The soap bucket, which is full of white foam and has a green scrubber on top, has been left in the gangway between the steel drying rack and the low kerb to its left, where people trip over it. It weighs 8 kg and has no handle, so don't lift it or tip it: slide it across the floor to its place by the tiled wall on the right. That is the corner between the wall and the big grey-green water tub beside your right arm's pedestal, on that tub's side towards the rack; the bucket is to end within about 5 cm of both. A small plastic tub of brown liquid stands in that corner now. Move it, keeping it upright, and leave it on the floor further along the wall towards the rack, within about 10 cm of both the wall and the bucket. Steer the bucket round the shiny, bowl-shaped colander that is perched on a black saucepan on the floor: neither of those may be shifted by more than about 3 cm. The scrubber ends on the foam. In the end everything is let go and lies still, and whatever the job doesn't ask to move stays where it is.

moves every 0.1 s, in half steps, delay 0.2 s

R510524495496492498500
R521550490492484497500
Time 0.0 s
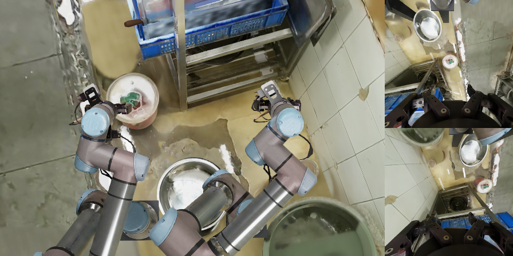C577 R570912371501587549400501500088 L429916368500590544400500498087

R539592483486472495490
R554628476479460493490
R566658471475450492483
R576680466471444490483
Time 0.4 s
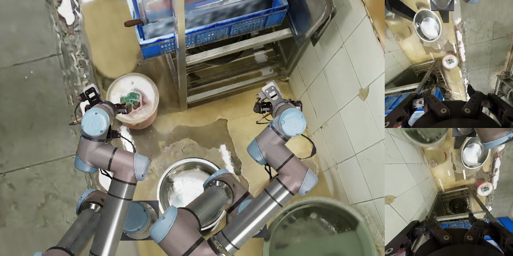C577 R573919370499589546400503493087 L429916368500590544400500498087

R579692462469440488485
R583700460469438488486
R585702460469436488485
R585704458467436488486
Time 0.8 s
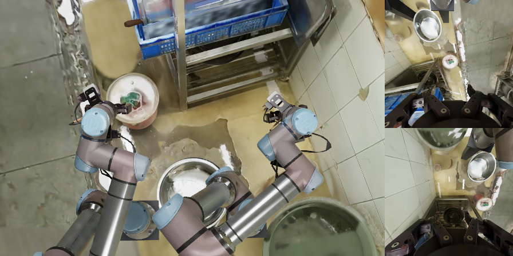C577 R582940366494594534405505469070 L429916368500590544400500498087

R585706458467436488486
R585706458467436488486
R585706458467436488486
R587706458467436488486
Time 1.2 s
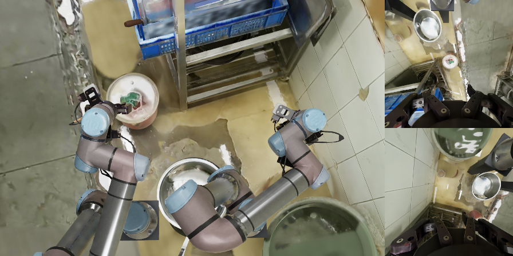C577 R594968361492598516419503442053 L429916368500590544400500498087

R587704458467436488485
R587704458467436488486
R587704458467436488485
R587704460467436488486
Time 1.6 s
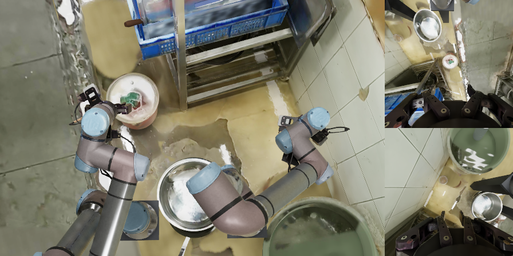C577 R603990357494600503435498424042 L429916368500590544400500498087

R585704460467436488485
R585704460467434488486
R585704460467434488486
R585704460467436488487
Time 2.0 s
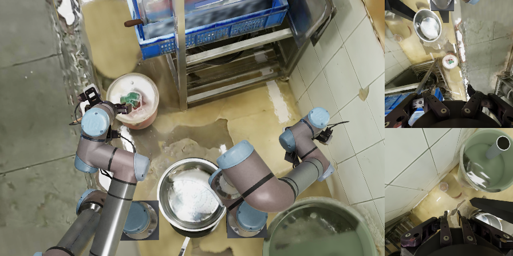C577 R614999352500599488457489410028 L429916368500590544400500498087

R583706462469438488487
R580708464469442488488
R578708470473446490489
R574710475473450490490
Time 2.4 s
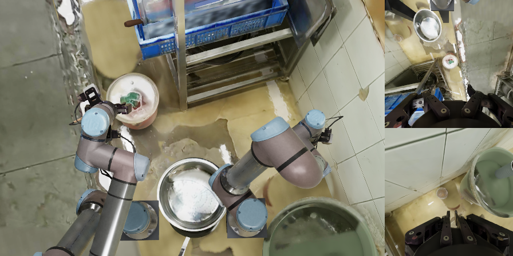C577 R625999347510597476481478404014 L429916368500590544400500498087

R569712481477456492493
R565714485479460491493
R559718490483466493500
R554718494485470493500
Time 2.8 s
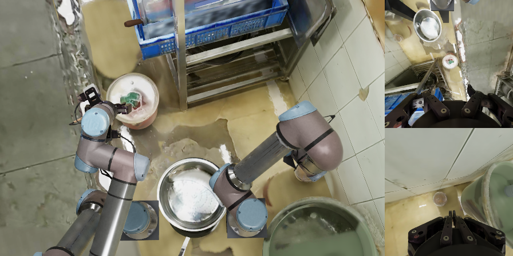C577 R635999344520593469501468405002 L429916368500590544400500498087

R548720499488476495500
R544722503490480497500
R540716505492484497500
R539710507492486497499
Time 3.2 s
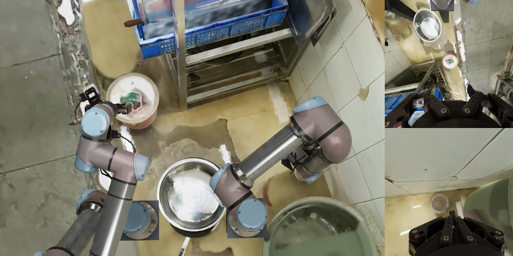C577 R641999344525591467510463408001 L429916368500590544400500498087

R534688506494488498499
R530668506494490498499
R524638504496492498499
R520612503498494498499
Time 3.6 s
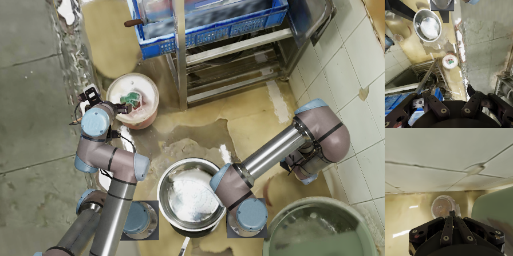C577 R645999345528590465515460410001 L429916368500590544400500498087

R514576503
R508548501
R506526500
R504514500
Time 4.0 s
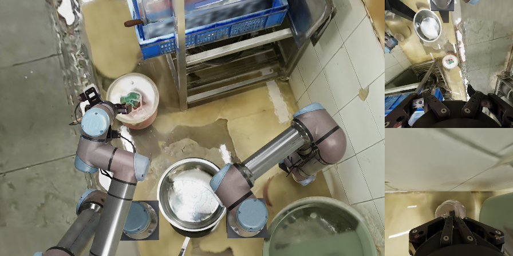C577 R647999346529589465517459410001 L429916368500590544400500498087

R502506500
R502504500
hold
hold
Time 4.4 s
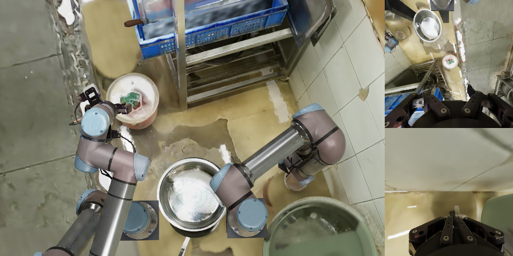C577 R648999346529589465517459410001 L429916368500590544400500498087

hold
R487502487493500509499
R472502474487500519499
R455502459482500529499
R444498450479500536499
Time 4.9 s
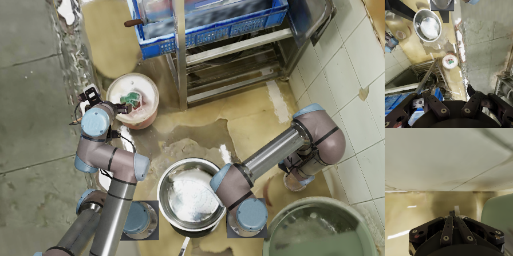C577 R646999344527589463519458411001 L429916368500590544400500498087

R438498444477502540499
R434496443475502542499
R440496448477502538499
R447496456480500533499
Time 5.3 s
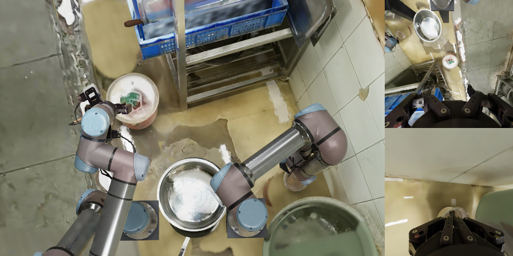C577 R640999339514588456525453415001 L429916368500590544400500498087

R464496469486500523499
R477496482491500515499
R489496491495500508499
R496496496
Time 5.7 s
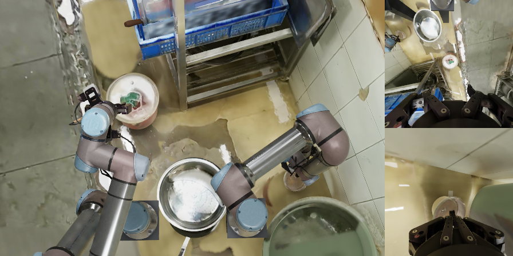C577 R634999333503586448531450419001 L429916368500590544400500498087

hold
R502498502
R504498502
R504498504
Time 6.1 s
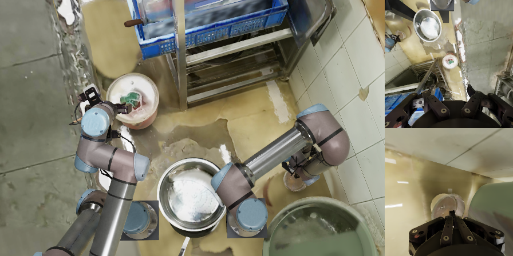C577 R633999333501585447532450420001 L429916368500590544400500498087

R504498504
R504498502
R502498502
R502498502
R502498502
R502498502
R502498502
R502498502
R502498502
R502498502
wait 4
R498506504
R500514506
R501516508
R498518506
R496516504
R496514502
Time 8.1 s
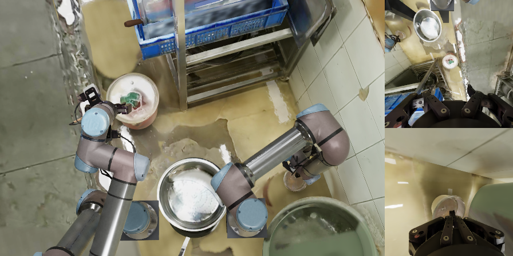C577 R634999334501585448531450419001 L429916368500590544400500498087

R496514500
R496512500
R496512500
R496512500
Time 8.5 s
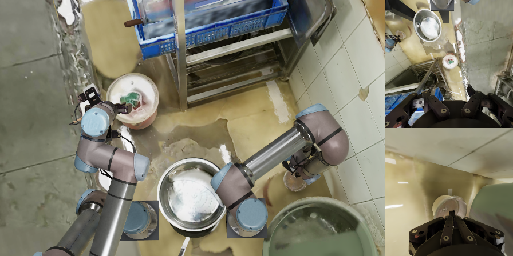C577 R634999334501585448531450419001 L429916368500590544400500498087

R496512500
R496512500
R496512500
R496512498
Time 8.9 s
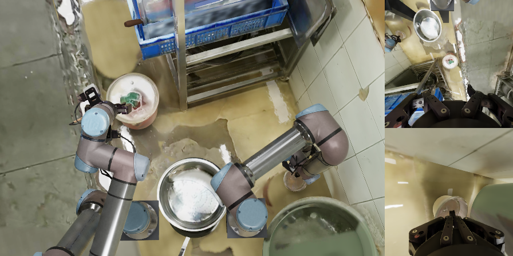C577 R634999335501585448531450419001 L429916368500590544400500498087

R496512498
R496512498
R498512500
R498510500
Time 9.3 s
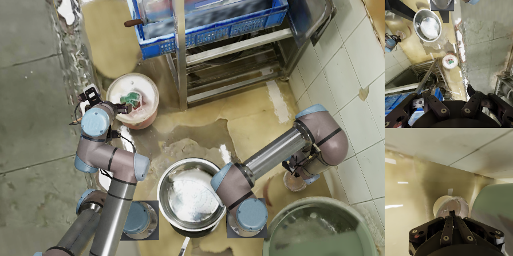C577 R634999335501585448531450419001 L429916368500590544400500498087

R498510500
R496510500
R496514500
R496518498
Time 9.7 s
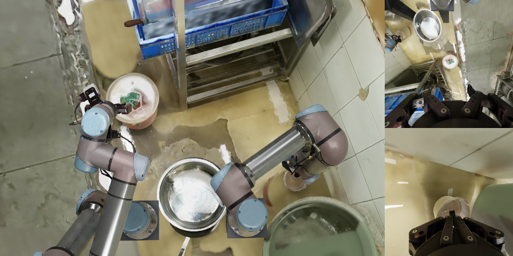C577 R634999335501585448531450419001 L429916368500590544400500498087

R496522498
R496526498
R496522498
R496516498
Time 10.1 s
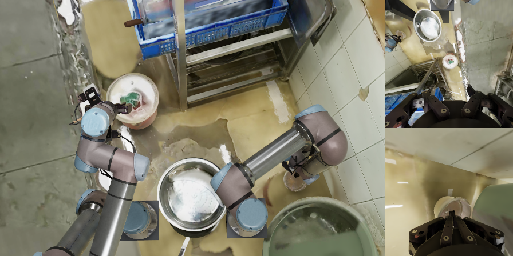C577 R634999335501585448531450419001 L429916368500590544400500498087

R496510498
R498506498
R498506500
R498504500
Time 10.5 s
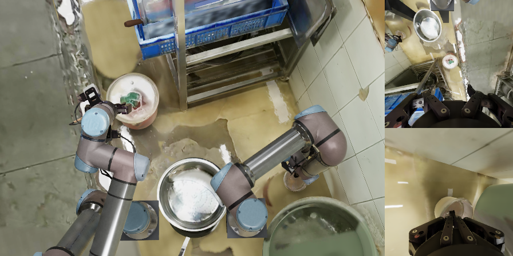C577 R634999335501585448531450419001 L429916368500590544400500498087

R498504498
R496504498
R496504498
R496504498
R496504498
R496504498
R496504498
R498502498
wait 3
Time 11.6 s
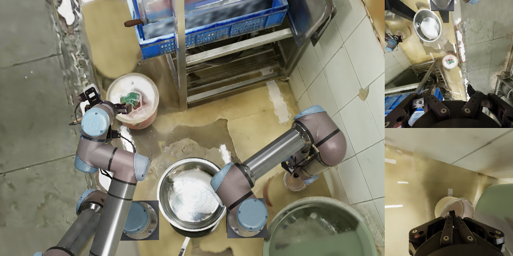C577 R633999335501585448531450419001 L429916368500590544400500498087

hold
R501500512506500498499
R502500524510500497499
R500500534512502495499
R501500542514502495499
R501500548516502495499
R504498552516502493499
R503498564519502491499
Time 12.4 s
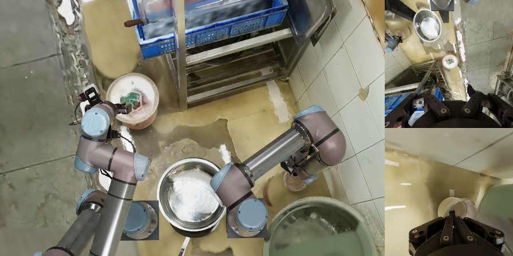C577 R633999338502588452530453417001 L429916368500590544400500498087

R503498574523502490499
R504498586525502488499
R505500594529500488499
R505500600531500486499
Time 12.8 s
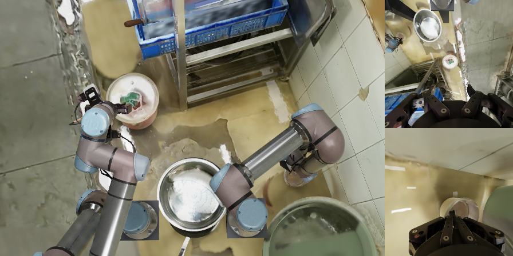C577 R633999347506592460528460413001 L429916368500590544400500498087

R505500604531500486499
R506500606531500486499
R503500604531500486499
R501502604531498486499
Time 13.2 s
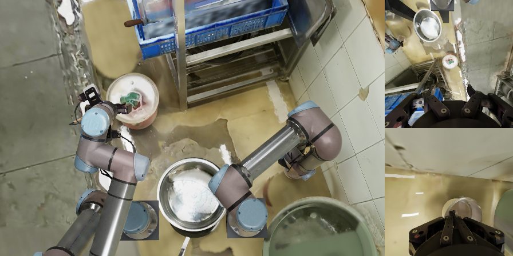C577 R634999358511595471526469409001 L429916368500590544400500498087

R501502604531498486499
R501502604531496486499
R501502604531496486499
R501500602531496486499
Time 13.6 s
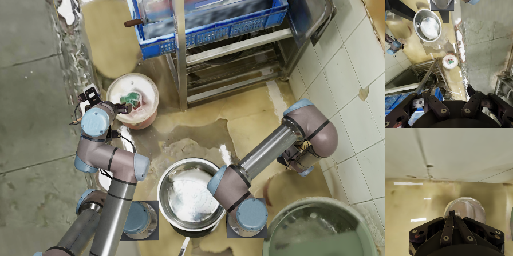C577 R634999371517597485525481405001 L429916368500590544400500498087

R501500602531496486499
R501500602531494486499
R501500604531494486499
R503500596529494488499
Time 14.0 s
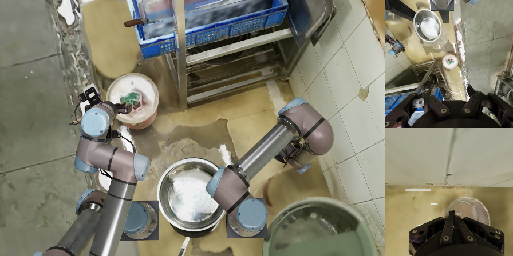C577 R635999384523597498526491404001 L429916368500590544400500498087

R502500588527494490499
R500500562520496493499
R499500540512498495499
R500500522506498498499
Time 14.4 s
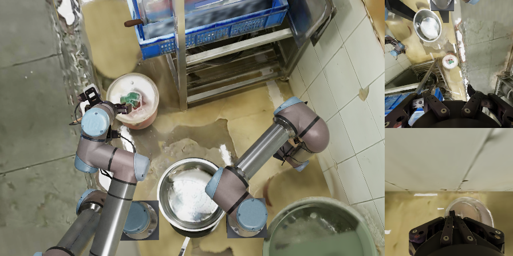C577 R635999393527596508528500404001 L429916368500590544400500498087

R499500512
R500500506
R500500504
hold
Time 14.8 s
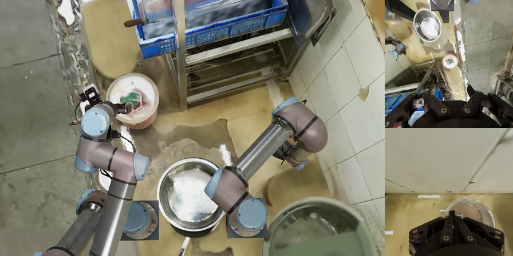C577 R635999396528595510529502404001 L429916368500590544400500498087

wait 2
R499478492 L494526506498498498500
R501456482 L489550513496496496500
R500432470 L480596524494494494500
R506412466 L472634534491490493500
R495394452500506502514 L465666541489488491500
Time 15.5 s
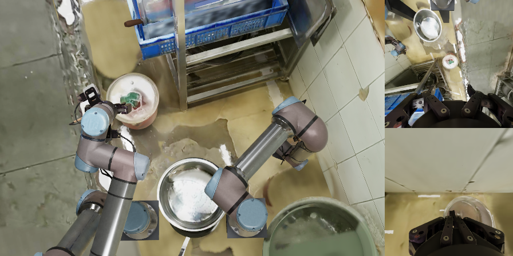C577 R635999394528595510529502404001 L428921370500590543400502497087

R484380443500508506507 L459688547487486489500
R467360426499514510521 L455702549485486487500
R452344413499518514520 L453710549485486487500
R441330402497522518521 L451712550485486487500
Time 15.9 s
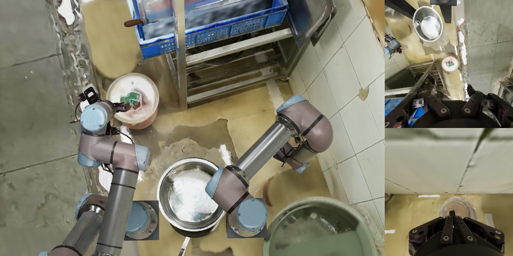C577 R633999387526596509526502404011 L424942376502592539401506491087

R432322395497524520526 L451714550485486487500
R428318391496526522527 L451714550485486487500
R426318389496526522526 L453716549485484487500
R424316389496526522528 L454716551485484487500
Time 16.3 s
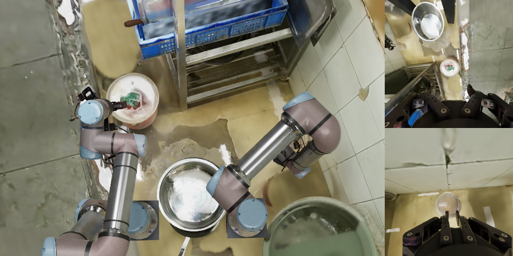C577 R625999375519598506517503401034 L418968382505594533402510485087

R424316387496526522527 L456716553485484487500
R424320391497524520527 L458714559485486487500
R426326393497524520526 L461712565487486487500
R433342403497522518522 L467708575487486487500
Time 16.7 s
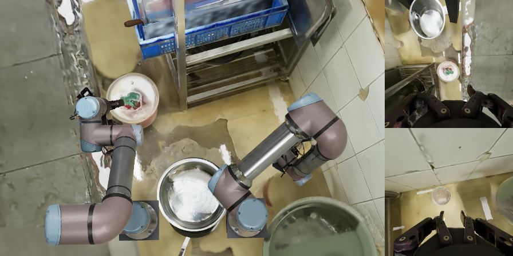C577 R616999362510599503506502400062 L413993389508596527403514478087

R437358410497520518520 L470704584487486487500
R449382426497518514514 L477700596487486489500
R456402439497514512513 L481698604487486489500
R471432458499510508505 L486694613489488489500
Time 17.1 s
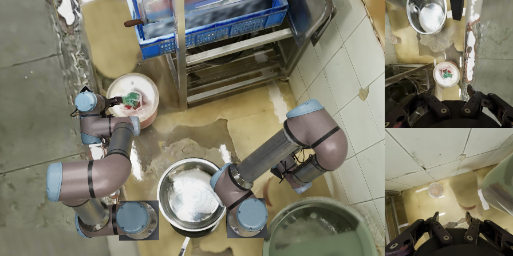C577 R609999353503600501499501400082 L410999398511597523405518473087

R482456473498506504505 L491690621489488489500
R491476485 L497684631489488491500
R495488492 L502678638489490491500
R498494496 L506672646489490491500
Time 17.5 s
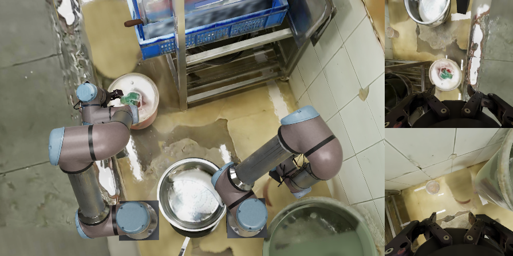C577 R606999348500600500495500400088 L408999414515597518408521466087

R500496496 L513666651491490493500
L517662655491490493500
L519658657491490493500
L519652655491492493500
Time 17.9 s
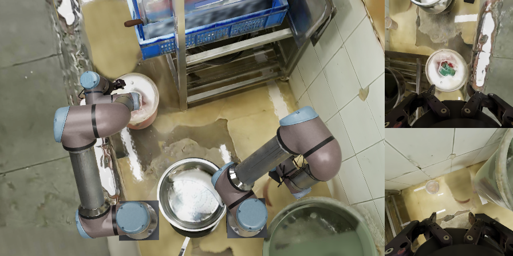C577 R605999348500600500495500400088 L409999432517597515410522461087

L519646649491492493500
L518632635493494492500
L517618619494494494500
L513598597494494494500
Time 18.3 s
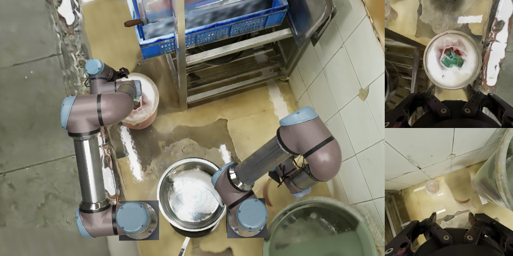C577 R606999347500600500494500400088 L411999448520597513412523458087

L512580579496496496500
L508556554
L504536534
L503520518
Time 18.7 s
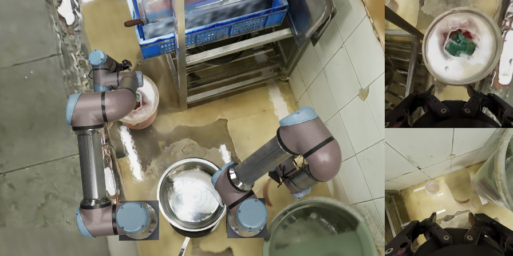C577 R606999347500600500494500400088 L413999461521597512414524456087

L503510508
L502506502
L502504500
hold
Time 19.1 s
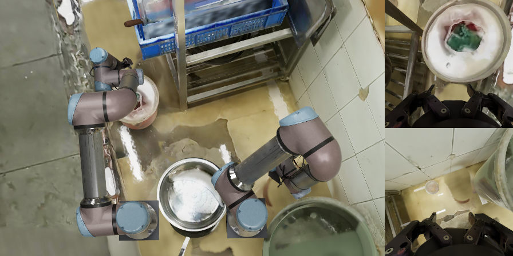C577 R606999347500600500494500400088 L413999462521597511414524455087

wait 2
L498510502
L496514506
L495520508
L493522509
L492522505
L494522502
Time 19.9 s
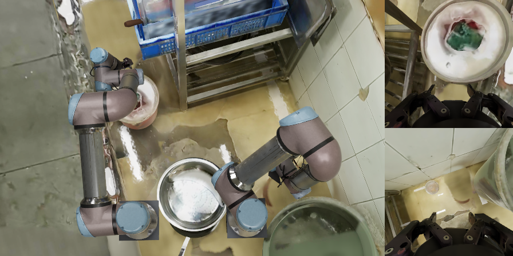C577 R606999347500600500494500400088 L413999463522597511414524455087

L496520500
L498520498
L498518498
L498518498
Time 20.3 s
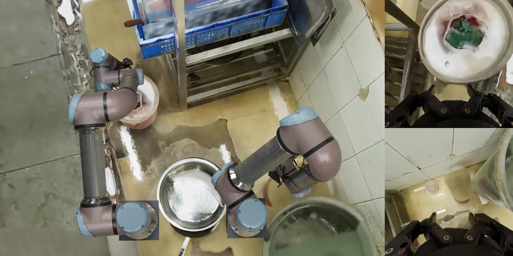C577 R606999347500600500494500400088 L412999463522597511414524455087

L498518498
L498518500
L498518500
L498520500
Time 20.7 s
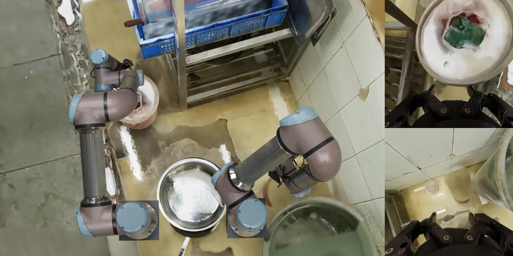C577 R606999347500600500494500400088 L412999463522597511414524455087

L498520498
L498520498
L498518498
L498518498
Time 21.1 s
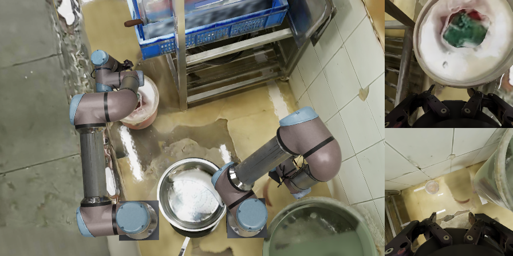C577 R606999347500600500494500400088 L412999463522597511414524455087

L498518500
L498520500
L500522498
L500524498
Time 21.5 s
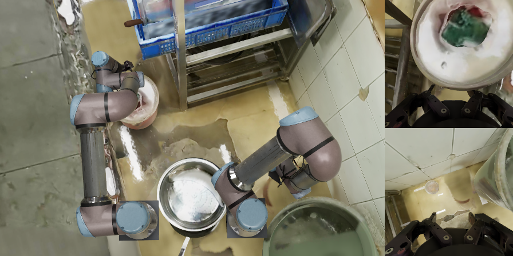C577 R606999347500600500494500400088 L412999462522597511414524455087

L500528498
L500528498
L500530498
L500530496
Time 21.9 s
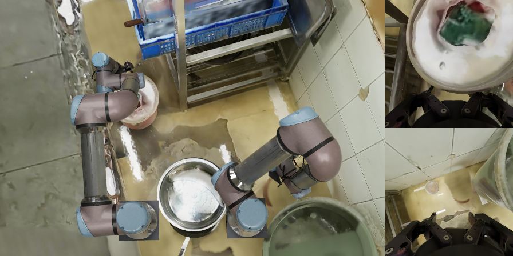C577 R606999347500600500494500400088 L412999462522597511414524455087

L500522498
L500516498
L500508500
L500504500
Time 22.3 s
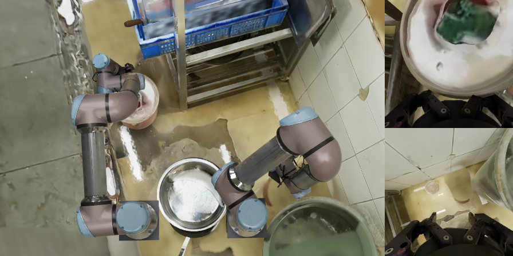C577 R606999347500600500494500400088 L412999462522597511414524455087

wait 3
L502502496498498500500
L503500492
L505500486
L509500481
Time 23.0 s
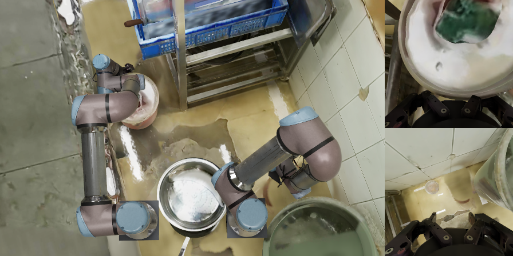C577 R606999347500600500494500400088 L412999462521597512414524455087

L512500473
L514500469
L515500461
L517502455498498500500
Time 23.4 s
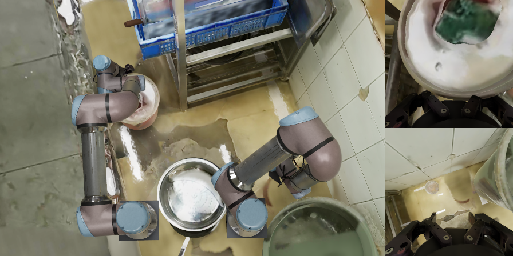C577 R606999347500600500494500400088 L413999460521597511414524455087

L517502451498496500500
L518502449
L516500447498494500500
L515500453
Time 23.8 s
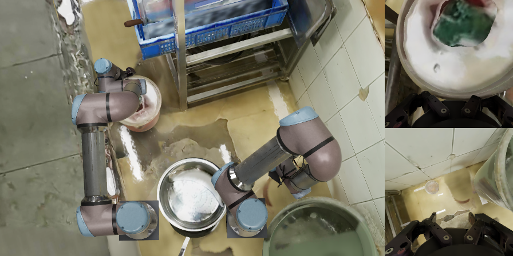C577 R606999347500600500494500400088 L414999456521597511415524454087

L518500441498492500500
L520502438496492500500
L518502443496492502500
L514500445496492502500
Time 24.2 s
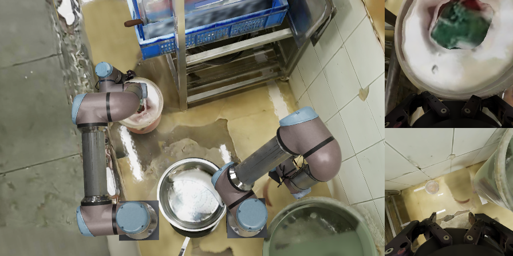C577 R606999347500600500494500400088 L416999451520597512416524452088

L512500447496492504500
L511500457496494502500
L509498455496494504500
L509498455496492504500
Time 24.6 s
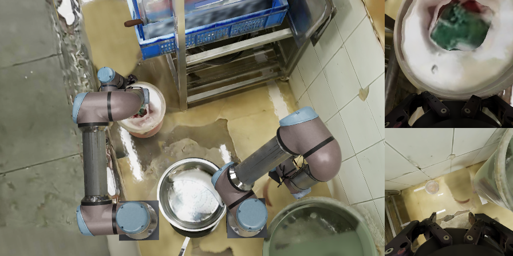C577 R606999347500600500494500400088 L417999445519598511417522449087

L509498451496492504500
L508498449494490506500
L510500447494490506500
L509500455494490504500
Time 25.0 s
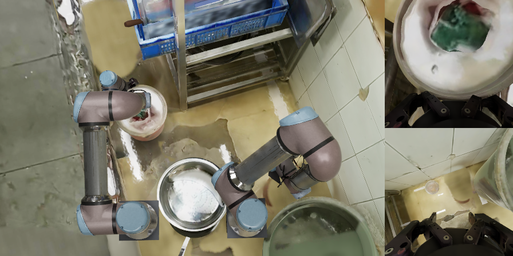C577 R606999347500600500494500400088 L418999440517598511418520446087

L507500455494490504500
L508500449494486506500
L510500443494486506500
L510500443494484506500
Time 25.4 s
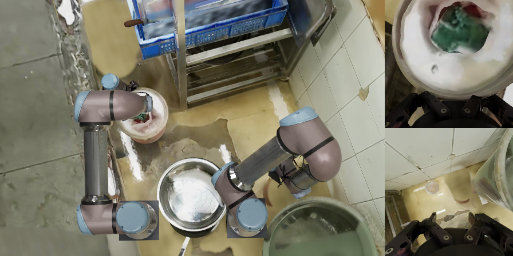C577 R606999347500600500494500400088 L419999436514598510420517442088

L508500443494484506500
L507498453494486506500
L510498443492482507500
L512498441492482507500
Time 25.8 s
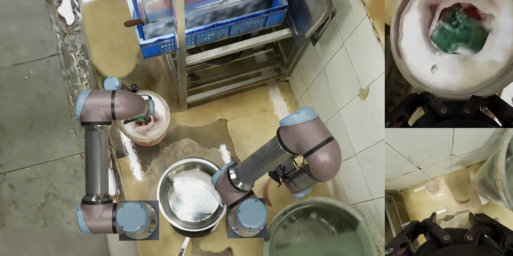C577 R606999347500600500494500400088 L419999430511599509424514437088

L510498445492482507500
L510498445494482504500
L510498445494480504500
L509500455494484504500
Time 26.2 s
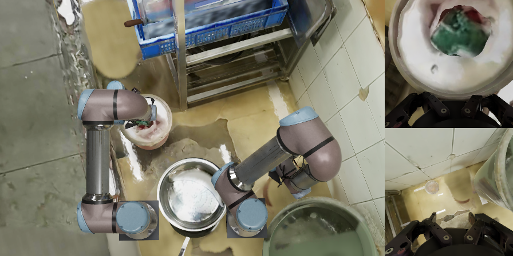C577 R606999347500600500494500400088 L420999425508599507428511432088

L509498457494484504500
L511498457494482504500
L513498453494480504500
L514500449494480504500
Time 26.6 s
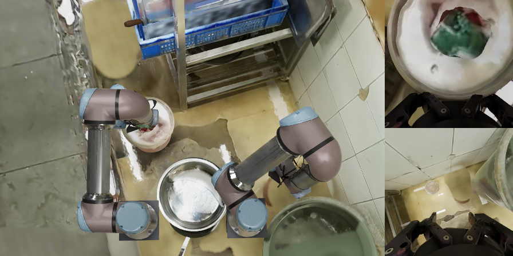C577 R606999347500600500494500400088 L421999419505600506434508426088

L514500449494478502500
L511500457496482502500
L513498457496482502500
L513498457496480502500
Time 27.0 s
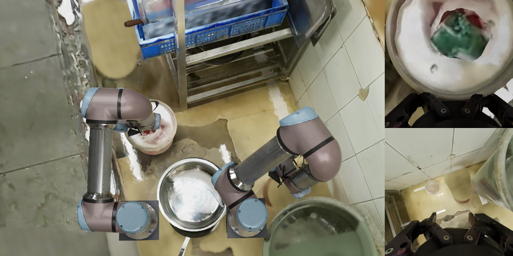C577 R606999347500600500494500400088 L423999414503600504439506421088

L517498455494478502500
L519498453494476502500
L518498451494476502500
L515498461496480500500
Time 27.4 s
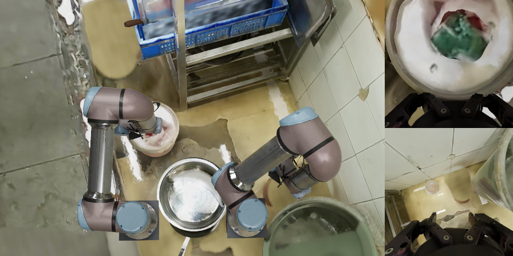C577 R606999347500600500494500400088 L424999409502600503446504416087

L517496461498480500500
L517496461498478500500
L521496458498476500500
L523496456498474500500
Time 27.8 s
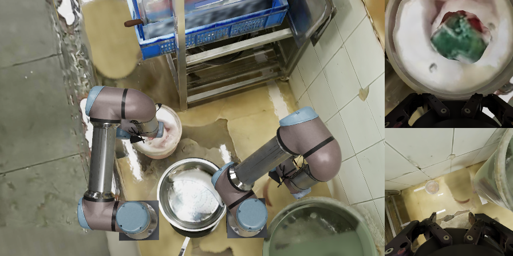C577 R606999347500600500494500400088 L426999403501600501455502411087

L523496458498474500500
L525496458498474500500
L527494458498474500500
L527496460498474500500
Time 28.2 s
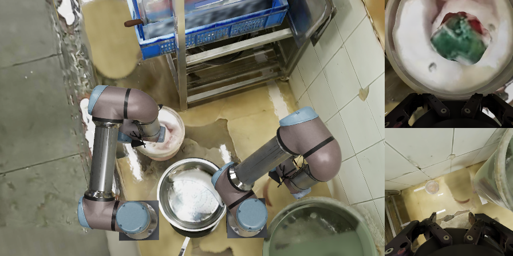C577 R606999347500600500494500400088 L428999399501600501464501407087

L527496462498474500500
L525496464500476500500
L522496470500478500500
L522496472500480500500
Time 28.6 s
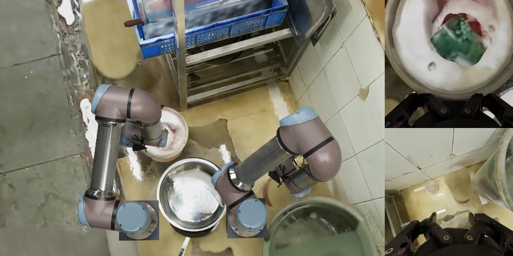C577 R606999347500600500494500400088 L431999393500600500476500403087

L520498474500482500500
L520498476500484500500
L521498478500486500500
L519498481500488500500
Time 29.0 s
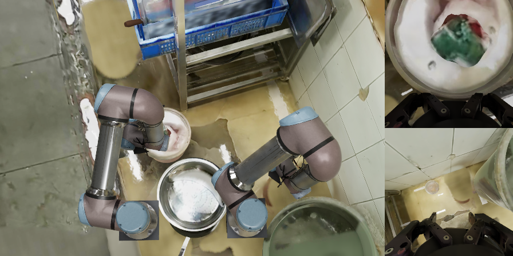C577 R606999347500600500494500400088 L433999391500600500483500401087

L519498481500488500500
L517498483500490500500
L515498485500490498500
L515498485500492498500
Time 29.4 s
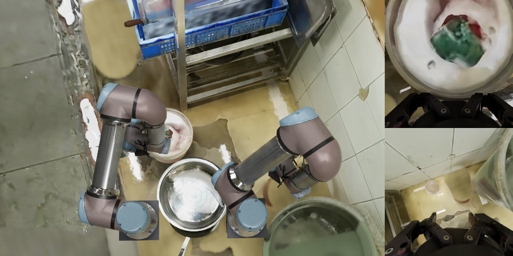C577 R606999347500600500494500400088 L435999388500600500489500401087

L513498487500492498500
L513500487500492500500
L511500489500494500500
L511500489
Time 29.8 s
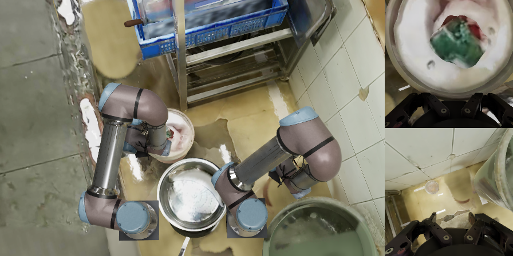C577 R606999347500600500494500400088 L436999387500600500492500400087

L509498491500496500500
L509498491500496500500
L507498491500496498500
L509498491500494498500
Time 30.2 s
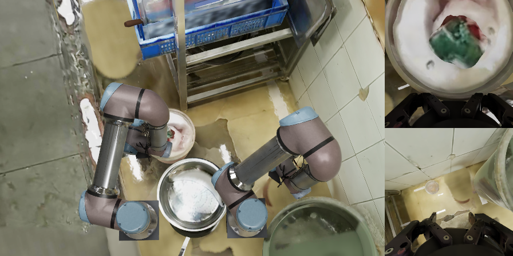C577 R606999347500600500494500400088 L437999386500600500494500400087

L509498491
L509498491
L510498493500496500500
L510498493
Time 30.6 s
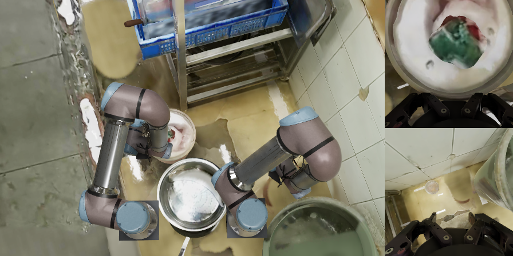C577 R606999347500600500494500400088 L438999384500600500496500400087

L510500493500496500500
L510500493
L508500495
L506498498
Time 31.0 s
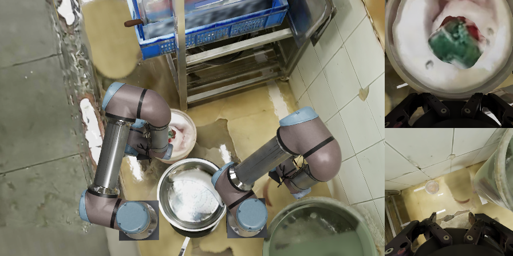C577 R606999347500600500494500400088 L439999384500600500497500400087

L506498498
L504498498
L500500500
hold
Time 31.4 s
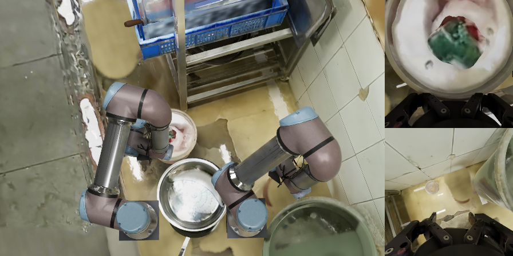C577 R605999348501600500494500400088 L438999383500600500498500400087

L498500500
L496500500
L496500500
L496498500
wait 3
R474502508 L478480502
R447502516502500498500 L458464501
R402504527502498496500 L424428505
R364506536502498494500 L398400507
R331508544499496490500 L378372511
R309510548499496488500 L364352512
R295510551499496488500 L354342508
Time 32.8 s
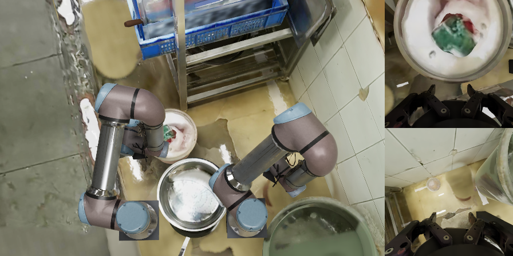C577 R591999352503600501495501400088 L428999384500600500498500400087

R287510553501496488500 L348338503500502500500
R285510554501496488500 L339344490500506500500
R283510554501494488500 L330350476500510500500
R283512552501494486500 L323366459500514500500
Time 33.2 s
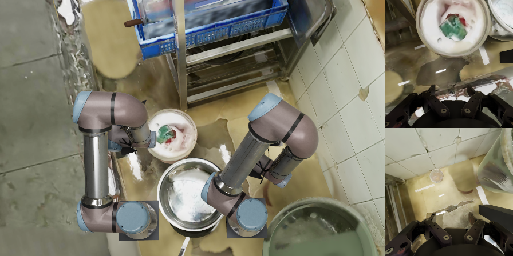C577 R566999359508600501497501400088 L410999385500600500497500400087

R281512550501494486500 L317378443500516500500
R281514548501494486500 L313390431500520502500
R279514546501494484500 L312396421500520502500
R278516542501494484500 L310402417500522502500
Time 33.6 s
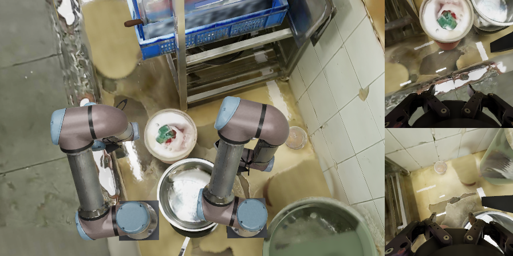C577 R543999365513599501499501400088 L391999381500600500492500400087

R278518536501494482500 L309404415500522500500
R278520532501494482500 L312406417500522500500
R275520528501494480500 L316408419500522500500
R275522522501492480500 L332416426500520500500
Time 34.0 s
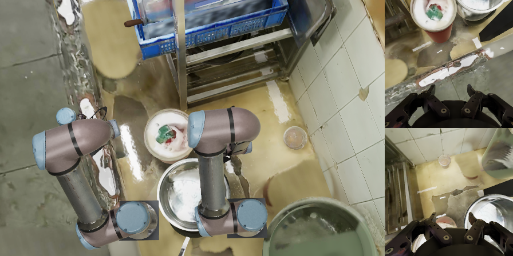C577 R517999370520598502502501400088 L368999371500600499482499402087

R277524518500492478500 L349424433502518500500
R276526514500492478500 L374436445502516500500
R276528512500492476500 L396448453502514500500
R276530510502492476500 L428462469500510500500
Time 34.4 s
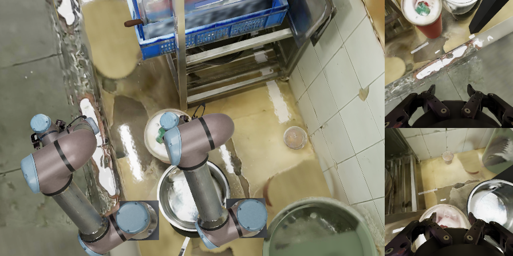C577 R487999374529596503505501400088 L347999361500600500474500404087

R278530508502490476500 L455476481
R278532508502490476500 L475486490
R278532508500490476500 L488492495
R288554507500492476500 L492494499
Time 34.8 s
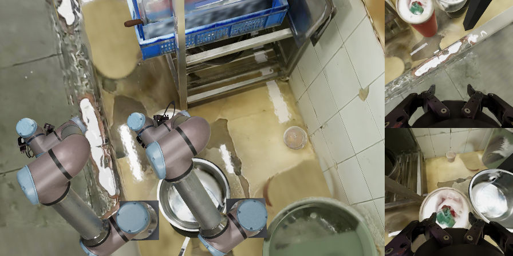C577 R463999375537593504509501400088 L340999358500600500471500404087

R298576507500492478500 L496496500
R336618504501494482500 L496496500
R372654501501494486500 L498496500
R416686500501496490500 L498496500
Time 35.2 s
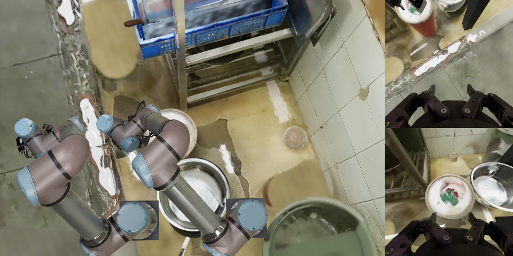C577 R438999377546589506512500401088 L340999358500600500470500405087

R450706498500498494500 L498496502
R486706499 L498496502
R512700501
R546664505
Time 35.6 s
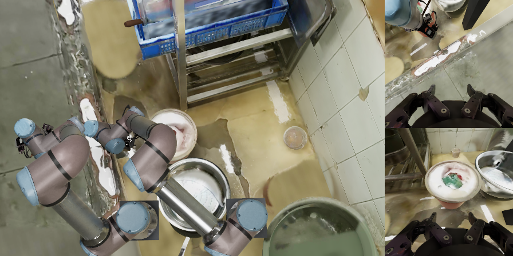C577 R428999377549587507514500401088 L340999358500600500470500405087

R573628509 L498496502
R581590510
R579562510
R561540506
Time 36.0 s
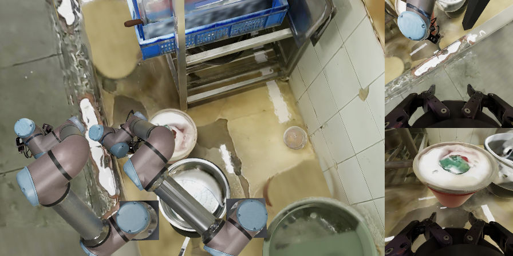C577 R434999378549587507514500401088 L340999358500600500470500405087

R540524503
R524514500
R514508499
R508504499
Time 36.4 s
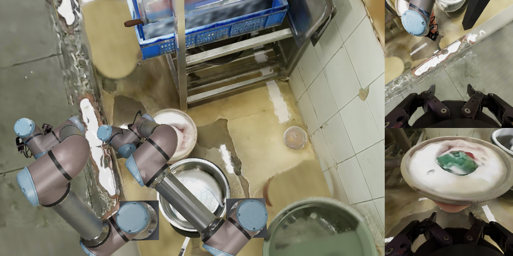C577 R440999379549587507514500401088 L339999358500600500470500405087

hold
hold
hold
R496498498
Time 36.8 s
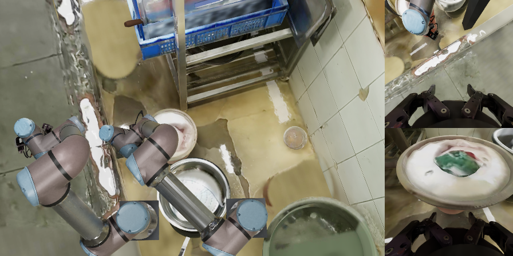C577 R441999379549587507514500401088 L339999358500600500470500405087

R496498498
R496498500
R494498500
R494500500
R496500500
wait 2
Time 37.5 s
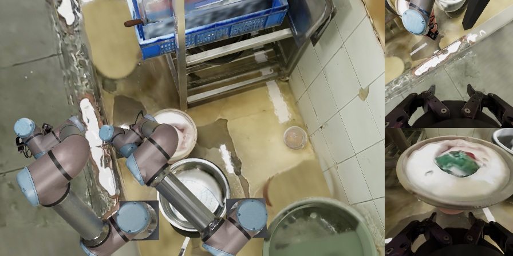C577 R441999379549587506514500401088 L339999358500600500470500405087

hold
R505502492502492500500
R515502483502486500500
R521502484502486500500
R525500490500488500500
R530494500500492500500
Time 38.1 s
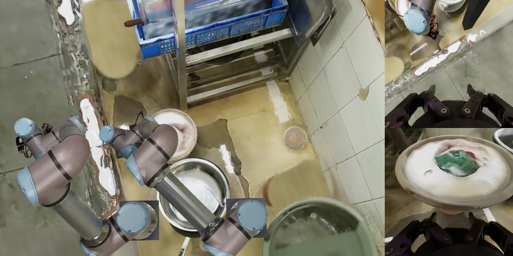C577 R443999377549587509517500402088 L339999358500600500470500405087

R536494505
R543494509
R547494511
R551494514
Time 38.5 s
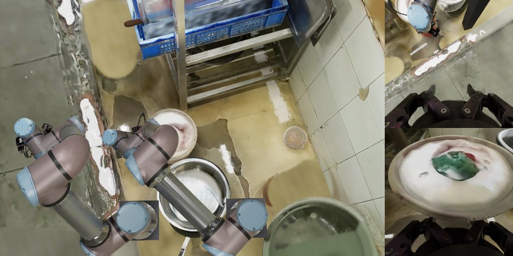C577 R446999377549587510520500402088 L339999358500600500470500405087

R549494515
R549494517
R551494516
R551496516
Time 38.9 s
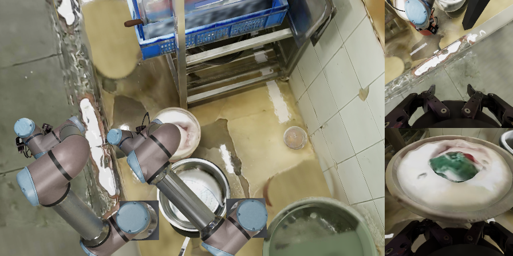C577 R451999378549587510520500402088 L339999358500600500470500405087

R553496518
R549496517502502500500
R549496518502504500500
R549494518502506500500
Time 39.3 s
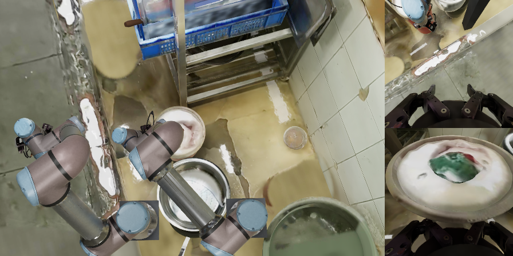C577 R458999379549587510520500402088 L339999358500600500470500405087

R549494518502508500500
R552494520502508500500
R552496520502508500500
R549496518502508500500
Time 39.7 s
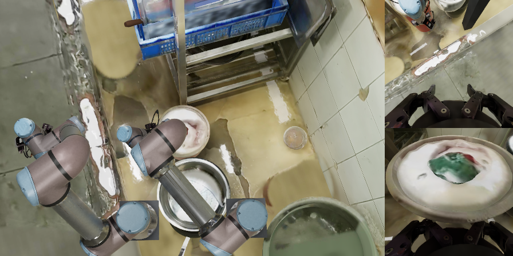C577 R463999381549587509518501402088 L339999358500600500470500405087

R550496520504508500500
R550496520508510499500
R550496520510510499500
R550496522510510499500
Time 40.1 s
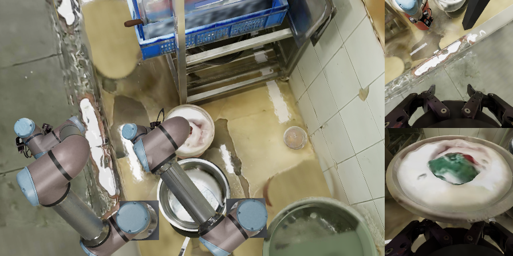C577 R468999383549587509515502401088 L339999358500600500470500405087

R550496522510512499500
R550496520510510499500
R550496520512512501500
R550496520512512501500
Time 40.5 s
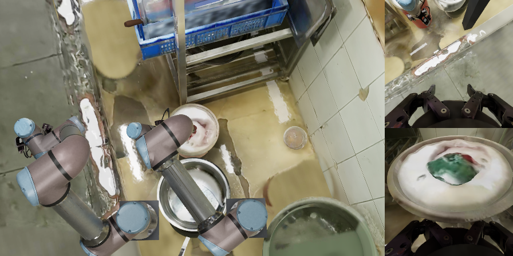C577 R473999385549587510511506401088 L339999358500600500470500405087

R552496520514512501500
R551496518514512499500
R551496518514512499500
R551498516514512499500
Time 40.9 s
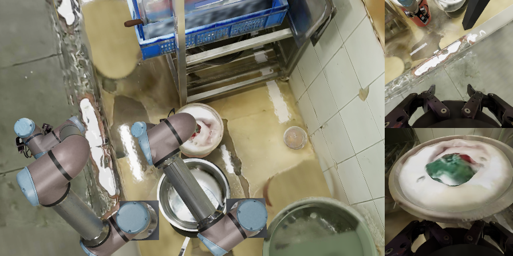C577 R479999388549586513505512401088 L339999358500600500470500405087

R551500516512514499500
R553500514512514499500
R553500514510514499500
R555500512510514497500
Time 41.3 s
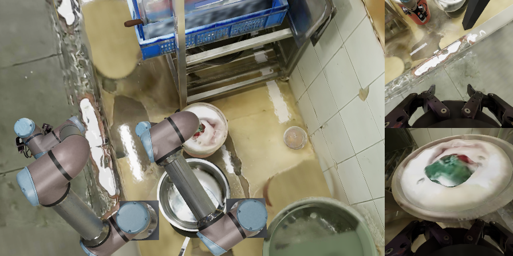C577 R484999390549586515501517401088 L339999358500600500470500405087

R555500512510516497500
R553500512510514497500
R555500510508516497500
R555500510506516500500
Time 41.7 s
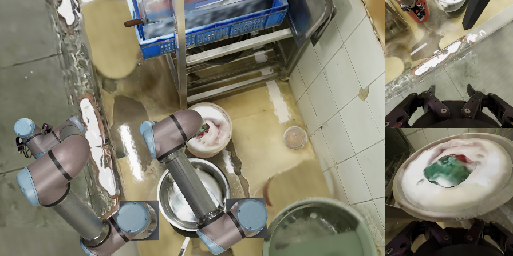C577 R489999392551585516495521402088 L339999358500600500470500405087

R555500508504516500500
R555500508502518500500
R555500508502518498500
R553500508502518498500
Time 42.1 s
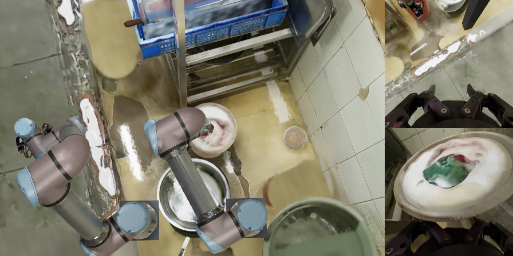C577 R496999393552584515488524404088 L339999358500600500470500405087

R553500506500518498500
R553500506500518498500
R554500504500518500500
R554498504500518500500
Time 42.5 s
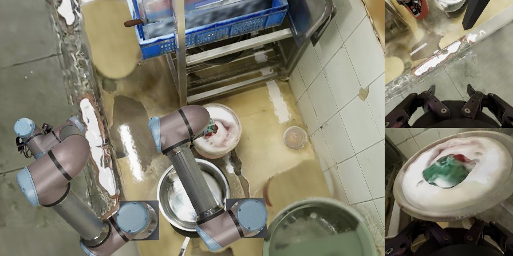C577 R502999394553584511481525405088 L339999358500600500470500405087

R554498504500518500500
R552498504500518500500
R552498504500518500500
R552496502500516500500
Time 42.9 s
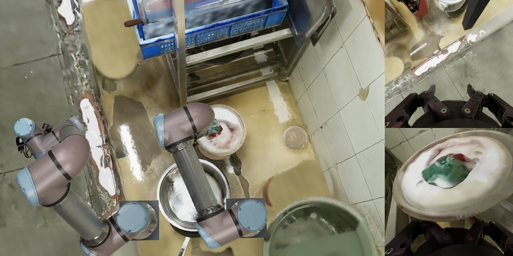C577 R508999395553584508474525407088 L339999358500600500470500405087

R552496500500516500500
R554496498500516498500
R554496498500516498500
R552498496498516498500
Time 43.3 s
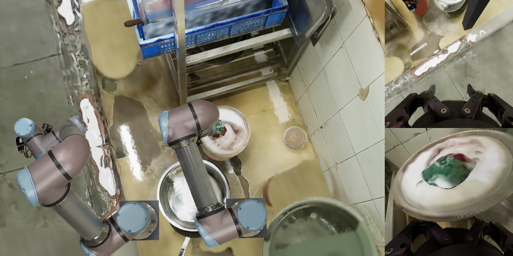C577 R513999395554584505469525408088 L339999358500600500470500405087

R552498494498514500500
R552498492498514500500
R551498490500514500500
R553496490500514500500
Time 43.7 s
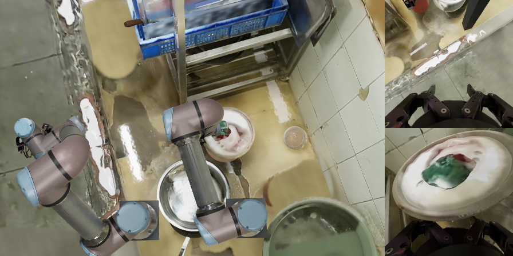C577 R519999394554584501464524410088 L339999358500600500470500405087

R553496490500514500500
R551496490500512500500
R551496488500512500500
R551498486500510500500
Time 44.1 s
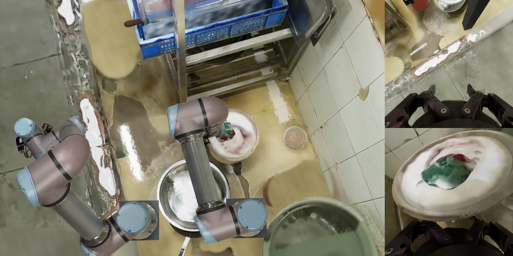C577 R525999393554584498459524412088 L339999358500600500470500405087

R551498484500510498500
R551498484498510498500
R551498482498508498500
R549498482498508500500
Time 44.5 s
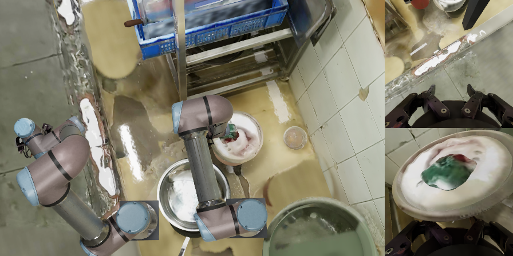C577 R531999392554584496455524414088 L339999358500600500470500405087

R549498480498508500500
R549498478496508500500
R548498476496508502500
R550498476496506502500
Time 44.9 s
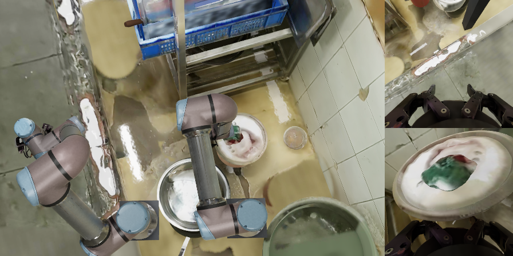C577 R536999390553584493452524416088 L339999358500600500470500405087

R550498476496506502500
R546498477496506502500
R546498477494506502500
R546498475494506502500
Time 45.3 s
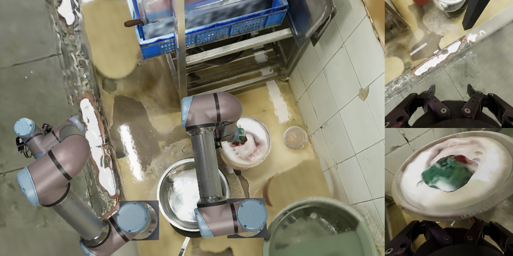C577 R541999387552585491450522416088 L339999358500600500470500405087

R546498473492504503500
R546498473492504503500
R546498473492504505500
R544498475492504505500
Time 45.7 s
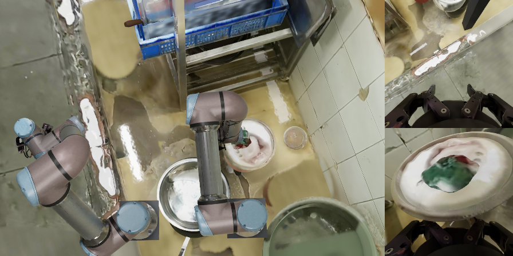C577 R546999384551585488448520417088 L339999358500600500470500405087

R544498473492504505500
R542496473492504505500
R542496471490502505500
R544496471490502505500
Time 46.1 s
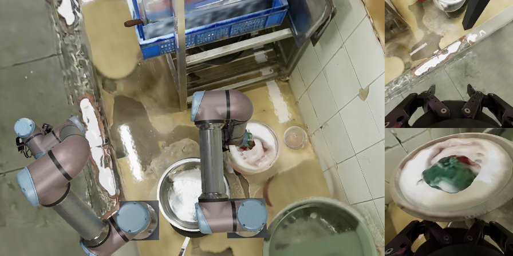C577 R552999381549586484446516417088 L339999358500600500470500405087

R544496471490502505500
R542498471490502505500
R542498471490502505500
R542498469490500507500
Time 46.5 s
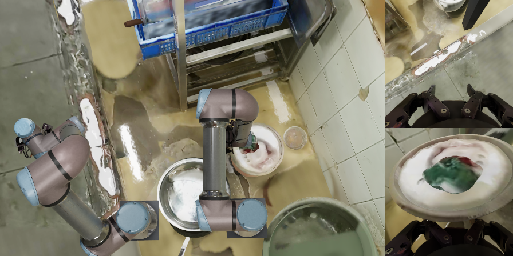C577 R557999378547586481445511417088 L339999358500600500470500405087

R542498469490500507500
R544498469490500507500
R544496467490500507500
R542498469490500507500
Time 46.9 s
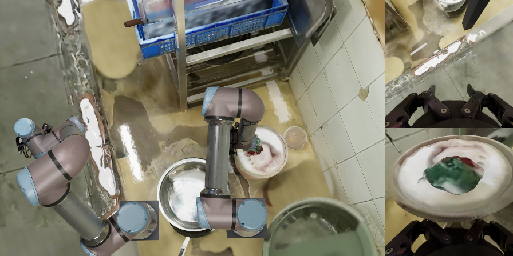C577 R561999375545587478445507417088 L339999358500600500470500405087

R542498467488498507500
R540498467488498507500
R540498467488496507500
R542498465488496505500
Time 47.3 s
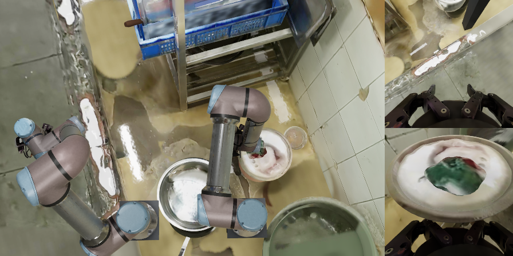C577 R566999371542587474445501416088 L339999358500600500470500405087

R542498465488496505500
R540498465488496505500
R540498465488496505500
R539498463488496507500
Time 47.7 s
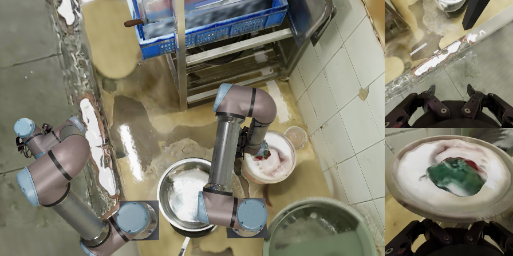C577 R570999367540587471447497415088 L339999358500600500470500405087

R539498463488494507500
R541498463488494507500
R541500463488494505500
R540500465488494505500
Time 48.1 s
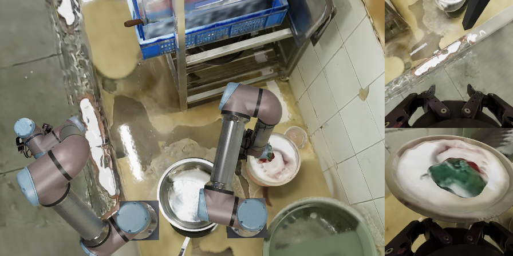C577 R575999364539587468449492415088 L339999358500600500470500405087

R540500465488492505500
R539498463490492505500
R539498463490490505500
R541498463490490505500
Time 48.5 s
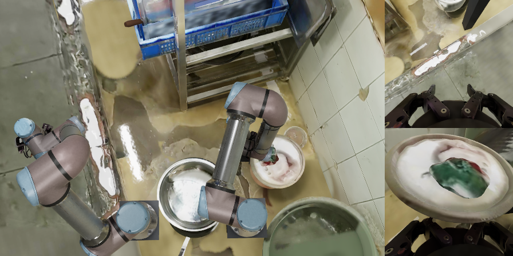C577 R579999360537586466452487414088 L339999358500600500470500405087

R541498463490490505500
R540498465490490503500
R542498465490490503500
R542498467490490503500
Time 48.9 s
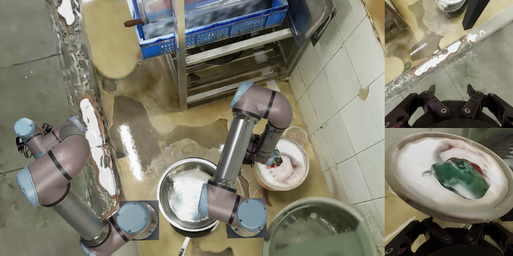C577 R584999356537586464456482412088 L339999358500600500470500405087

R542498467490490503500
R544498467492490503500
R544498467492490503500
R542498469492490503500
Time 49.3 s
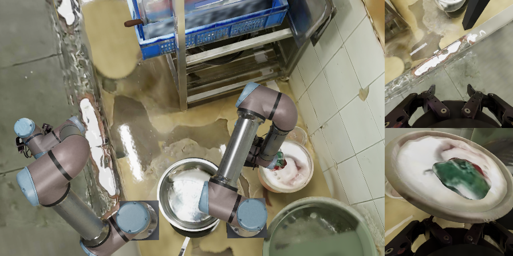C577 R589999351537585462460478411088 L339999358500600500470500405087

R542498471494490502500
R544498471494492500500
R546498473494492500500
R546498473496492500500
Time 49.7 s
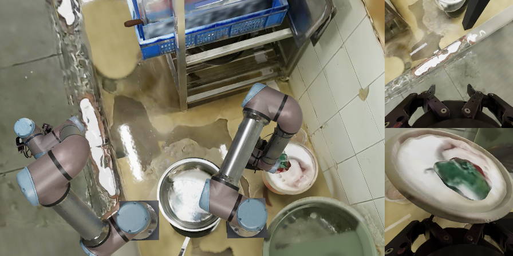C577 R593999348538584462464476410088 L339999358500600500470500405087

R546498473496492500500
R544498475496492500500
R544498477496494500500
R543498479498494500500
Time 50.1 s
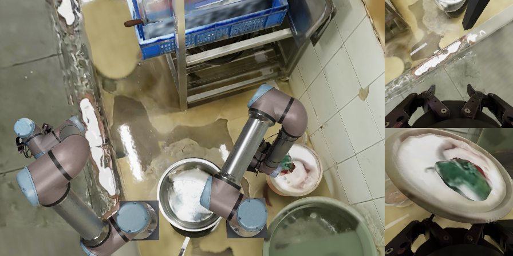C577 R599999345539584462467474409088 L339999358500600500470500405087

R541498481
R539496483498496498500
R537496483
R533496486498496498500
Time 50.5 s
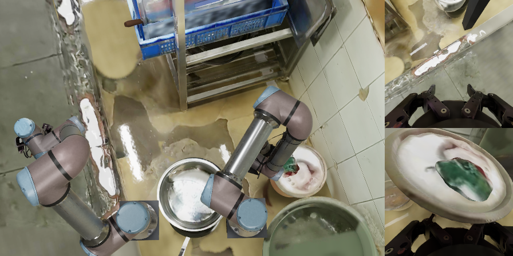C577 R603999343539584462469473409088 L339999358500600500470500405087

R531498486
R527498488
R525498490
R524498492500498500500
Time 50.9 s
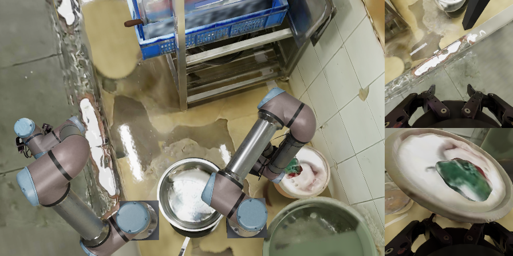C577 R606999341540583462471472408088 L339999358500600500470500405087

R522498492
R520498495
R518498495
R516498497
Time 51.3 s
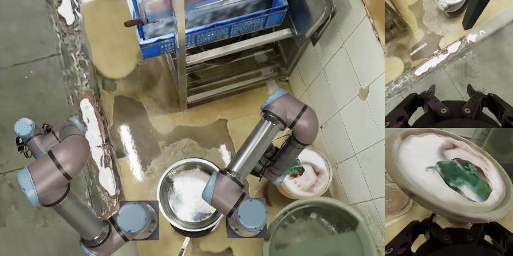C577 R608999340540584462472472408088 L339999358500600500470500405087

R516498497500498498500
R514498497
R512498497
R512498497
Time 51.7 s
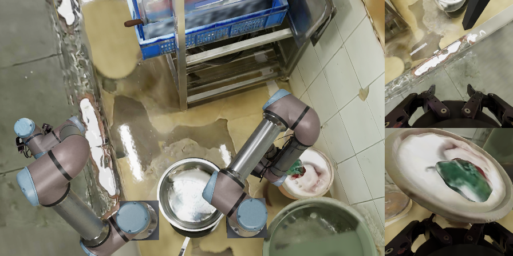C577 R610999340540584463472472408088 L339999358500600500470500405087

R514498497
R514498499
R514498499
R514498499
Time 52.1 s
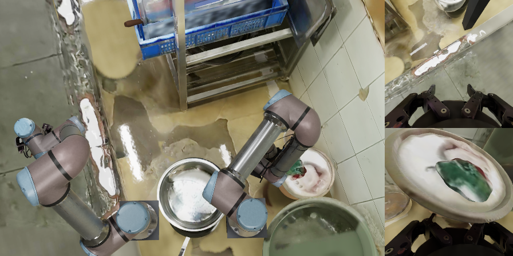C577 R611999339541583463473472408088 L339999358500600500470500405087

R514498499
R514498499
R514498499
R514498499
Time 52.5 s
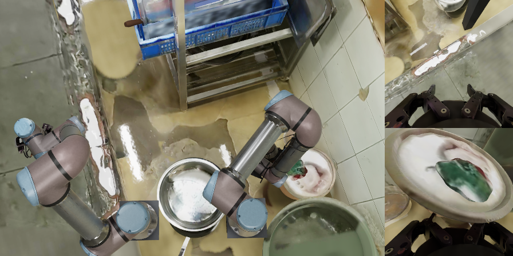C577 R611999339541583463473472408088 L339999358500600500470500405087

R512498499
R510498499
R508498499
R508498499
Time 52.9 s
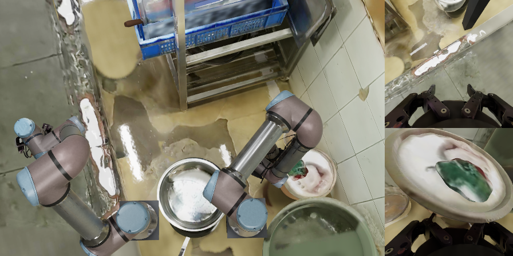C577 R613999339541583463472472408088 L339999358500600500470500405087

R506498500
R500500500
hold
hold
R496500502
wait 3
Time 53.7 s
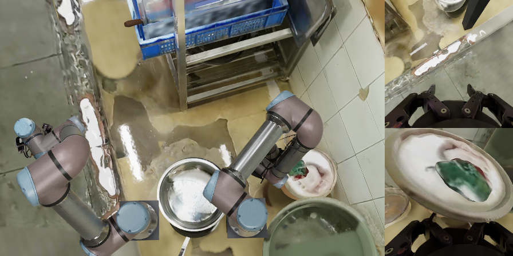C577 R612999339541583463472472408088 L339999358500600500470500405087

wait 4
R488480507
R475462514
R466422525502500504500
R462388531505502508500
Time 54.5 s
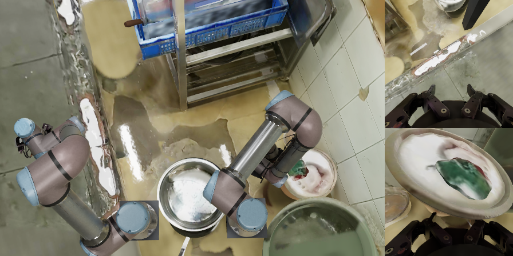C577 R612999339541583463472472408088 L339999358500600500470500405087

R469354536509504513500
R479330538513504519500
R489314539516506521500
R497304538518506523500
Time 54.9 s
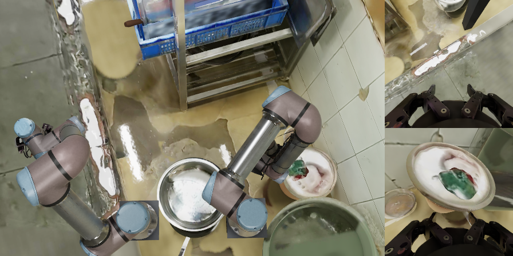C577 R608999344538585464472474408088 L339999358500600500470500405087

R505302540518506523500
R509300543516506521500
R513308543515506519500
R517314543513506517500
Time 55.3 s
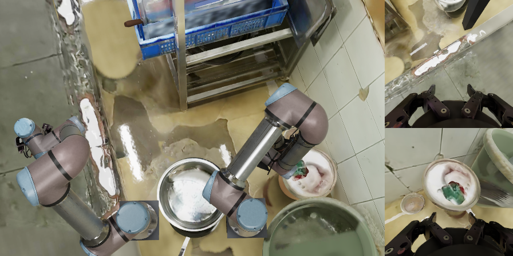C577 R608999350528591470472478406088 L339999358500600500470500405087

R517334539511504515500
R517350537511504513500
R514376531509504511500
R514396525507502510500
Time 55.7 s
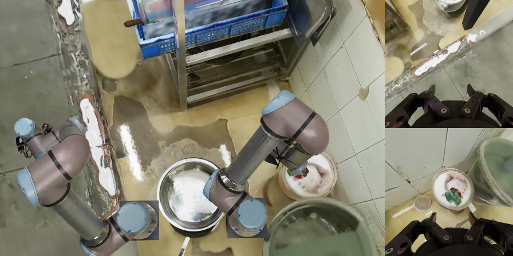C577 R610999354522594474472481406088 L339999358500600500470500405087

R509428517504502506500
R507454512
R504476506
R502488504
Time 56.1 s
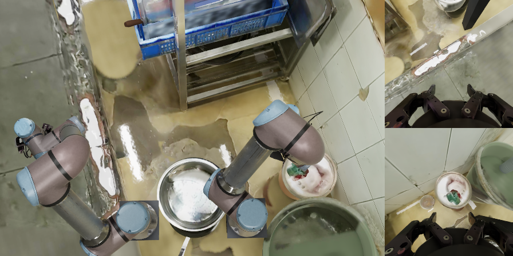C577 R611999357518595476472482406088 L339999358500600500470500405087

R502494502
hold
hold
hold
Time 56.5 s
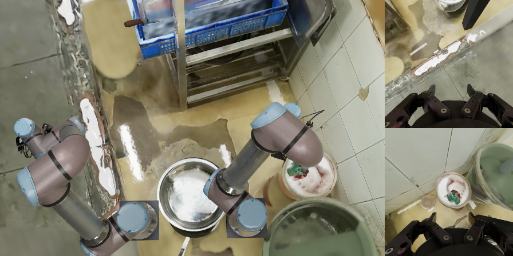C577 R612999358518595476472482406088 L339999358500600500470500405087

hold
hold
hold
hold
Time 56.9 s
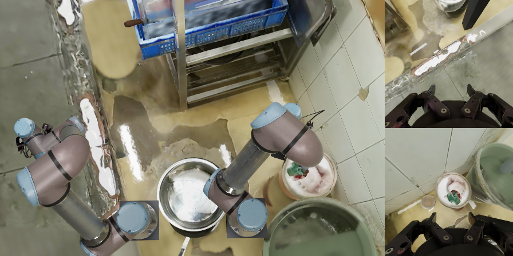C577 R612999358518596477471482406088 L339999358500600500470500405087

hold
hold
hold
hold
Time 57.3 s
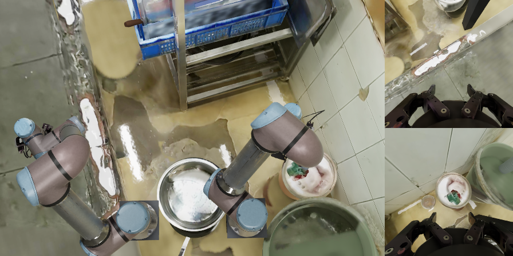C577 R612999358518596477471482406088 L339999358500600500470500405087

hold
hold
hold
hold
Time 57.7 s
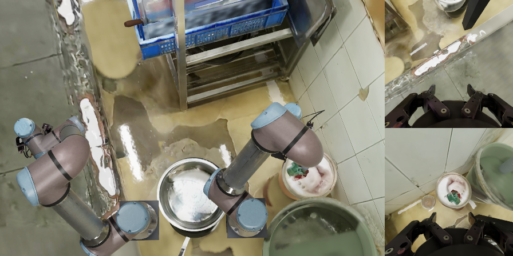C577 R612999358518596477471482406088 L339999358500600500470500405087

done
